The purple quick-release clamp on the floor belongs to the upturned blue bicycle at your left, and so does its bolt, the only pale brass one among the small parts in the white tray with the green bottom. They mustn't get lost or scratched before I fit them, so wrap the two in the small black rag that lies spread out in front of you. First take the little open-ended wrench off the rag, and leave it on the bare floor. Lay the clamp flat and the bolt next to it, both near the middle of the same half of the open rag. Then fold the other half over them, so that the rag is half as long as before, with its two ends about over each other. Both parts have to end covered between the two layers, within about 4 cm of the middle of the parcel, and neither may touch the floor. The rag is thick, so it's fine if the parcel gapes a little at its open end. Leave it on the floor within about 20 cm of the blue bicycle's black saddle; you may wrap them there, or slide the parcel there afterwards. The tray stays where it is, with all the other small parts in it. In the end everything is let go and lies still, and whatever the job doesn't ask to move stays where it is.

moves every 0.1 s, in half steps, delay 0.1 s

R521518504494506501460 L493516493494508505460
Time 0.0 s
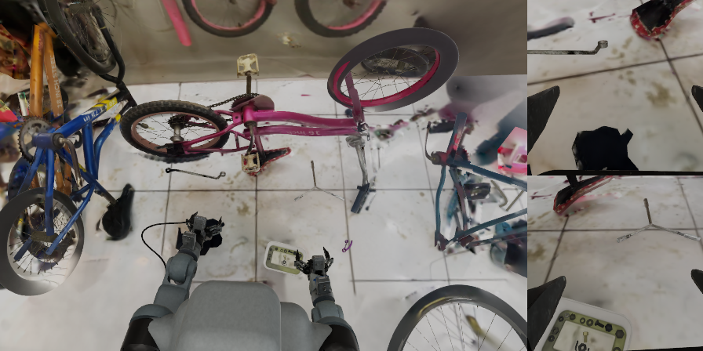C569 R546839303492556583600503508101e564766157 L446843337518558579598498479101e413789191

R541536508488512503460 L486534483489518509460
R555544510486516503460 L478546478483524512460e415482531
R555544510484516502475e515528529 L475552474481526514460e408476540
R554544512484516502486e521528532 L475554476484528516470
R552544513486514501495 L479556472481528514482
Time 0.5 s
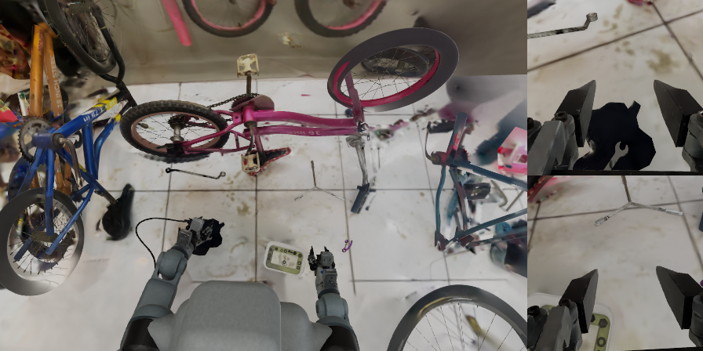C569 R557848305499565576600506496049e564771162 L442852332526569568592503461042e398786197

R553546511486516503500 L475556472481528514494
R555546510484516504500e518528536 L473554475482528516500
R553544511484516502500e528526541 L473558475482528516500
R554544512486514499500 L475556474481528514500e439468567
R549546511486514503500 L471556473481528514500e443468568
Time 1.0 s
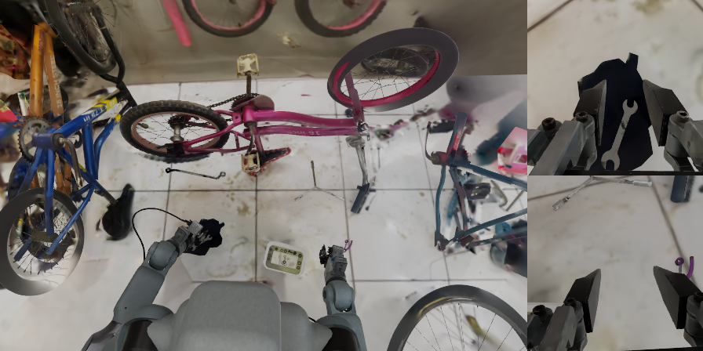C569 R570859307507575566598507481046e568779171 L437865325532582547578505438031e382780210

R555546510484516504500e523524544 L471556475482528516500
R555546510484516502500e533520549 L473556475482528516500
R555544510484514500500 L473554475481528514500
R551546509484516504500 L474546479485524512500
R553544511486516503500e527518551 L478538484487518511500
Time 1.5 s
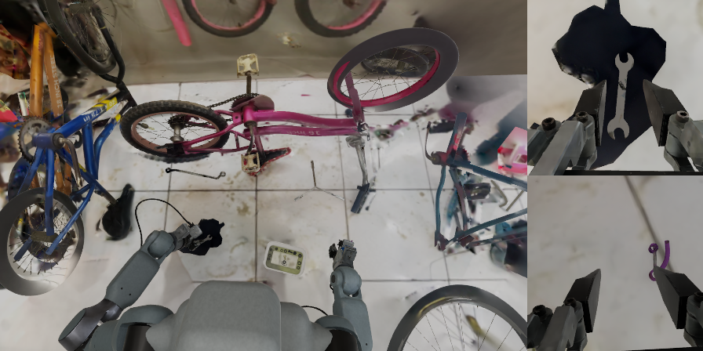C569 R583871310513584553594506467046e572785182 L431878319531592525559502419030e373775225

R533528507492510501500e544498534 L489522491493510507500
R531524505492506499500 L494506499
R524530503490508503500 L496502498
R533528507492510501500
R521518504494506501500e539492524
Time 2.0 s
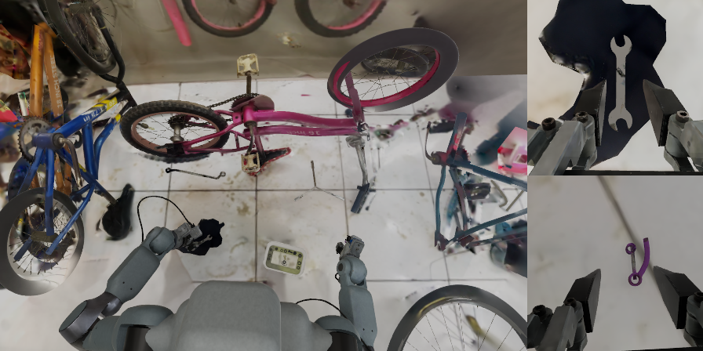C569 R592878312517588544590504458046e577788191 L429882317529594519554500416030e372774230

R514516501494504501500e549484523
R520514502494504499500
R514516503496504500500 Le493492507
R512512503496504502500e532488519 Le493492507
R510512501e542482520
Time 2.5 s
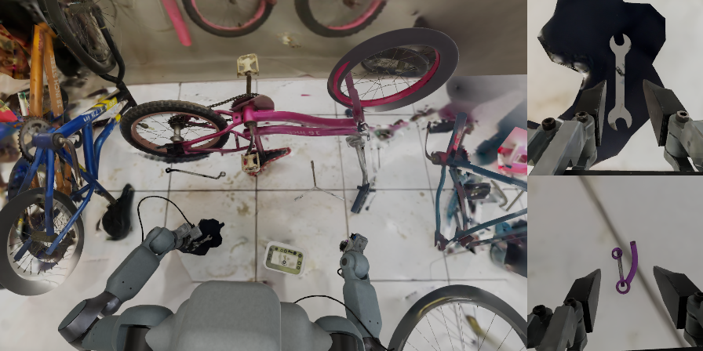C569 R596882313517590539588503453046e583787197 L429882317529594519554500416030e371774231

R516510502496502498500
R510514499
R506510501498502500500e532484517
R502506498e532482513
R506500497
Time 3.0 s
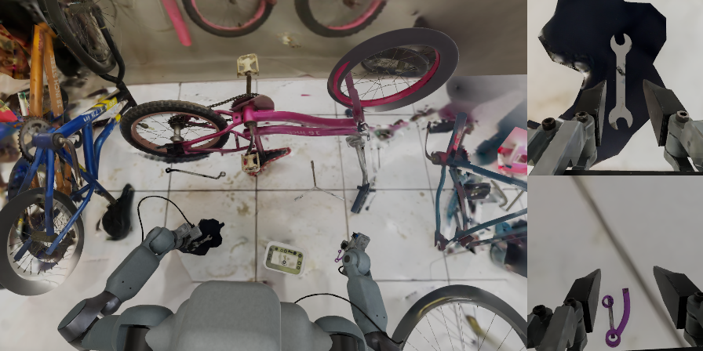C569 R598884313518591537587503451046e590784201 L429882317529594519554500416030e371773231

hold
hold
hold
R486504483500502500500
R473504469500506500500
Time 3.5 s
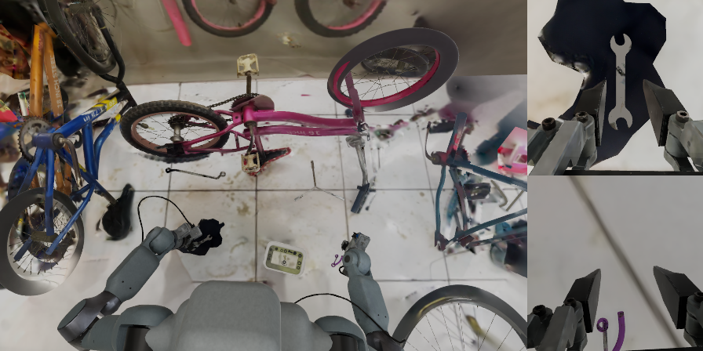C569 R599884312518591537587502451046e591783201 L429882317529594519554500416030e371773231

R460506460498506502500e508486479
R458504464500506502500e518480484
R478500478
R476504478
R480502478500502500500
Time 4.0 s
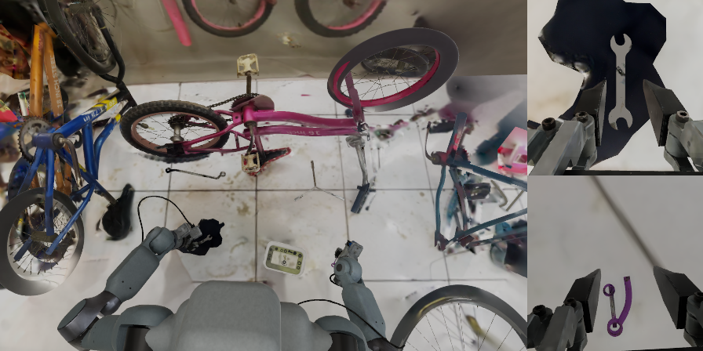C569 R591885304519591536585503447046e592780196 L428882317529594519554500416030e371773231

R477502476e511488493
R480502486500502500500e516488502
R489500489
R485500492
R487500489500502502500
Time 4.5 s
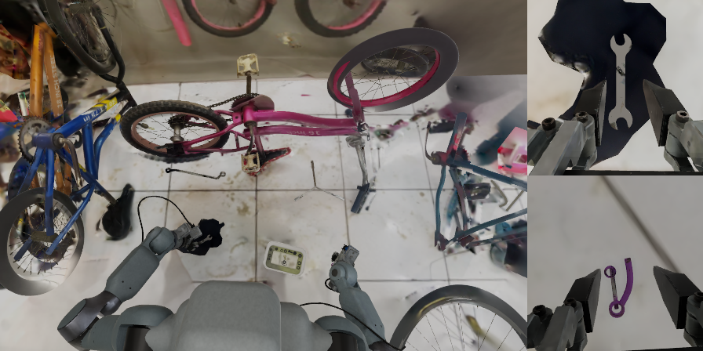C569 R588886300521591535584502446046e593779195 L428882317529594519554500416030e371773231

R487500489
R487500489
R487500491500502500500e504496500
R489500493e506496501
R494500499
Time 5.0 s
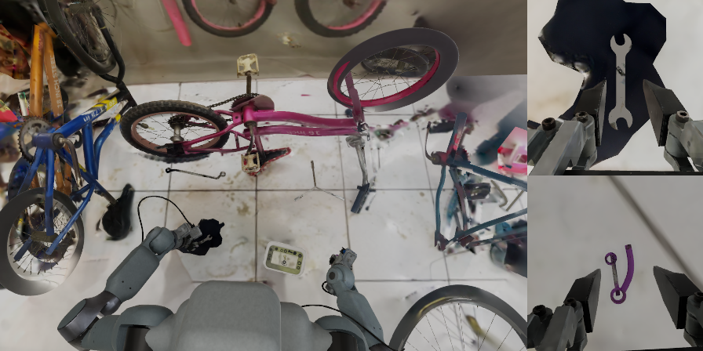C569 R585886297521592534583502444046e593778194 L428882317529594519554500416030e371773231

hold
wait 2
R498524502 L496526500
R498550502 L494552499500498500500
R500558496 L493562495
R501552494 L495556494
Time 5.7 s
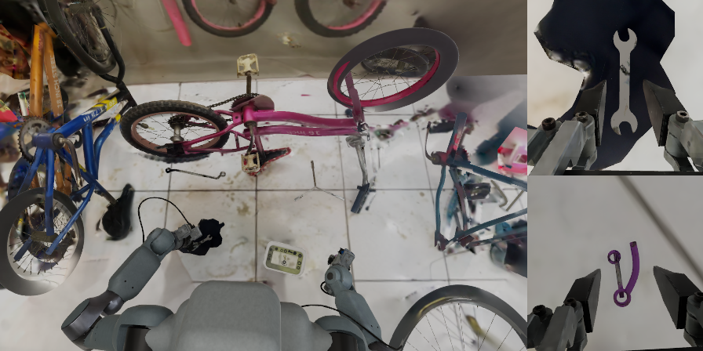C569 R584892298521591535583502445046e592780195 L428888317529594519554501416030e373775232

R502542498 L496544498
R500536498 L500536498
R500520498500502500460 L500520498500498500470
R500508498500502500460 L500508500500498500470
R498502500500500500466 L502502500500500500481
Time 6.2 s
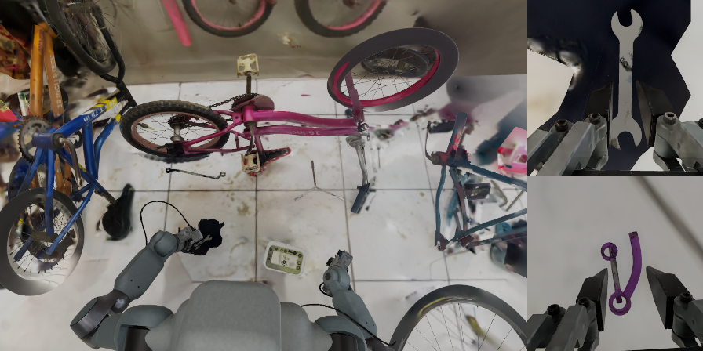C569 R585900297521591535583502444029e590783198 L427897317528594519555501416015e377779233

R498502500500500500476 L504502498500500500490
R498502500500500500476 L504502498500500500490
R498502498500500500476 L504502500500500500490
R498478498 L502468498
R498456498 L502436498
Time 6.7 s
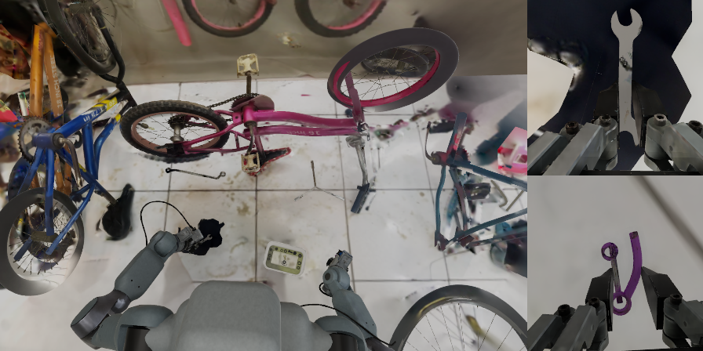C569 R585899297521591534583502444025e590782197 L427896317528594519555501417011e376779233

R500434504 L500420504
R501424506 L505424506
R499442506 L506456501
R497466506 L504484502
R498480502
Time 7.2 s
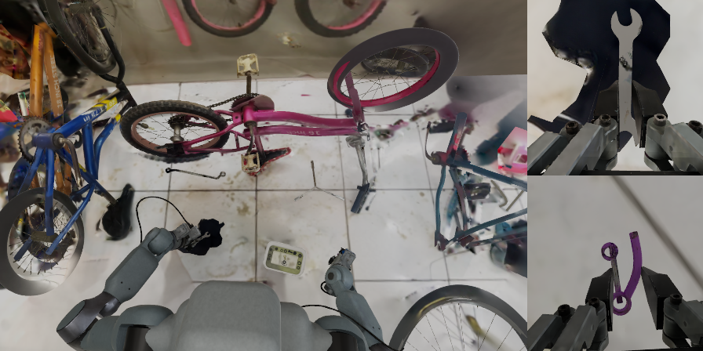C569 R584886297521591535583502444025e593778194 L427882317528594520555501417011e371773230

R502482502
R502482502
R502482500
R500488500 Le493492509
R502494502 Le493492509
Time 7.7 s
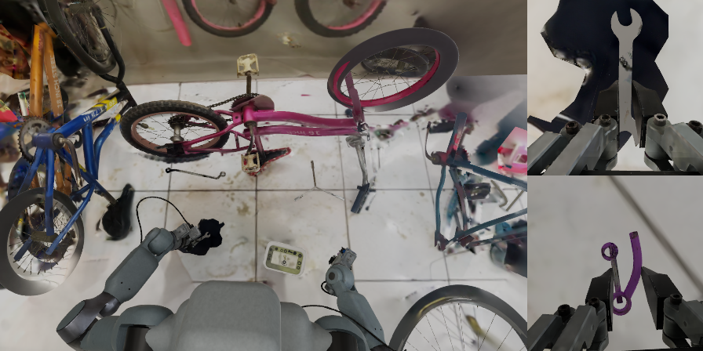C569 R584882297521591535583502444025e594777193 L427882317528594519555501417011e371773230

hold
hold
hold
hold
hold
hold
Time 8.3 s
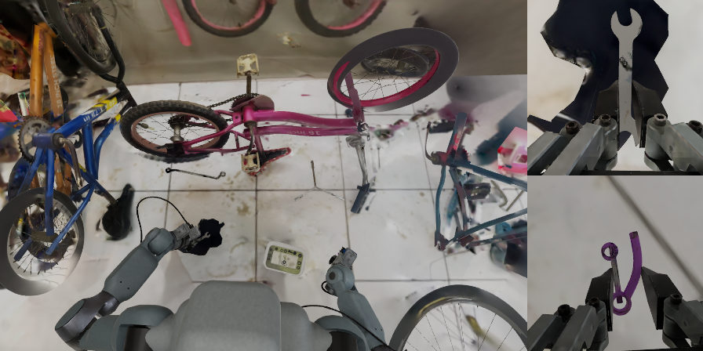C569 R585882297521591535583502444025e594777193 L427882317528594520555501416011e370772231

hold
hold
R473496513500496502490 L494502477500490500490
R448492526500492502490 L485504451500480500490
R431488535502490504490 L483510429498478500490
R431490535502490504490 L483508429498478498490
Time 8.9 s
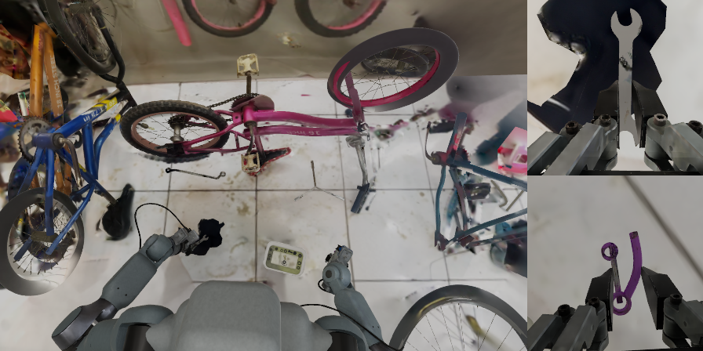C569 R579881300519592535585503447025e593779195 L425882311526594523563501422011e369771224

R433490533502490504490 L483508433498478498490
R431490533500490504490e498516534 L485510433498476500490
R431492531500490504490e500514538 L487514433498476500490e500480444
R431492533502488504490 L487516433500478498490e499478450
R430494527502486504490 L481522436500486500490
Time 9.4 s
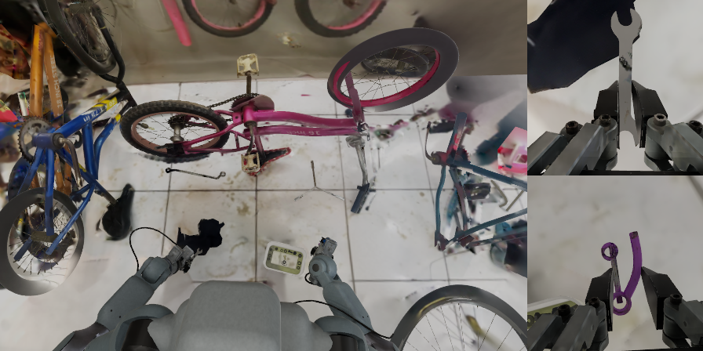C569 R562879308513592537589506455025e591784202 L421885295521594527578501437011e370767209

R428496526500484504490 L483528435498488500490
R430498523501484506490e502508538 L486532439498490500490
R430498523503484506490e506506542 L484538439498490500490
R434500519502484504490 L482538446498490500490e504492479
R432502519500484504490 L485538451498492500490e503494486
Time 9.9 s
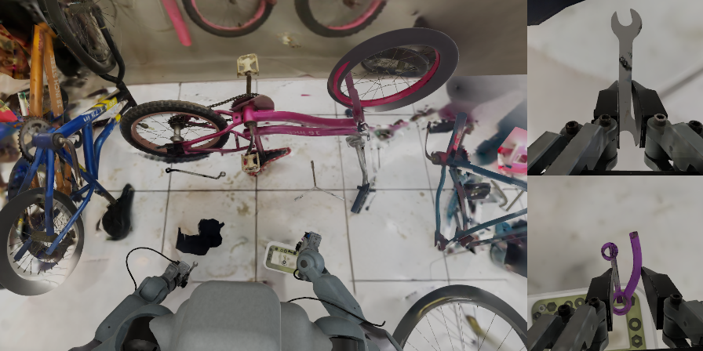C569 R545878313504592540594510467025e590787211 L417892281519594530584501445011e371764199

R428502520501482506490 L489538469
R428502522503482506490e501506546 L494540483
R430502519500484504490e503504552 L499524494500498500526
R432502519500484504490 L500508496500498500526
R432500521502484504490 L500502496500500500521
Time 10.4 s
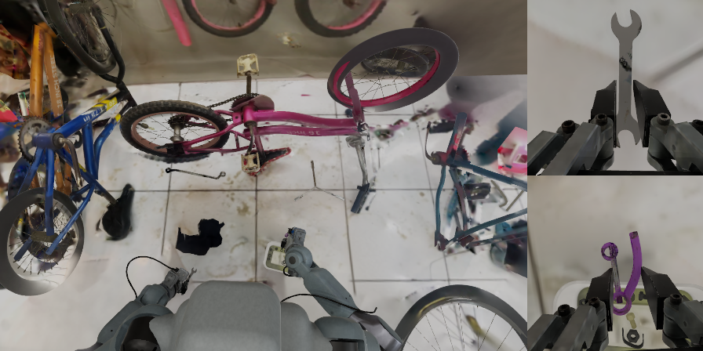C569 R527878318494591540597514482025e588789220 L416899276518594530585501448022e373765198

R429502517500484504490 L500502496500500500507
R431502517500484504490e496502555 L494472503e479478508
R436500519503484506490e502496560 L489444509e465458508
R461500514502488502490 L493452513
R463504512500490502490 L490458523502496496500
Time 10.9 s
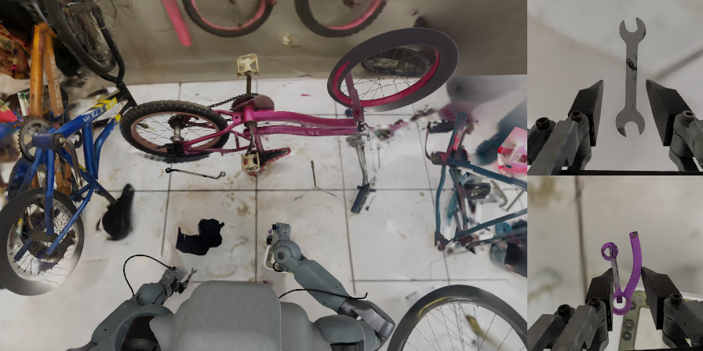C569 R511877322484590540598519496025e585790231 L414893278517594530585501448035e369761199

R443504514500488504490 L477456531503488494500
R453500513500490502490e497496549 L473464531504492496500
R453500513500490502490e500490554 L475484533505488491500e491488507
R448502520502486502490 L468494544507480487500
R431504515503484506490 L455498551507476489500
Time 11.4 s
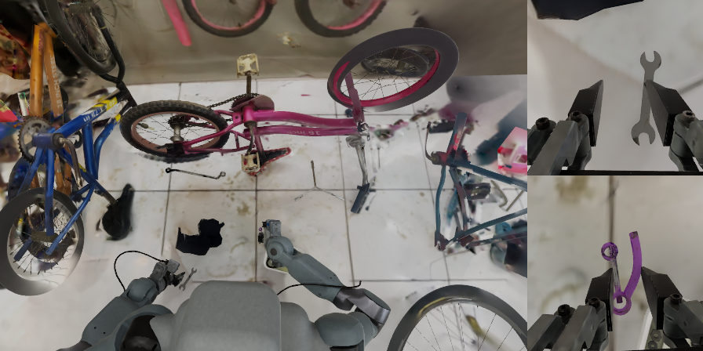C569 R499878325479590538598521505025e583790241 L410885285521591535590496456035e366757199

R427504510501482506490 L455498555507476489500
R430506505500480504490e482494556 L457498553507476487500
R430506507502480504490e486488562 L455498553507476487500
R432510501503478506490 L455500553509476487500
R429512495501476506490 L457500553509476487500
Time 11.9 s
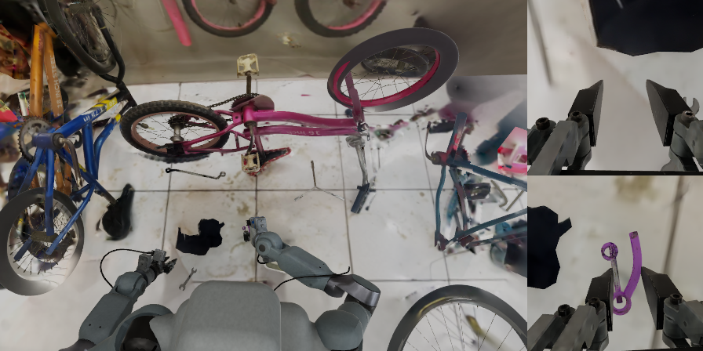C569 R481878327467588534594526522025e578790252 L400884299523586545596487476036e369761199

R433514491501476506490 L457500551507476487500
R433512491503476506490e479486550 L457498553507476487500
R436516487503478506490e480484554 L459498549507478489500
R434516489503476506490 L464498544507480489500
R435520491502478504490 L478500524503488494500
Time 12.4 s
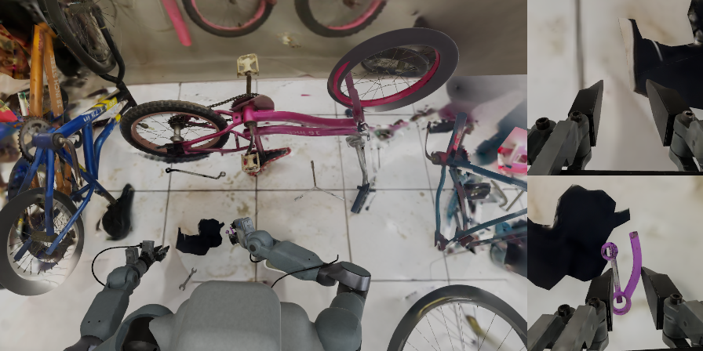C569 R463881323455585527585532542025e572788263 L391883312523580555597476494036e373767201

R437524496500482504490 L491502507
R438532502500488502490e446494542
R445538512502492500490e438494541
R449540513502494500490
R457542513500496500490
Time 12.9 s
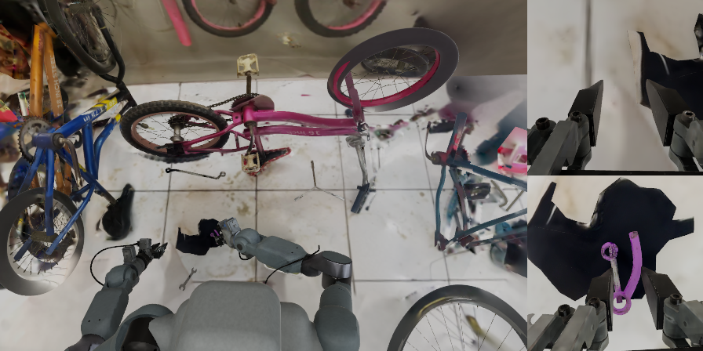C569 R446888323449583522578535552025e560787271 L389883314522579557597475497036e374768201

R477542510
R495542509
R505528506502500498514
R502510500502500498512
R496500500500498500509e497492512
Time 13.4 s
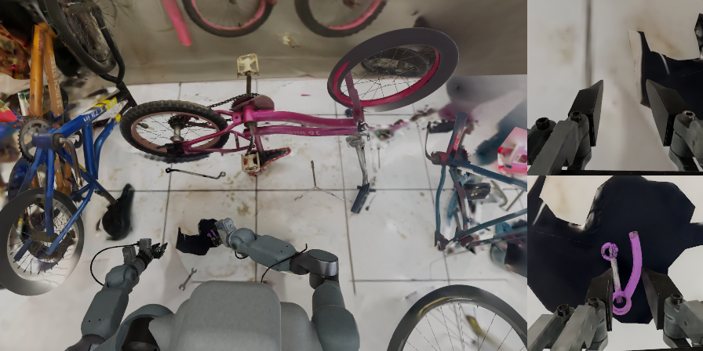C569 R442896324449583521577534553029e551788273 L389883314522579557597475497036e374768201

R494498499e497490514
R496466502
R498438500
R494448503
R492450501
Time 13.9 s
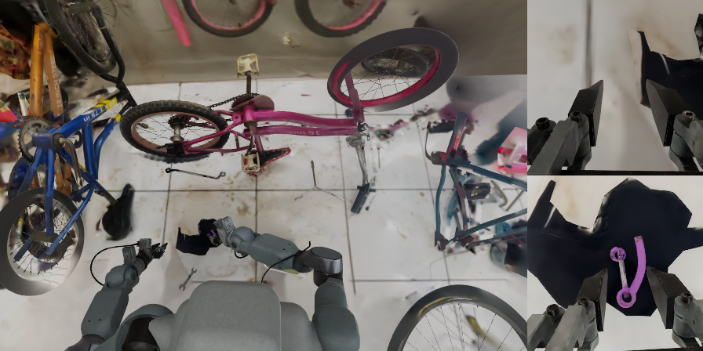C569 R442890324449583521577534554035e554786274 L389883314522579557597475497036e374768201

R498450498
R494446503
R494454501e517478524
R498474498e511476527
R500480500502500500490
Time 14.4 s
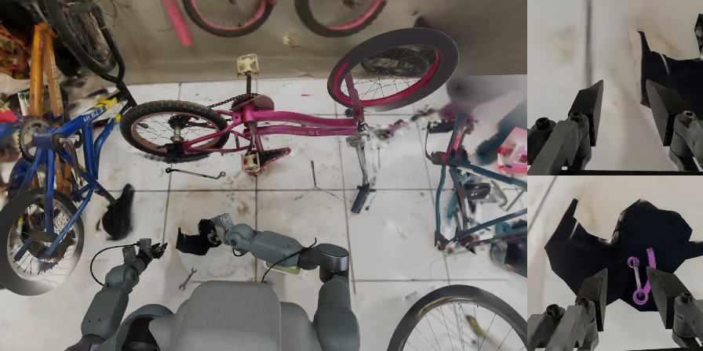C569 R442879324448583521577535554035e558784277 L389883314522579557597475497036e374768201

R502480498500500498490
R498480496500498500493
R498480500e506480523
R502486500e507476525
R502486502
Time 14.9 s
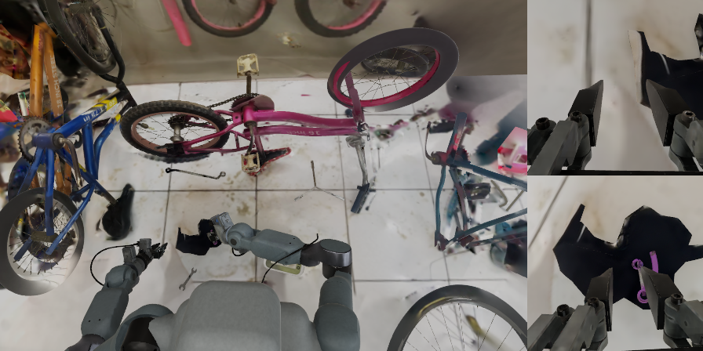C569 R441874324448583521577534554026e560781280 L389883314522579557597475497036e374768201

R502486498
R502490498
R500496500
Re499488514
Re499488512
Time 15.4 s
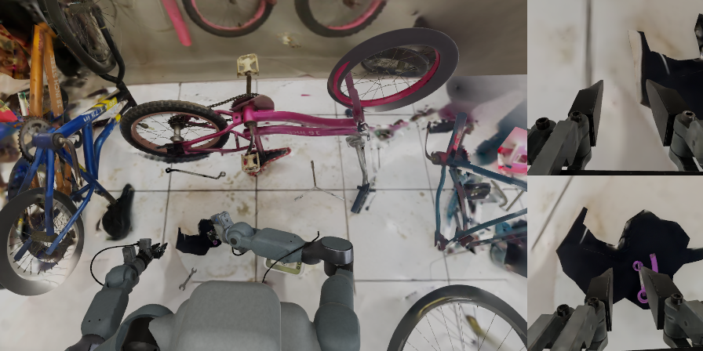C569 R441871324448583521577534554026e561779282 L389883314522579557597475497036e374768201

hold
hold
hold
R520504498500504498500e513492505
R572510500503510492500e545476507
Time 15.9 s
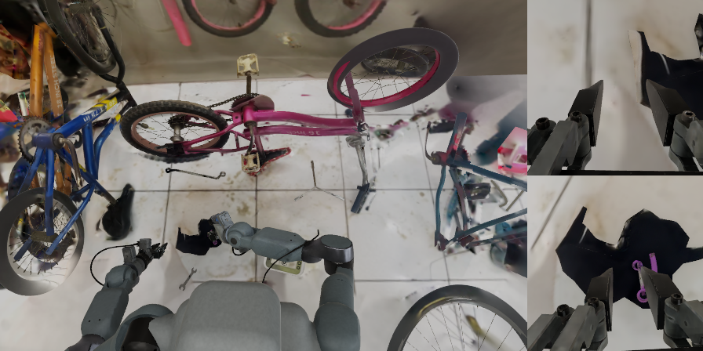C569 R442872324449583521577534554026e563776283 L389883314522579557597475497036e374768201

R646520495504518481500e585454509
R711526476499528474500e615432506
R748520446495534470500e628416497
R763512416490540467500e625408483
R747500396485540469500e608414475
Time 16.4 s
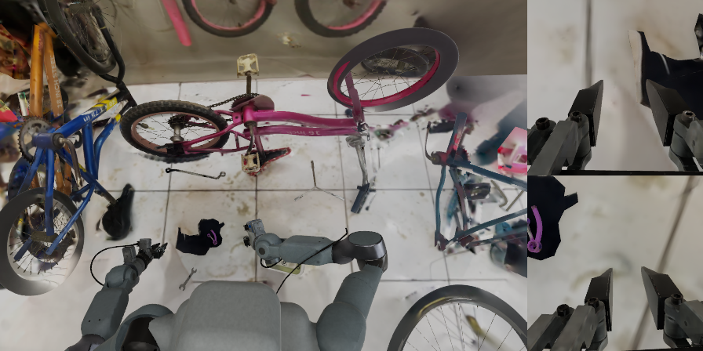C569 R491877319475592531594516531026e585763283 L389883314522579557597475497036e374768201

R696490395483534476500e583428471
R621486427490522483500e550454479
R541490466495508494500e517482492
R503496490
hold
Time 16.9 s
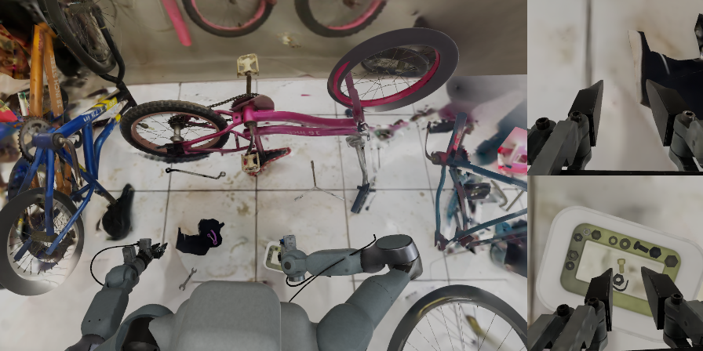C569 R526876302496597525600502509026e601751278 L389883314522579557597475497036e374768201

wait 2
R500524500
R500548500
R502562500
R502564502
R502562502
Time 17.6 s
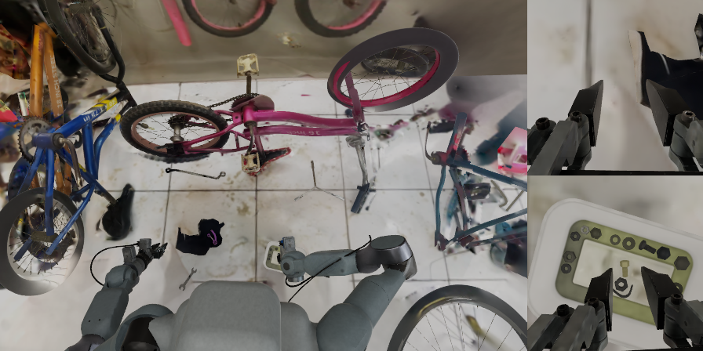C569 R525885302495597525600503509026e598755279 L389883314522579557597475497036e374768201

R502562502
R502546502
R504532502
R502524502
R500522500
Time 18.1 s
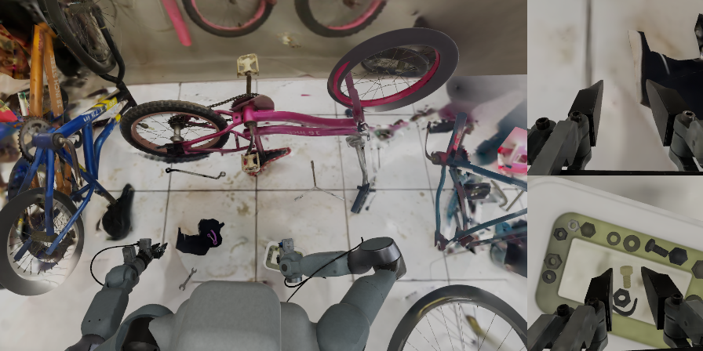C569 R525896302495597525600502509026e593761279 L389883314522579557597475497036e374768201

R500514500500500500474
R500506500500500500474
R500502500502500500486
R500502500502500500490
R500502498500500500490
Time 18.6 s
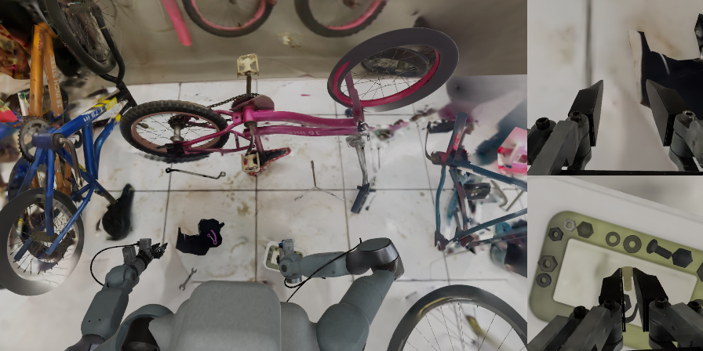C569 R525899302495597526600503508010e593762278 L389883314522579557597475497036e374768201

R500502498500500500490
R500466498
R500430498
R496398502
R492386503
R490396503
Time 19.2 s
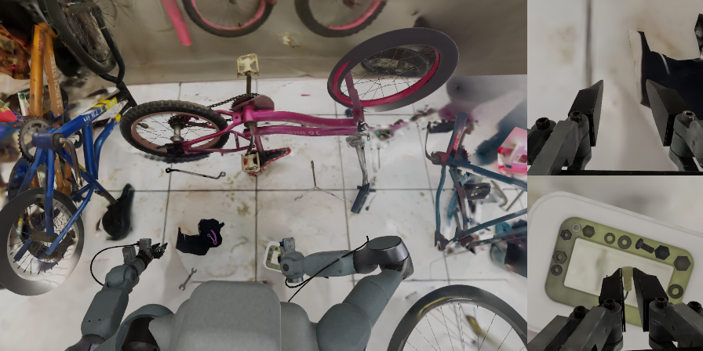C569 R526885302497597525600501508010e598755279 L389883314522579557597475497036e374768201

R490412503
R492452503
R494482503
hold
hold
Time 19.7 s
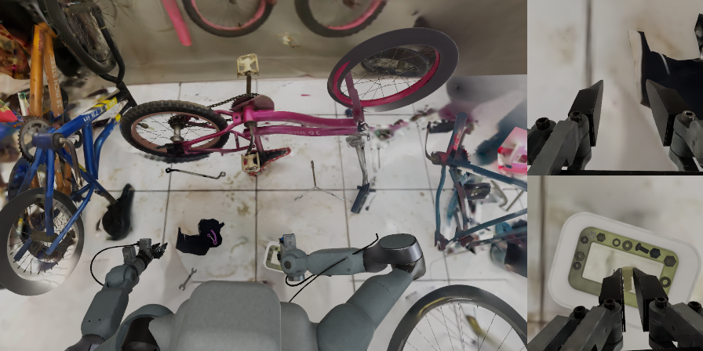C569 R525871302495597526600502509010e602748279 L389883314522579557597475497036e374768201

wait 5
R481504514502496502490e491508507
R426514546511480509490e466530520
R349526578520462516490e431560531
R292530588524452522490e401584532
R257528578525446524490e380594525
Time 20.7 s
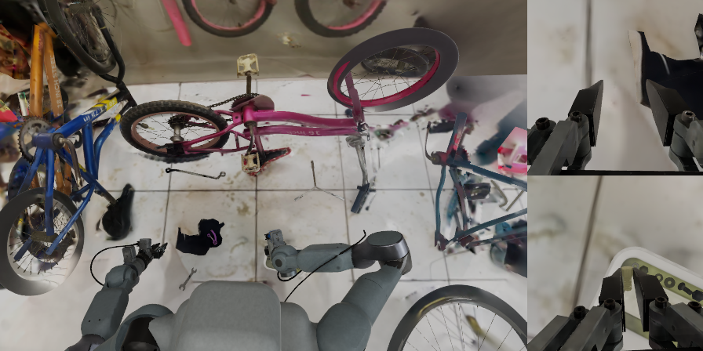C569 R503874313481592533595509529010e593756282 L389883314522579557597475497036e374768201

R250522552522448520490e367596512
R261518525518454516490e363590498
R295514503511462513490e374574485
R349512494507474507490e399554480
R415510497502486504490e438532484
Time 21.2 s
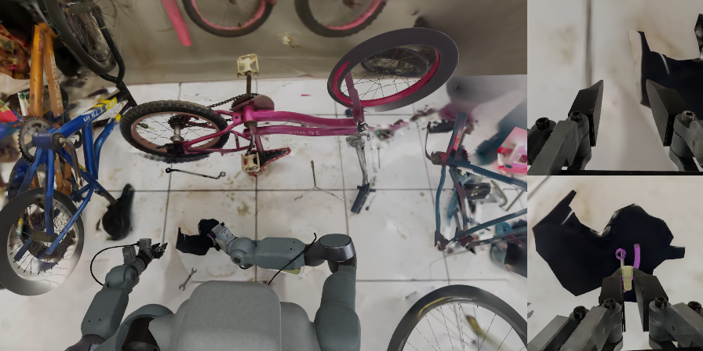C569 R443876320451581533571514569010e562776284 L389883314522579557597475497036e374768201

R470508499e475512493
R498506504
hold
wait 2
R498522500500500502490
R496544500502500504490
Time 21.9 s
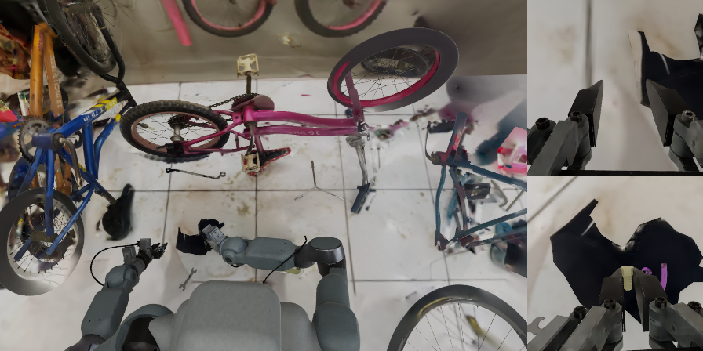C569 R436878320449580532568515572010e555780282 L389883314522579557597475497036e374768201

R502560500502500504490
R502560500502500504490
R504552504
R504546502500502502490e483520476
R502538502e485520475
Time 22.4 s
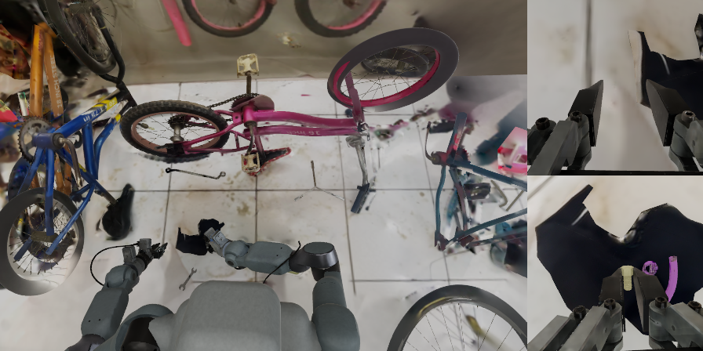C569 R435890321446577533567516572010e551784279 L389883314522579557597475497036e374768201

R504536500
R500518502500500500514
R502504502500500500508
R500498502502500500505
hold
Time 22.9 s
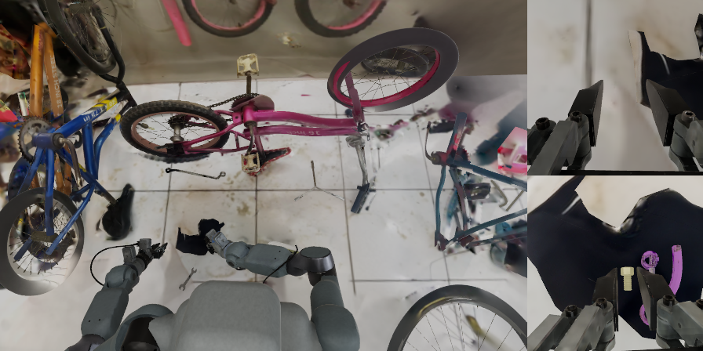C569 R435895321445577533567517572018e549786275 L389883314522579557597475497036e374768201

R508470499
R516442498498502500500e548494499
R532442503496506502500e564494493
R542452502494510505500
R556464496492510503500
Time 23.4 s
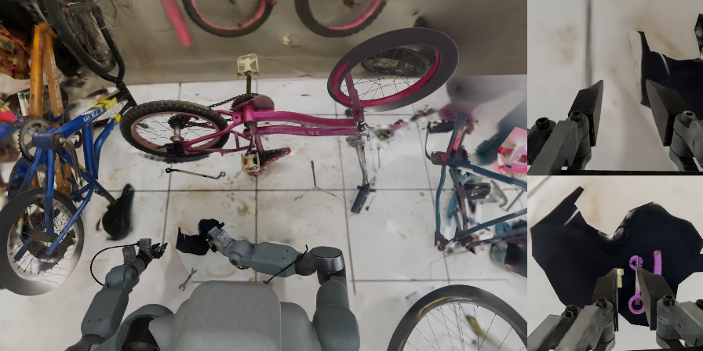C569 R441887321447577534570518570018e558785275 L389883314522579557597475497036e374768201

R554462498494508505500
R552460501496508504500
R554462500494510503500
R554462500494510503500
R555460502496510502500
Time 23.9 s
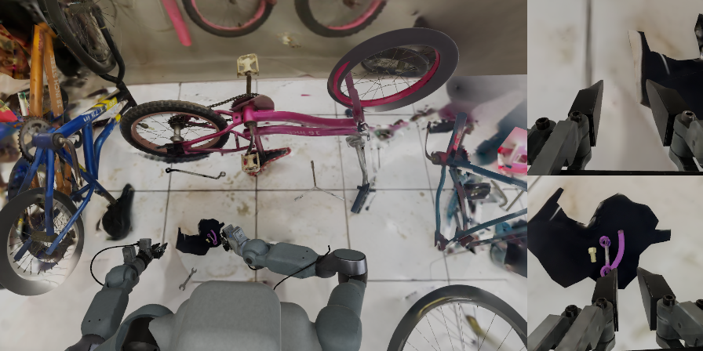C569 R456879321448578534575523562018e574781272 L389883314522579557597475497036e374768201

R554462500494510503500
R554462498494508505500
R557462502496510504500
R557462502494510503500
R552462501494510503500
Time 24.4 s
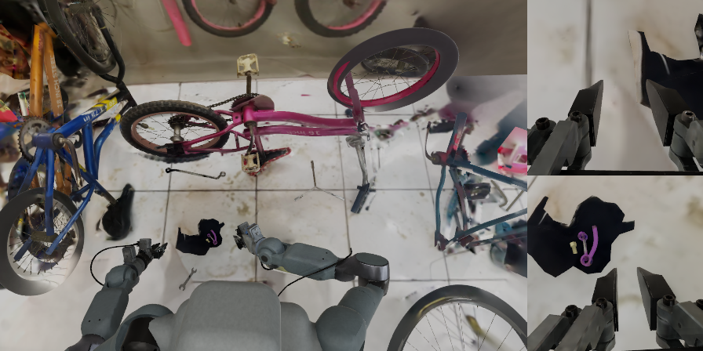C569 R471870321449579535580528553018e588776268 L389883314522579557597475497036e374768201

R555462502496510502500
R556462500496510502500
R556462500494508503500
R556464500494508503500
R557462504496510502500
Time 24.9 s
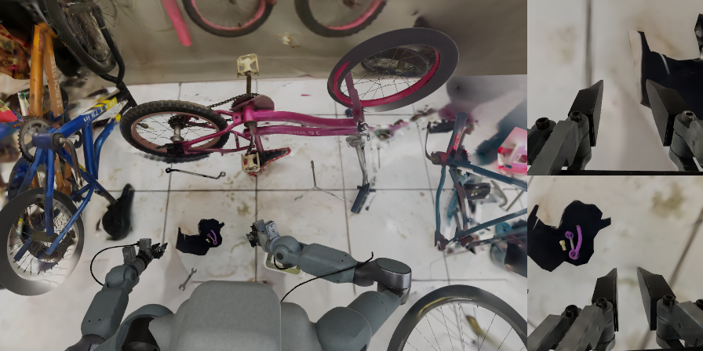C569 R486862321451580535584532545018e600768262 L389883314522579557597475497036e374768201

R556464500496510502500
R557464502496510502500
R557464502494510503500
R555462502494508503500
R532474503
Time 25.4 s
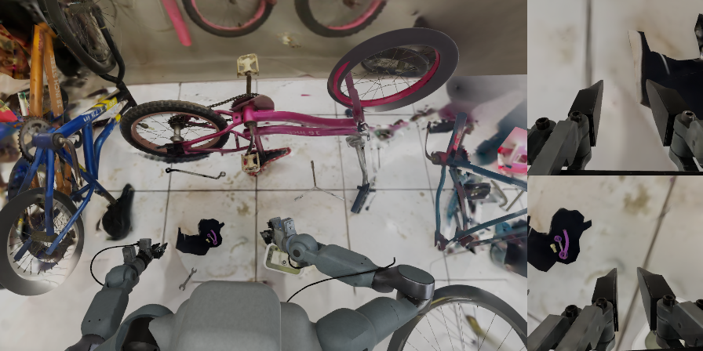C569 R501853321452581535587536535018e610760255 L389883314522579557597475497036e374768201

R526480503498504502500
R530478499496506502500
R539478504498508500500
R520484502
R516488500
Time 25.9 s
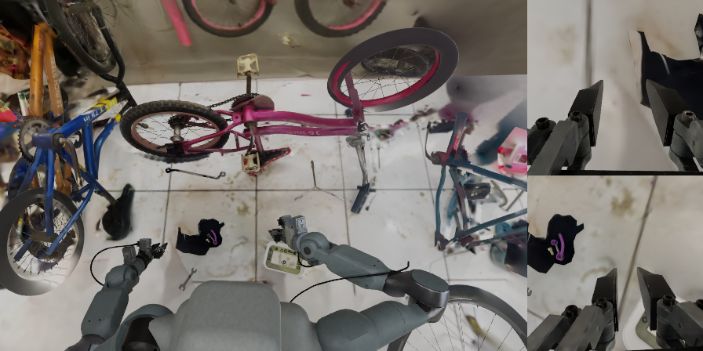C569 R509848321453581535588538530018e616753251 L389883314522579557597475497036e374768201

R518488500498502500500
R518488502
R514490503500504500500
R512490501
R514492501498502500500
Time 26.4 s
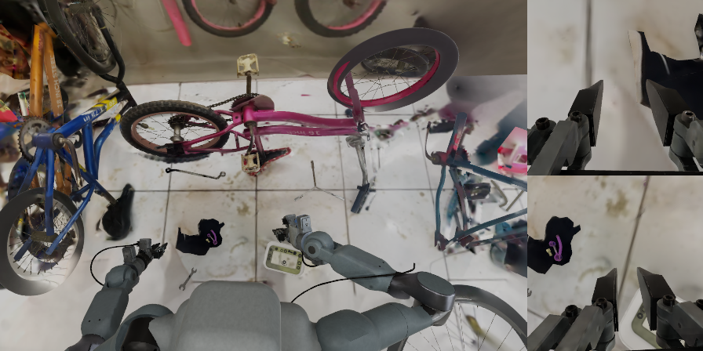C569 R512846321454581535588538528018e618751249 L389883314522579557597475497036e374768201

R514492501
R510492503
R504494502
hold
hold
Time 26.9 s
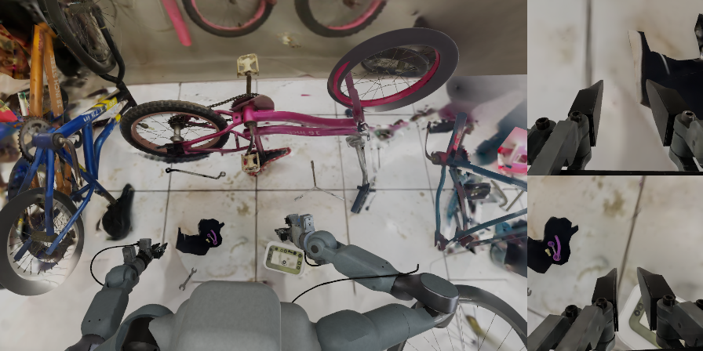C569 R514845321454582535588539527018e619749248 L389883314522579557597475497036e375769201

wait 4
L519514506501500510500
L535530512500500518500
L560534514502502518500
L554532516502502518500
L539530512501500512500
L525528509
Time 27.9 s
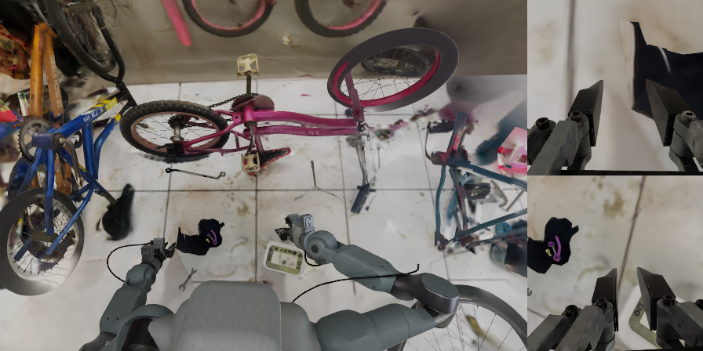C569 R515845321454582535588539527018e619749248 L397891316510581557599490498036e381776202

L506530503
L500534500
L498522500500500502464
L500508500500500502464
L500500502500502500476
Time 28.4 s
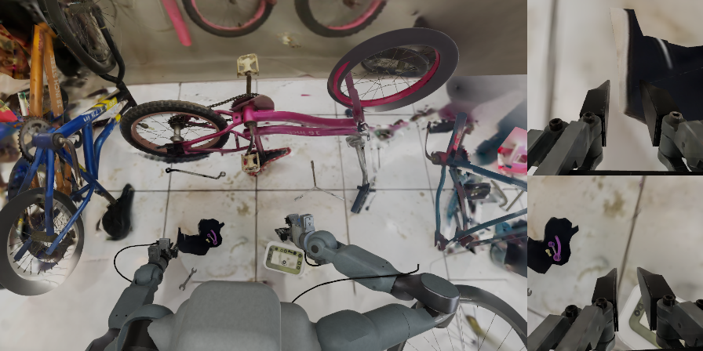C569 R515845321454582535588539527018e619749248 L399898317508582557600492498017e384780205

L500498502500502500492
L500498502500500500492
L500500500500500502492
L506472503494500497492
L515442505489498491492
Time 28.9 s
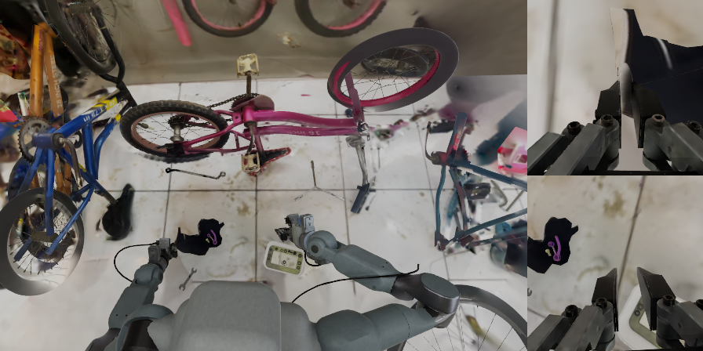C569 R515845321454582535588539527018e619749248 L400897316508582556600491498009e384780205

L526418519491492489492
L544414521489488487492
L557424524490484485492
L559436526495482486492e513512505
L536464516497490492492e499502508
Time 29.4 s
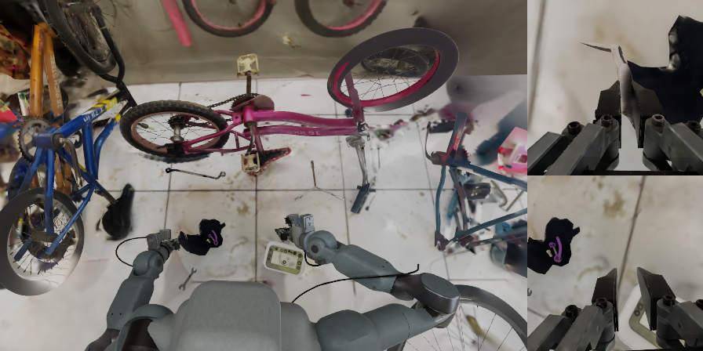C569 R515845321454582535588539527018e619749248 L408880319512587547598481511009e384779203

L513486509
hold
hold
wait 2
L523490510500494496492
L548482519497490492492
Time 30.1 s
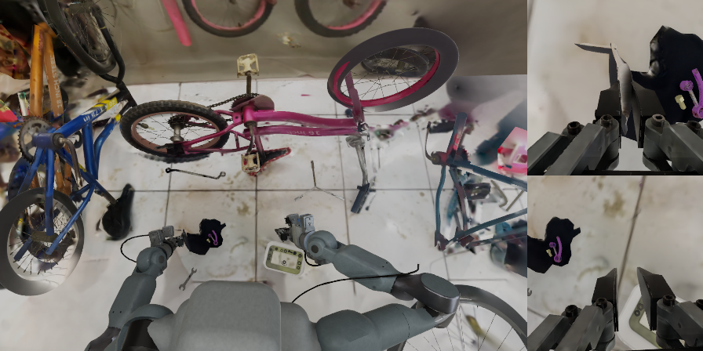C569 R515845321454582535588539527018e619749248 L412877321512588547597479514009e385781204

L571478527499488494492e526528521
L567480527500484502492e527528525
L573488521499482508492
L578492520497478510492
L580500520499476510492e570546537
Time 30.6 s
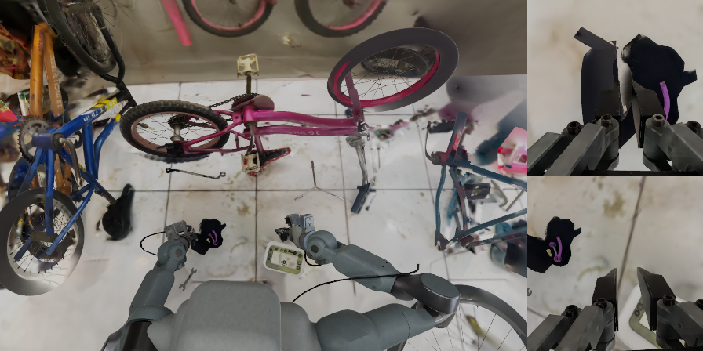C569 R515845321454582535588539527018e619749248 L426875325502589545594483530009e396789209

L577504524501476512492e557536548
L572520517497482514492
L574528514497484514492
L562538512500486516492e560524552
L557546510500488516492e546518558
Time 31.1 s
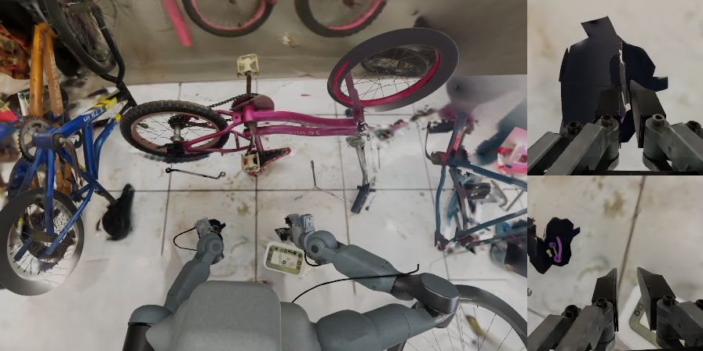C569 R515845321454582535588539527018e619749248 L443878330481588543588495548009e415799219

L541552510498494516492
L539556508496496517492
L524558501496496517492
L524558499493500513492e524502556
L499544492495502507492e488498537
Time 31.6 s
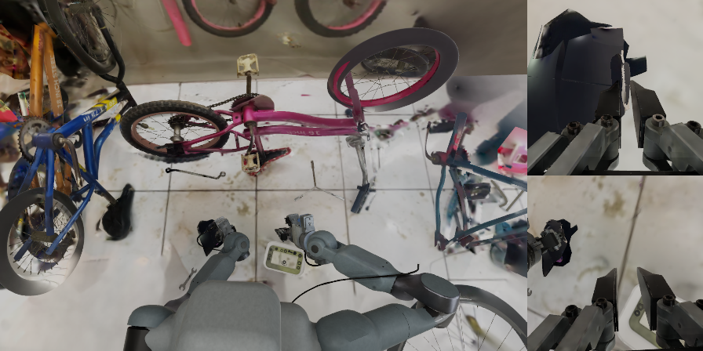C569 R515845321454582535588539527018e619749248 L453891332467585540584508553009e426802231

L477528490
L469518477500510502492
L477512470500516500492
L474508459498524500492e419482474
L469506449498532500492e402474470
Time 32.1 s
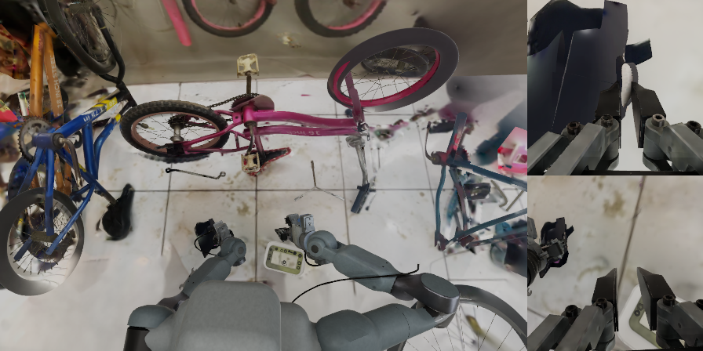C569 R515845321454582535588539527018e619749248 L449896329469585543589510545009e418800232

L464504447498538502492
L468504445498538500492
L467504449498536500492
L465504453498534500492
L479504468498522500492
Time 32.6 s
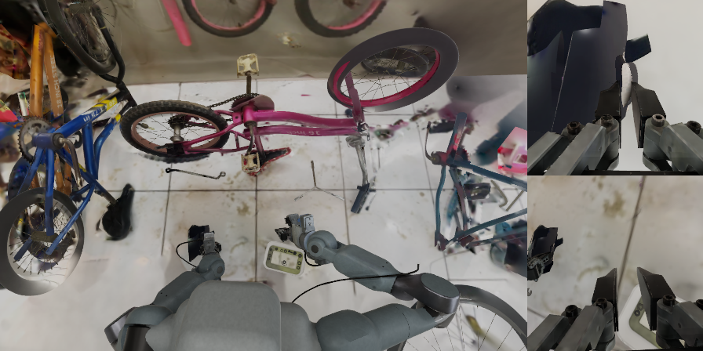C569 R515845321454582535588539527018e619749248 L439897319484585551598510514009e394792226

L479504474498518502492
L484502478498520500492
L477502476498518500492
L484502482500514500492
L492504485500508500492
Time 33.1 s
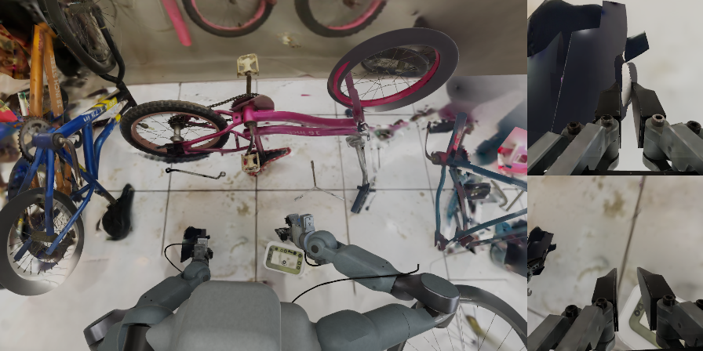C569 R515845321454582535588539527018e619749248 L433897314492585552599511498009e383784224

L493504487498508500492
L493502489498510500492
L487502487498510500492
L489502487500510500492
L489502487500510500492
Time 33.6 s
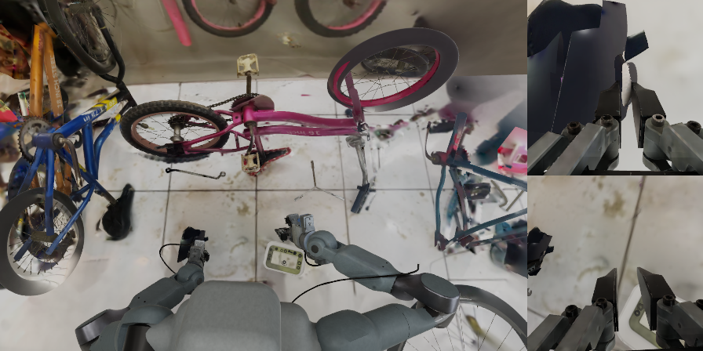C569 R515845321454582535588539527018e619749248 L430897312496585553599511490009e378780224

L495504488
L499502492
L503502494
L504502496
L502502496
L504502496
L502502496
L502502496
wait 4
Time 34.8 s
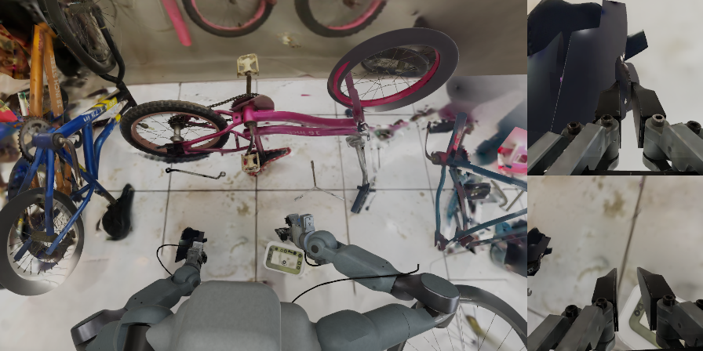C569 R515845321454582535588539527018e619749248 L429897311498585553598511486009e376778224

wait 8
L474500499500506500492
L449500497500512500492
L427500498500514504492
L426500500500514504492
L428500502500516502492
L426500504500516502492
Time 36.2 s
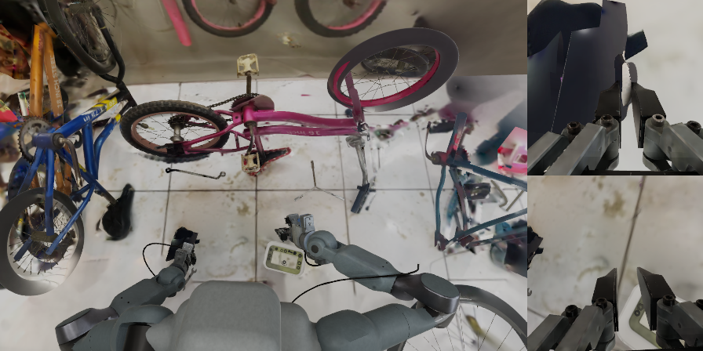C569 R515845321454582535588539527018e619749248 L417897310505585552596509475009e368770226

L424500506500514504492
L425500510500514504492
L427500512500514504492
L423500514500512504492e486478503
L425500518500512502492e490484503
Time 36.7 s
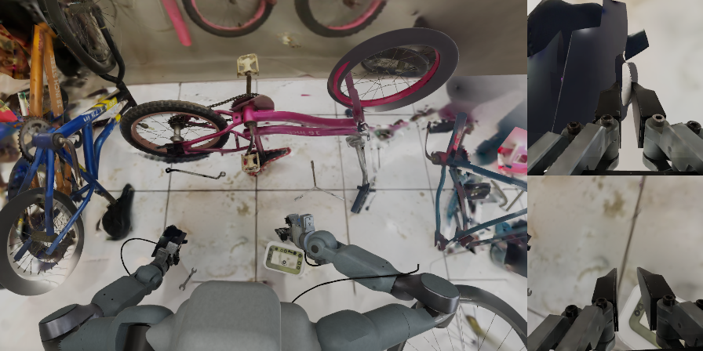C569 R515845321454582535588539527018e619749248 L402897311513585551591510461009e362761229

L422500520500510502492
L420500526502506504492
L423500528502504504492
L450500519
L452498519
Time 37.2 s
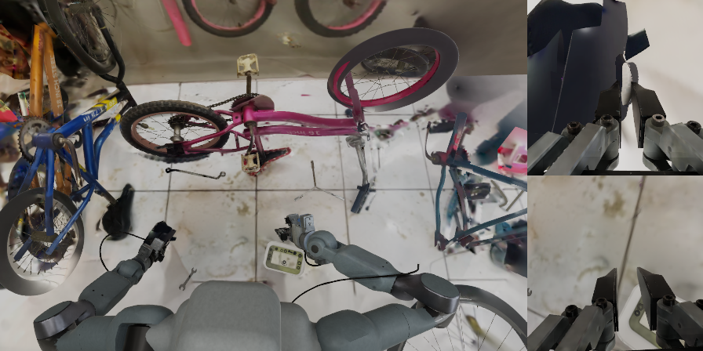C569 R515845321454582535588539527018e619749248 L387897315517585550588509454009e360758230

L460498520
L456498523500500504492
L468498517
L473498515
L475498513
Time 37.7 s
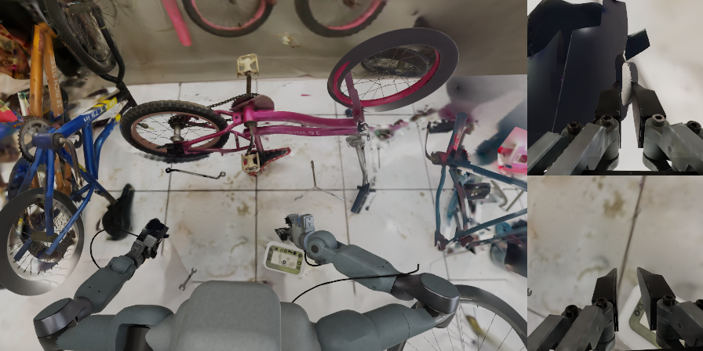C569 R515845321454582535588539527018e619749248 L379897318517585550588510453009e360758232

L475498515
L479498514
L481498514
L483498514
L483498514
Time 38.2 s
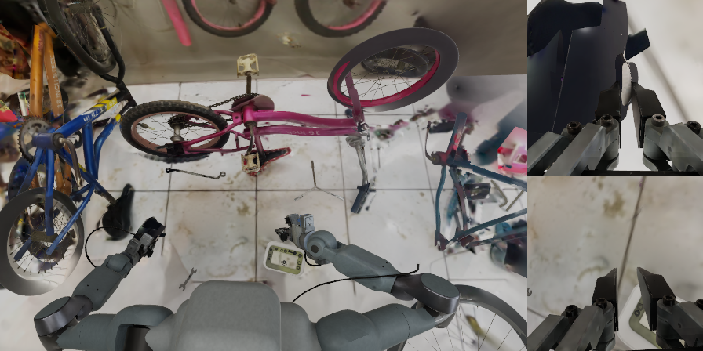C569 R515845321454582535588539527018e619749248 L375897320516585549588510453009e360758233

L487498511
L493498509
L499498508
L499498508
L499498506
L500498504
L500498504
L500498504
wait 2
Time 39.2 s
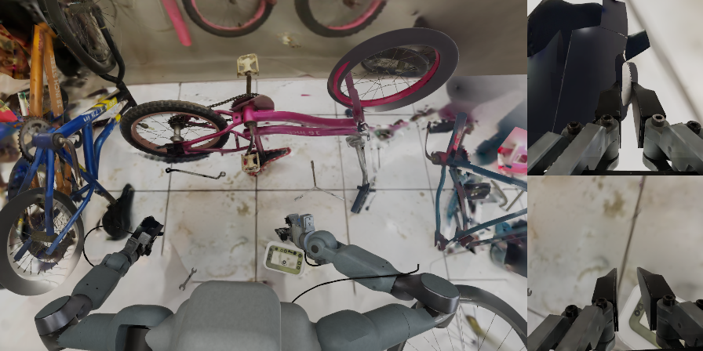C569 R515845321454582535588539527018e619749248 L373897321516585550588511453009e361759233

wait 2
L500500500500500500514
L500498500500500500512
L500498500500500500509
hold
L504474496
L507450489
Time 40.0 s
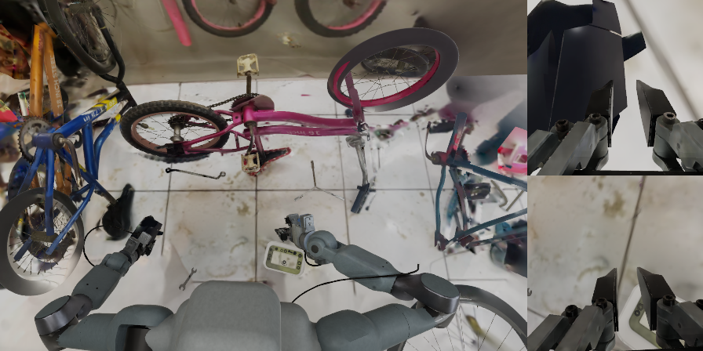C569 R515845321454582535588539527018e619749248 L373896321516585550588511454019e360758233

L529436493
L554436494
L562446498
L550456497
L528476497
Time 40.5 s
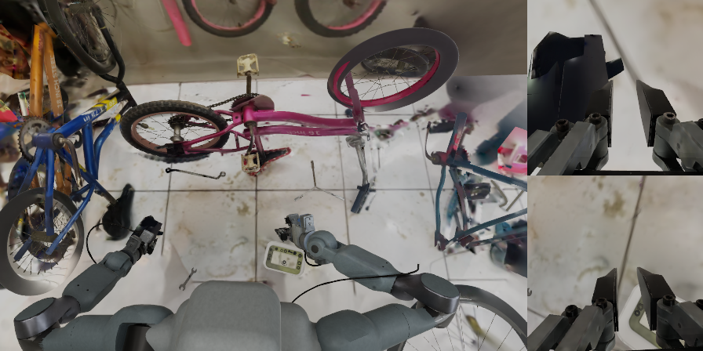C569 R515845321454582535588539527018e619749248 L380882320515585550588512454019e355746232

L512490499
hold
hold
hold
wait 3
L488518505502492504511
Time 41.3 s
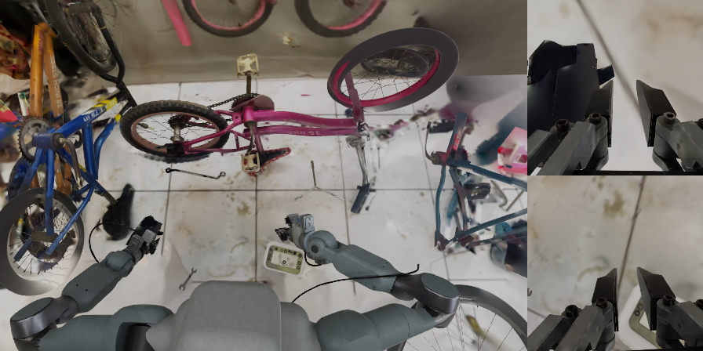C569 R515845321454582535588539527018e619749248 L383880320516585550588511453019e354745232

L477534510503482506511
L475546509503478506508
L469546515503476508500
L475540513503480508500
L483530510503484506500
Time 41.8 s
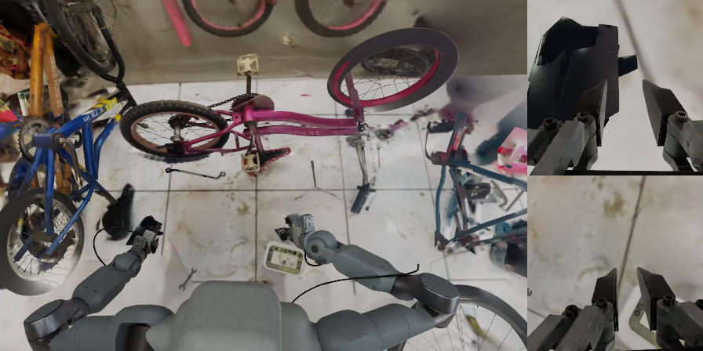C569 R515845321454582535588539527018e619749248 L377888322503585553593517467029e358753230

L488526505502492504500
L494526505
L496528502
L500528502
L502516502500500500470
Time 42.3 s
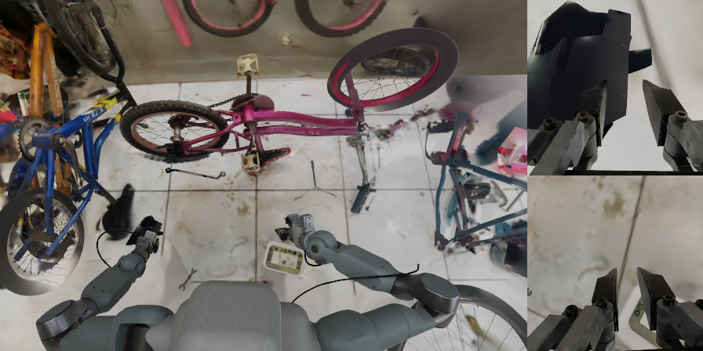C569 R515845321454582535588539527018e619749248 L375896323497584554594520474029e362760230

L500506502500500500470
L500502502500500500481
L502502500500500500492
L504502500500500498492
L504502500500500498492
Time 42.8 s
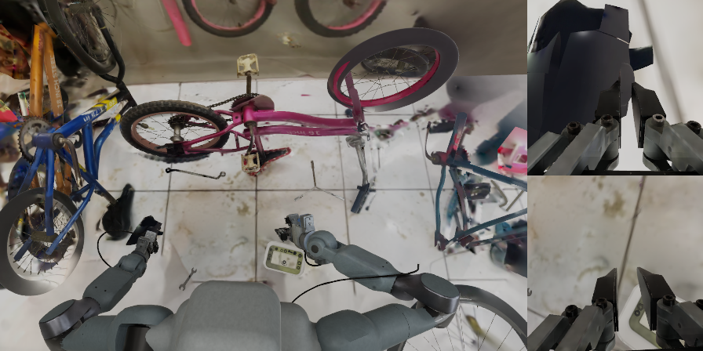C569 R515845321454582535588539527018e619749248 L375897323497584554594520474009e362762231

L504494500
L506486499
L506476495497502494492
L503470494497502488492
L502466496497500488492
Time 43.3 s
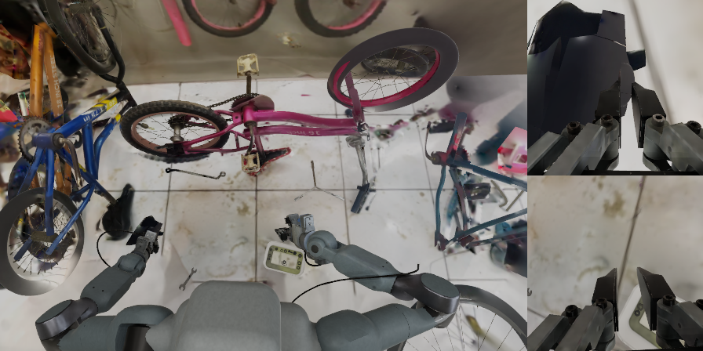C569 R515845321454582535588539527018e619749248 L376894323500585553595516473009e361759230

L504466496497500486492
L506480497499500492492
L498492498
L506500497
hold
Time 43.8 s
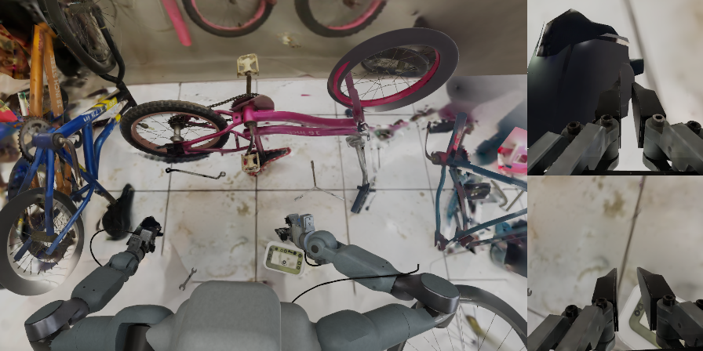C569 R515845321454582535588539527018e619749248 L376889322506585552596510474009e358754230

hold
hold
L499512494
L499524486500498502492
L498528484
L499528488
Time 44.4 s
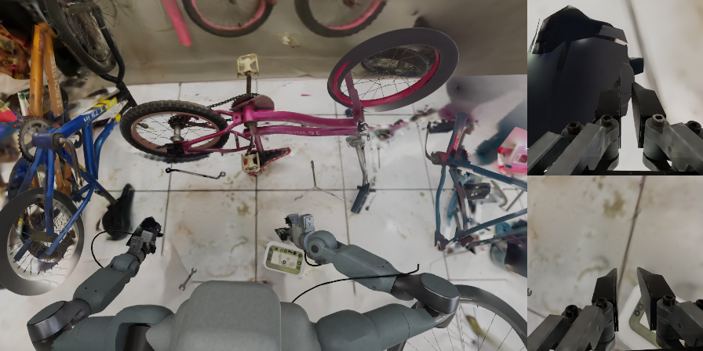C569 R515845321454582535588539527018e619749248 L377892321505585553596510474009e359756230

L497526492
L497524494
L500514496500498502514
L500504498500498502509
L504500500500500500506
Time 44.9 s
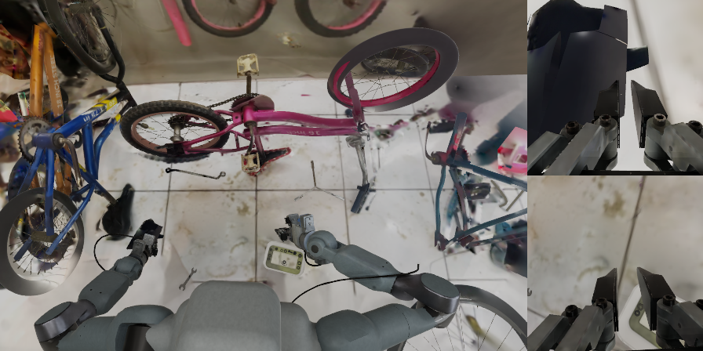C569 R515845321454582535588539527018e619749248 L376897319503585553596511475014e361759229

L504500500
L504474483
L507448469
L509434451
L516432438
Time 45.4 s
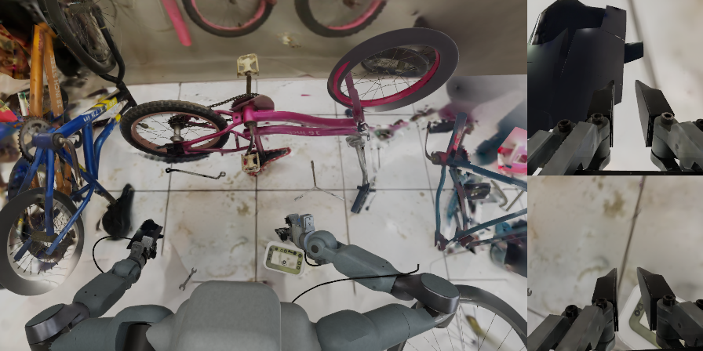C569 R515845321454582535588539527018e619749248 L376890315503585553596512476017e358752228

L517444436
L516454444
L513474470
L507494489
hold
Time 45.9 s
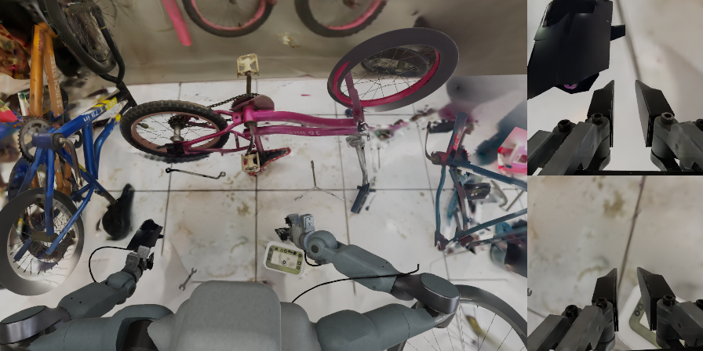C569 R515845321454582535588539527018e619749248 L379879303504585552596511475017e352736227

hold
hold
L478514500500490496483
L456528501501480492483
L438536500503476492491
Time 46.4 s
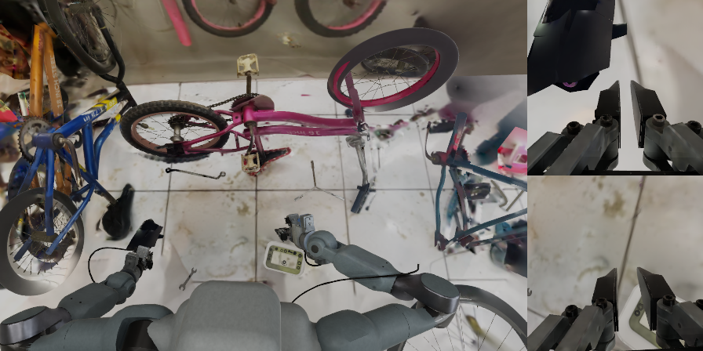C569 R515845321454582535588539527018e619749248 L377881303503585553598508480005e352738227

L434538499501474492500
L436538499501474492500
L442536502503476494500
L460536504502486498500
L477538506
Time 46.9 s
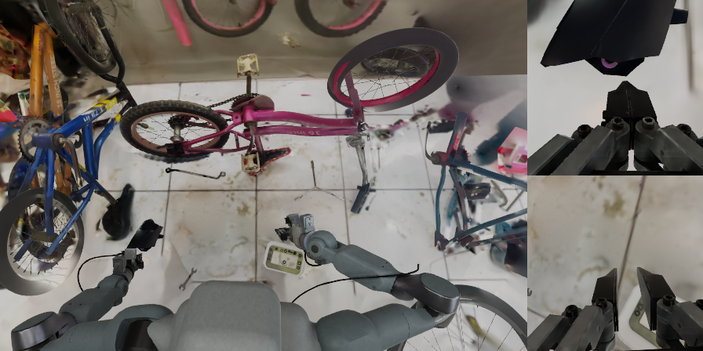C569 R515845321454582535588539527018e619749248 L365889303499584555600501500000e355746224

L489530511
L491526511
L495514515
L497506514
L497502514
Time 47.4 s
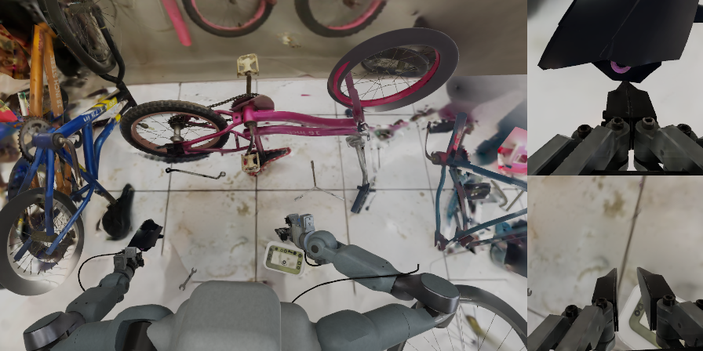C569 R515845321454582535588539527018e619749248 L362896307498584555600501502000e358754223

L499502514
L500502516
L500502518
L500500520
L499500524
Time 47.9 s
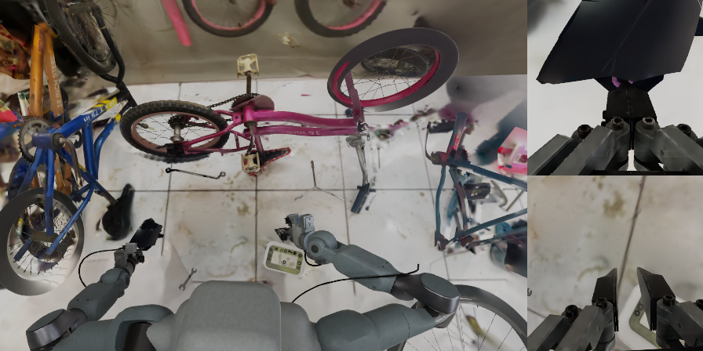C569 R515845321454582535588539527018e619749248 L362896311498584555600501502000e359755225

L499502526
L499502526
L500494500
L503484476
L510456463
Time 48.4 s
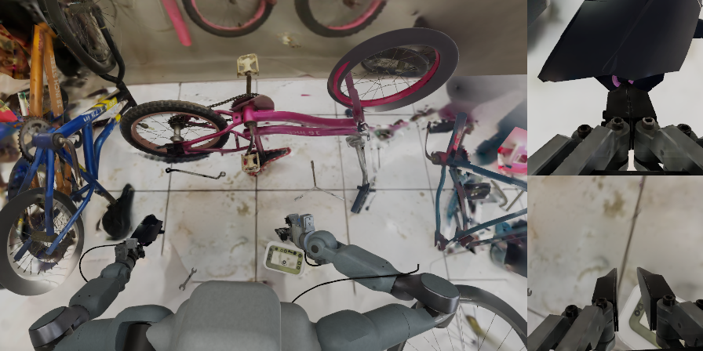C569 R515845321454582535588539527018e619749248 L362895314498584555600501502000e359755226

L519430466e468424483
L525422471e469416491
L529428471
L522460480
L513488493
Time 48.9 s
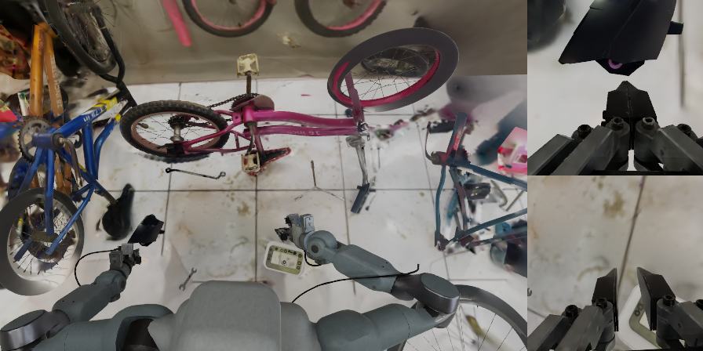C569 R515845321454582535588539527018e619749248 L364880307497584555600501503000e353739224

L504500498
hold
hold
L500500498500500500530
L500500498500500500530
L500500500500500500524
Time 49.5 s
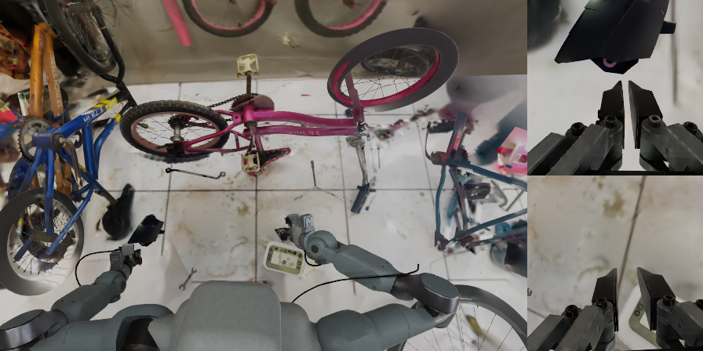C569 R515845321454582535588539527018e619749248 L366879306498584555600501502014e352737225

L500500500500500500507
hold
hold
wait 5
L501504510504488500540
L500510520506478501540
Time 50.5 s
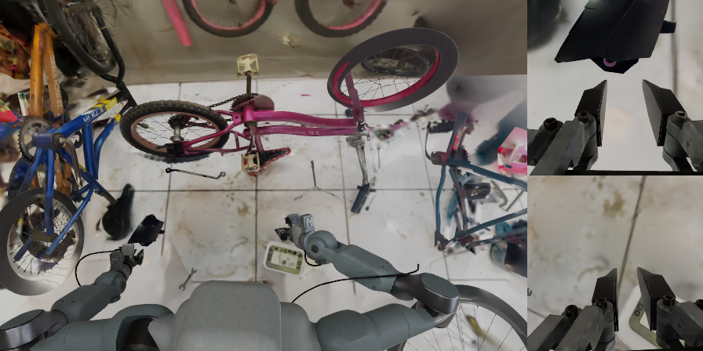C569 R515845321454582535588539527018e619749248 L365879306497583555600501504035e353738224

L509514529510472501540
L508514535512468503526
L508516535512466503514
L508514535514468503505
L504514536514468503500
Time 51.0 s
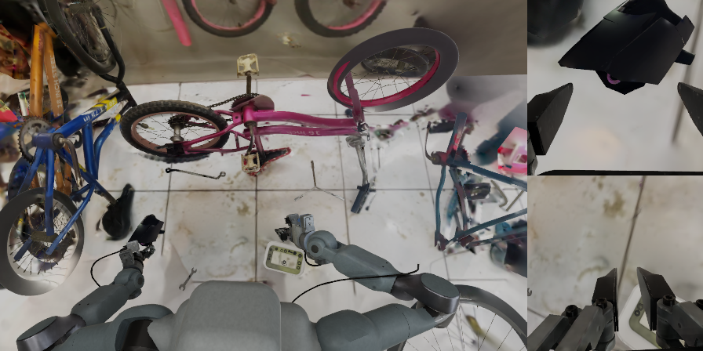C569 R515845321454582535588539527018e619749248 L366883313479578559595503531084e359753220

L502516534512466503500
L502516534512466503500
L503516532512468503500
L501520524508476503500
L500524518506484501500
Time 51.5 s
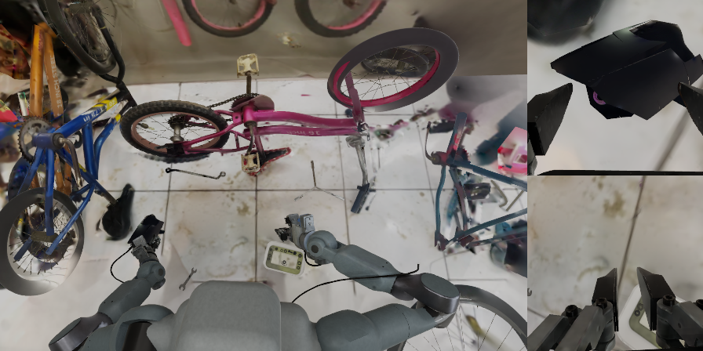C569 R515845321454582535588539527018e619749248 L367887321460571558582500557084e370770219

L497530510504492502500
L498534502
L498530498
L498518500
L500514500
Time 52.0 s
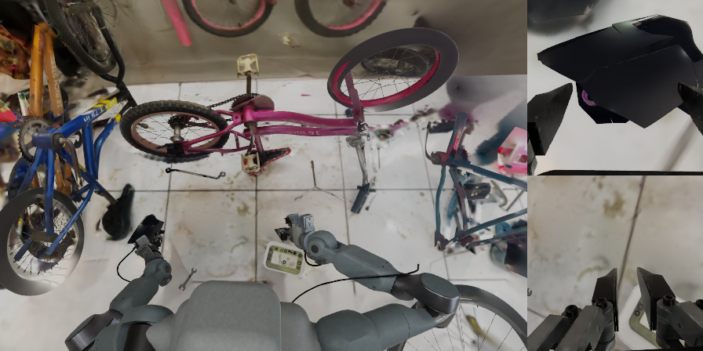C569 R515845321454582535588539527018e619749248 L367894323456569557579499562084e376778221

L502514502
L502514500e516514496
L502514500e516514496
L500516498
L500512498
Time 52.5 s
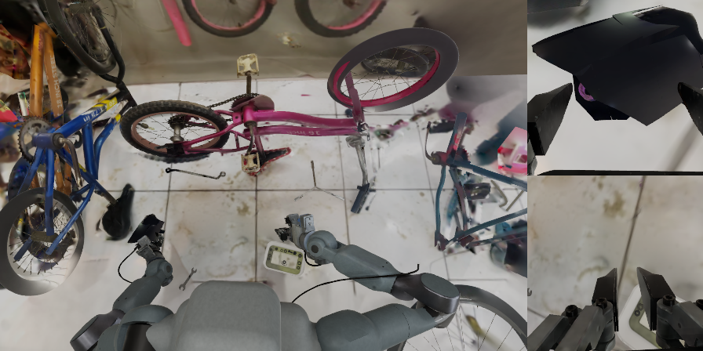C569 R515845321454582535588539527018e619749248 L367897323456569558579499561084e378780221

L500504500
hold
L502502500498500500492
L504500500498500500492
L504500498500500500489
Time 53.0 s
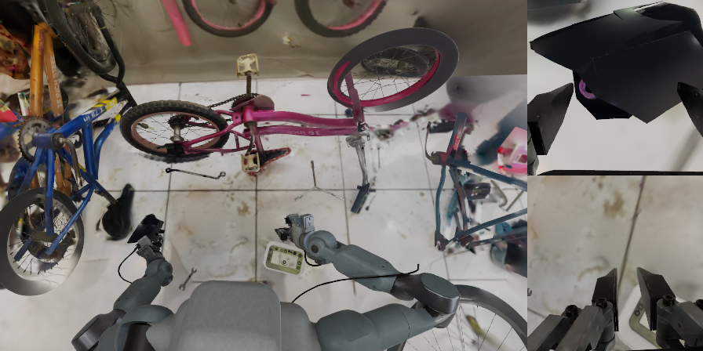C569 R515845321454582535588539527018e619749248 L367898323456569557579499562081e379780221

L502500498500500500493
L502502496500500500490
L504500498500500500493
L504500498498500500491
L502500498500500498494
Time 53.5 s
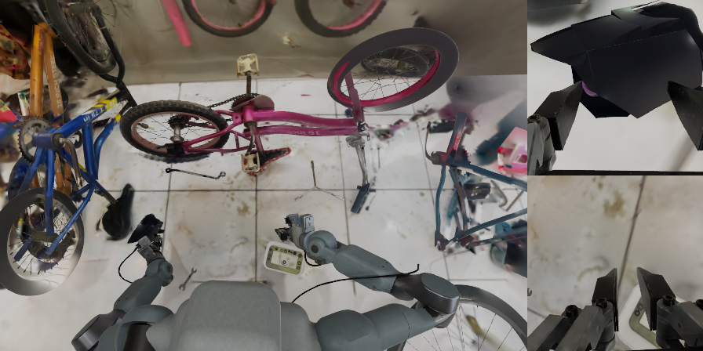C569 R515845321454582535588539527018e619749248 L367897323455569557579500562068e379780221

hold
hold
hold
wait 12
L502500500500500500493
L502500500500500500493
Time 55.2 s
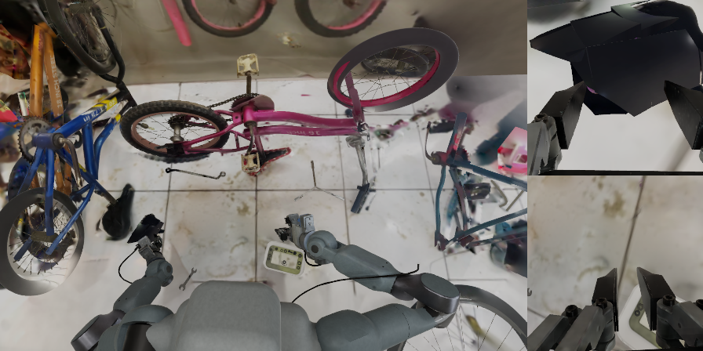C569 R515845321454582535588539527018e619749248 L367897323456569557579499562063e379780220

L500500500500500500494
hold
hold
hold
hold
L497496494
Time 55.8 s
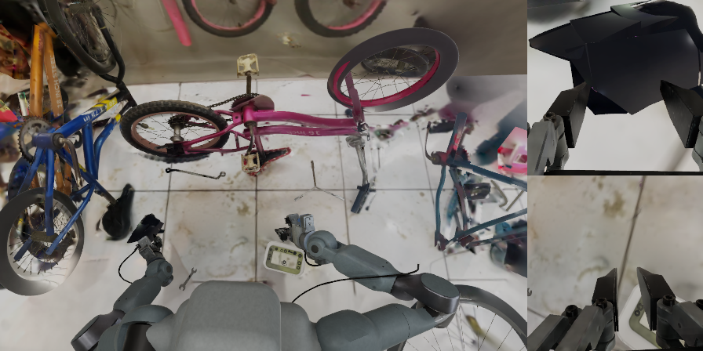C569 R515845321454582535588539527018e619749248 L367897323456569557579499562057e379780220

L495492488
L498484482
L504476481
L510466477
L511460475
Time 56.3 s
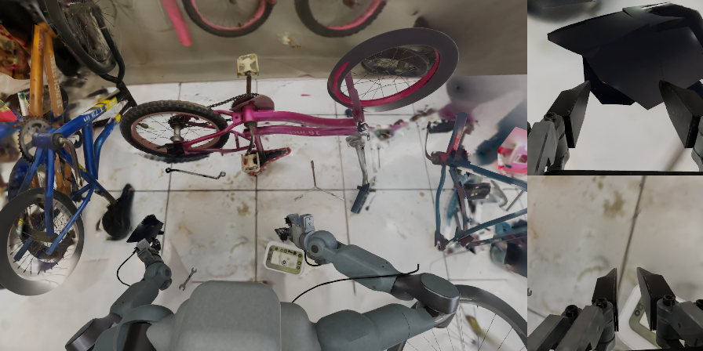C569 R515845321454582535588539527018e619749248 L367894318456569557579499562057e376776217

L508450465
L508442457
L506444457
L508452463
L506472481
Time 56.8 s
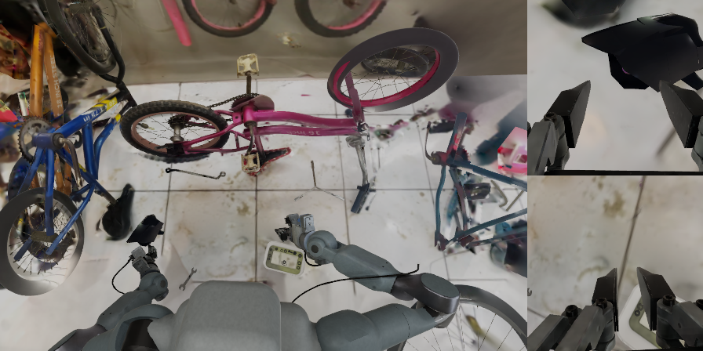C569 R515845321454582535588539527018e619749248 L368882308456569557579499562057e368766211

L504490496
L502496504
L500496504
L498498502
L498498502e505504493
hold
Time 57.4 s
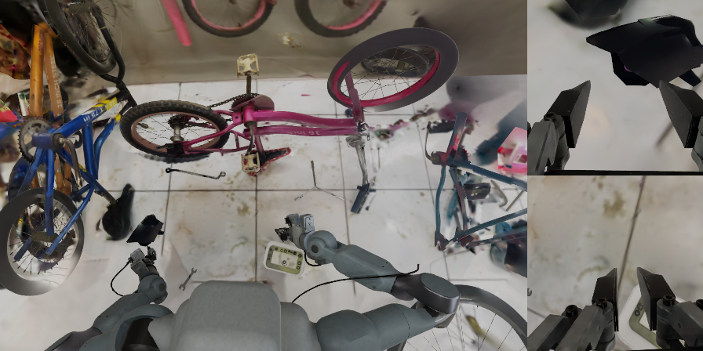C569 R515845321454582535588539527018e619749248 L368879306456569557579499562057e366763209

hold
hold
hold
hold
hold
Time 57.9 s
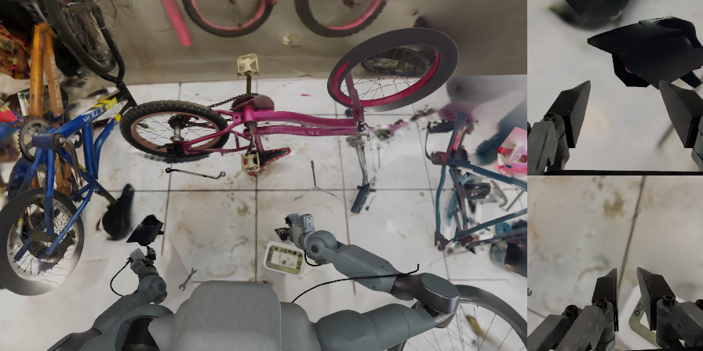C569 R515845321454582535588539527018e619749248 L368879306456569557579499562057e367763209

hold
hold
hold
hold
hold
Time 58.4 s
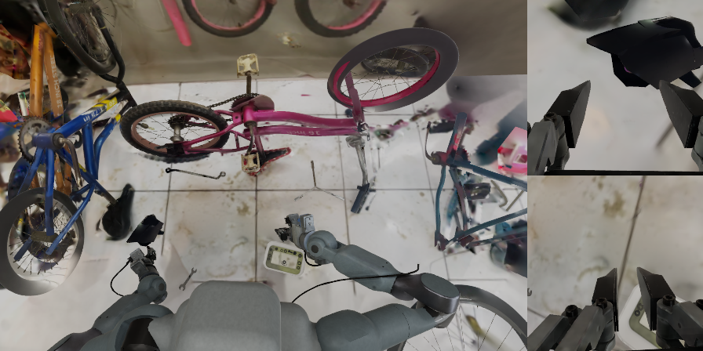C569 R515845321454582535588539527018e619749248 L368879306456569557579499562057e367763209

hold
hold
hold
hold
hold
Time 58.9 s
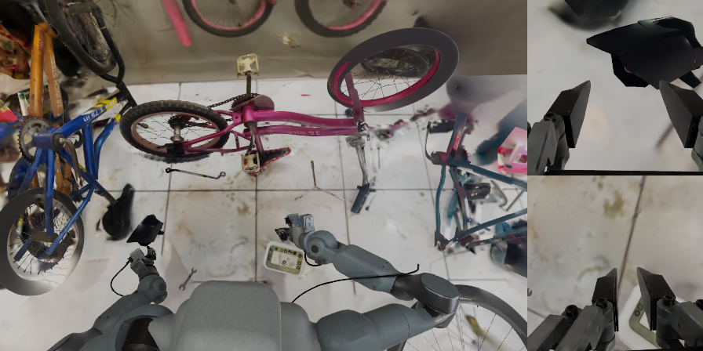C569 R515845321454582535588539527018e619749248 L368879306456569557579499562057e367763209

done
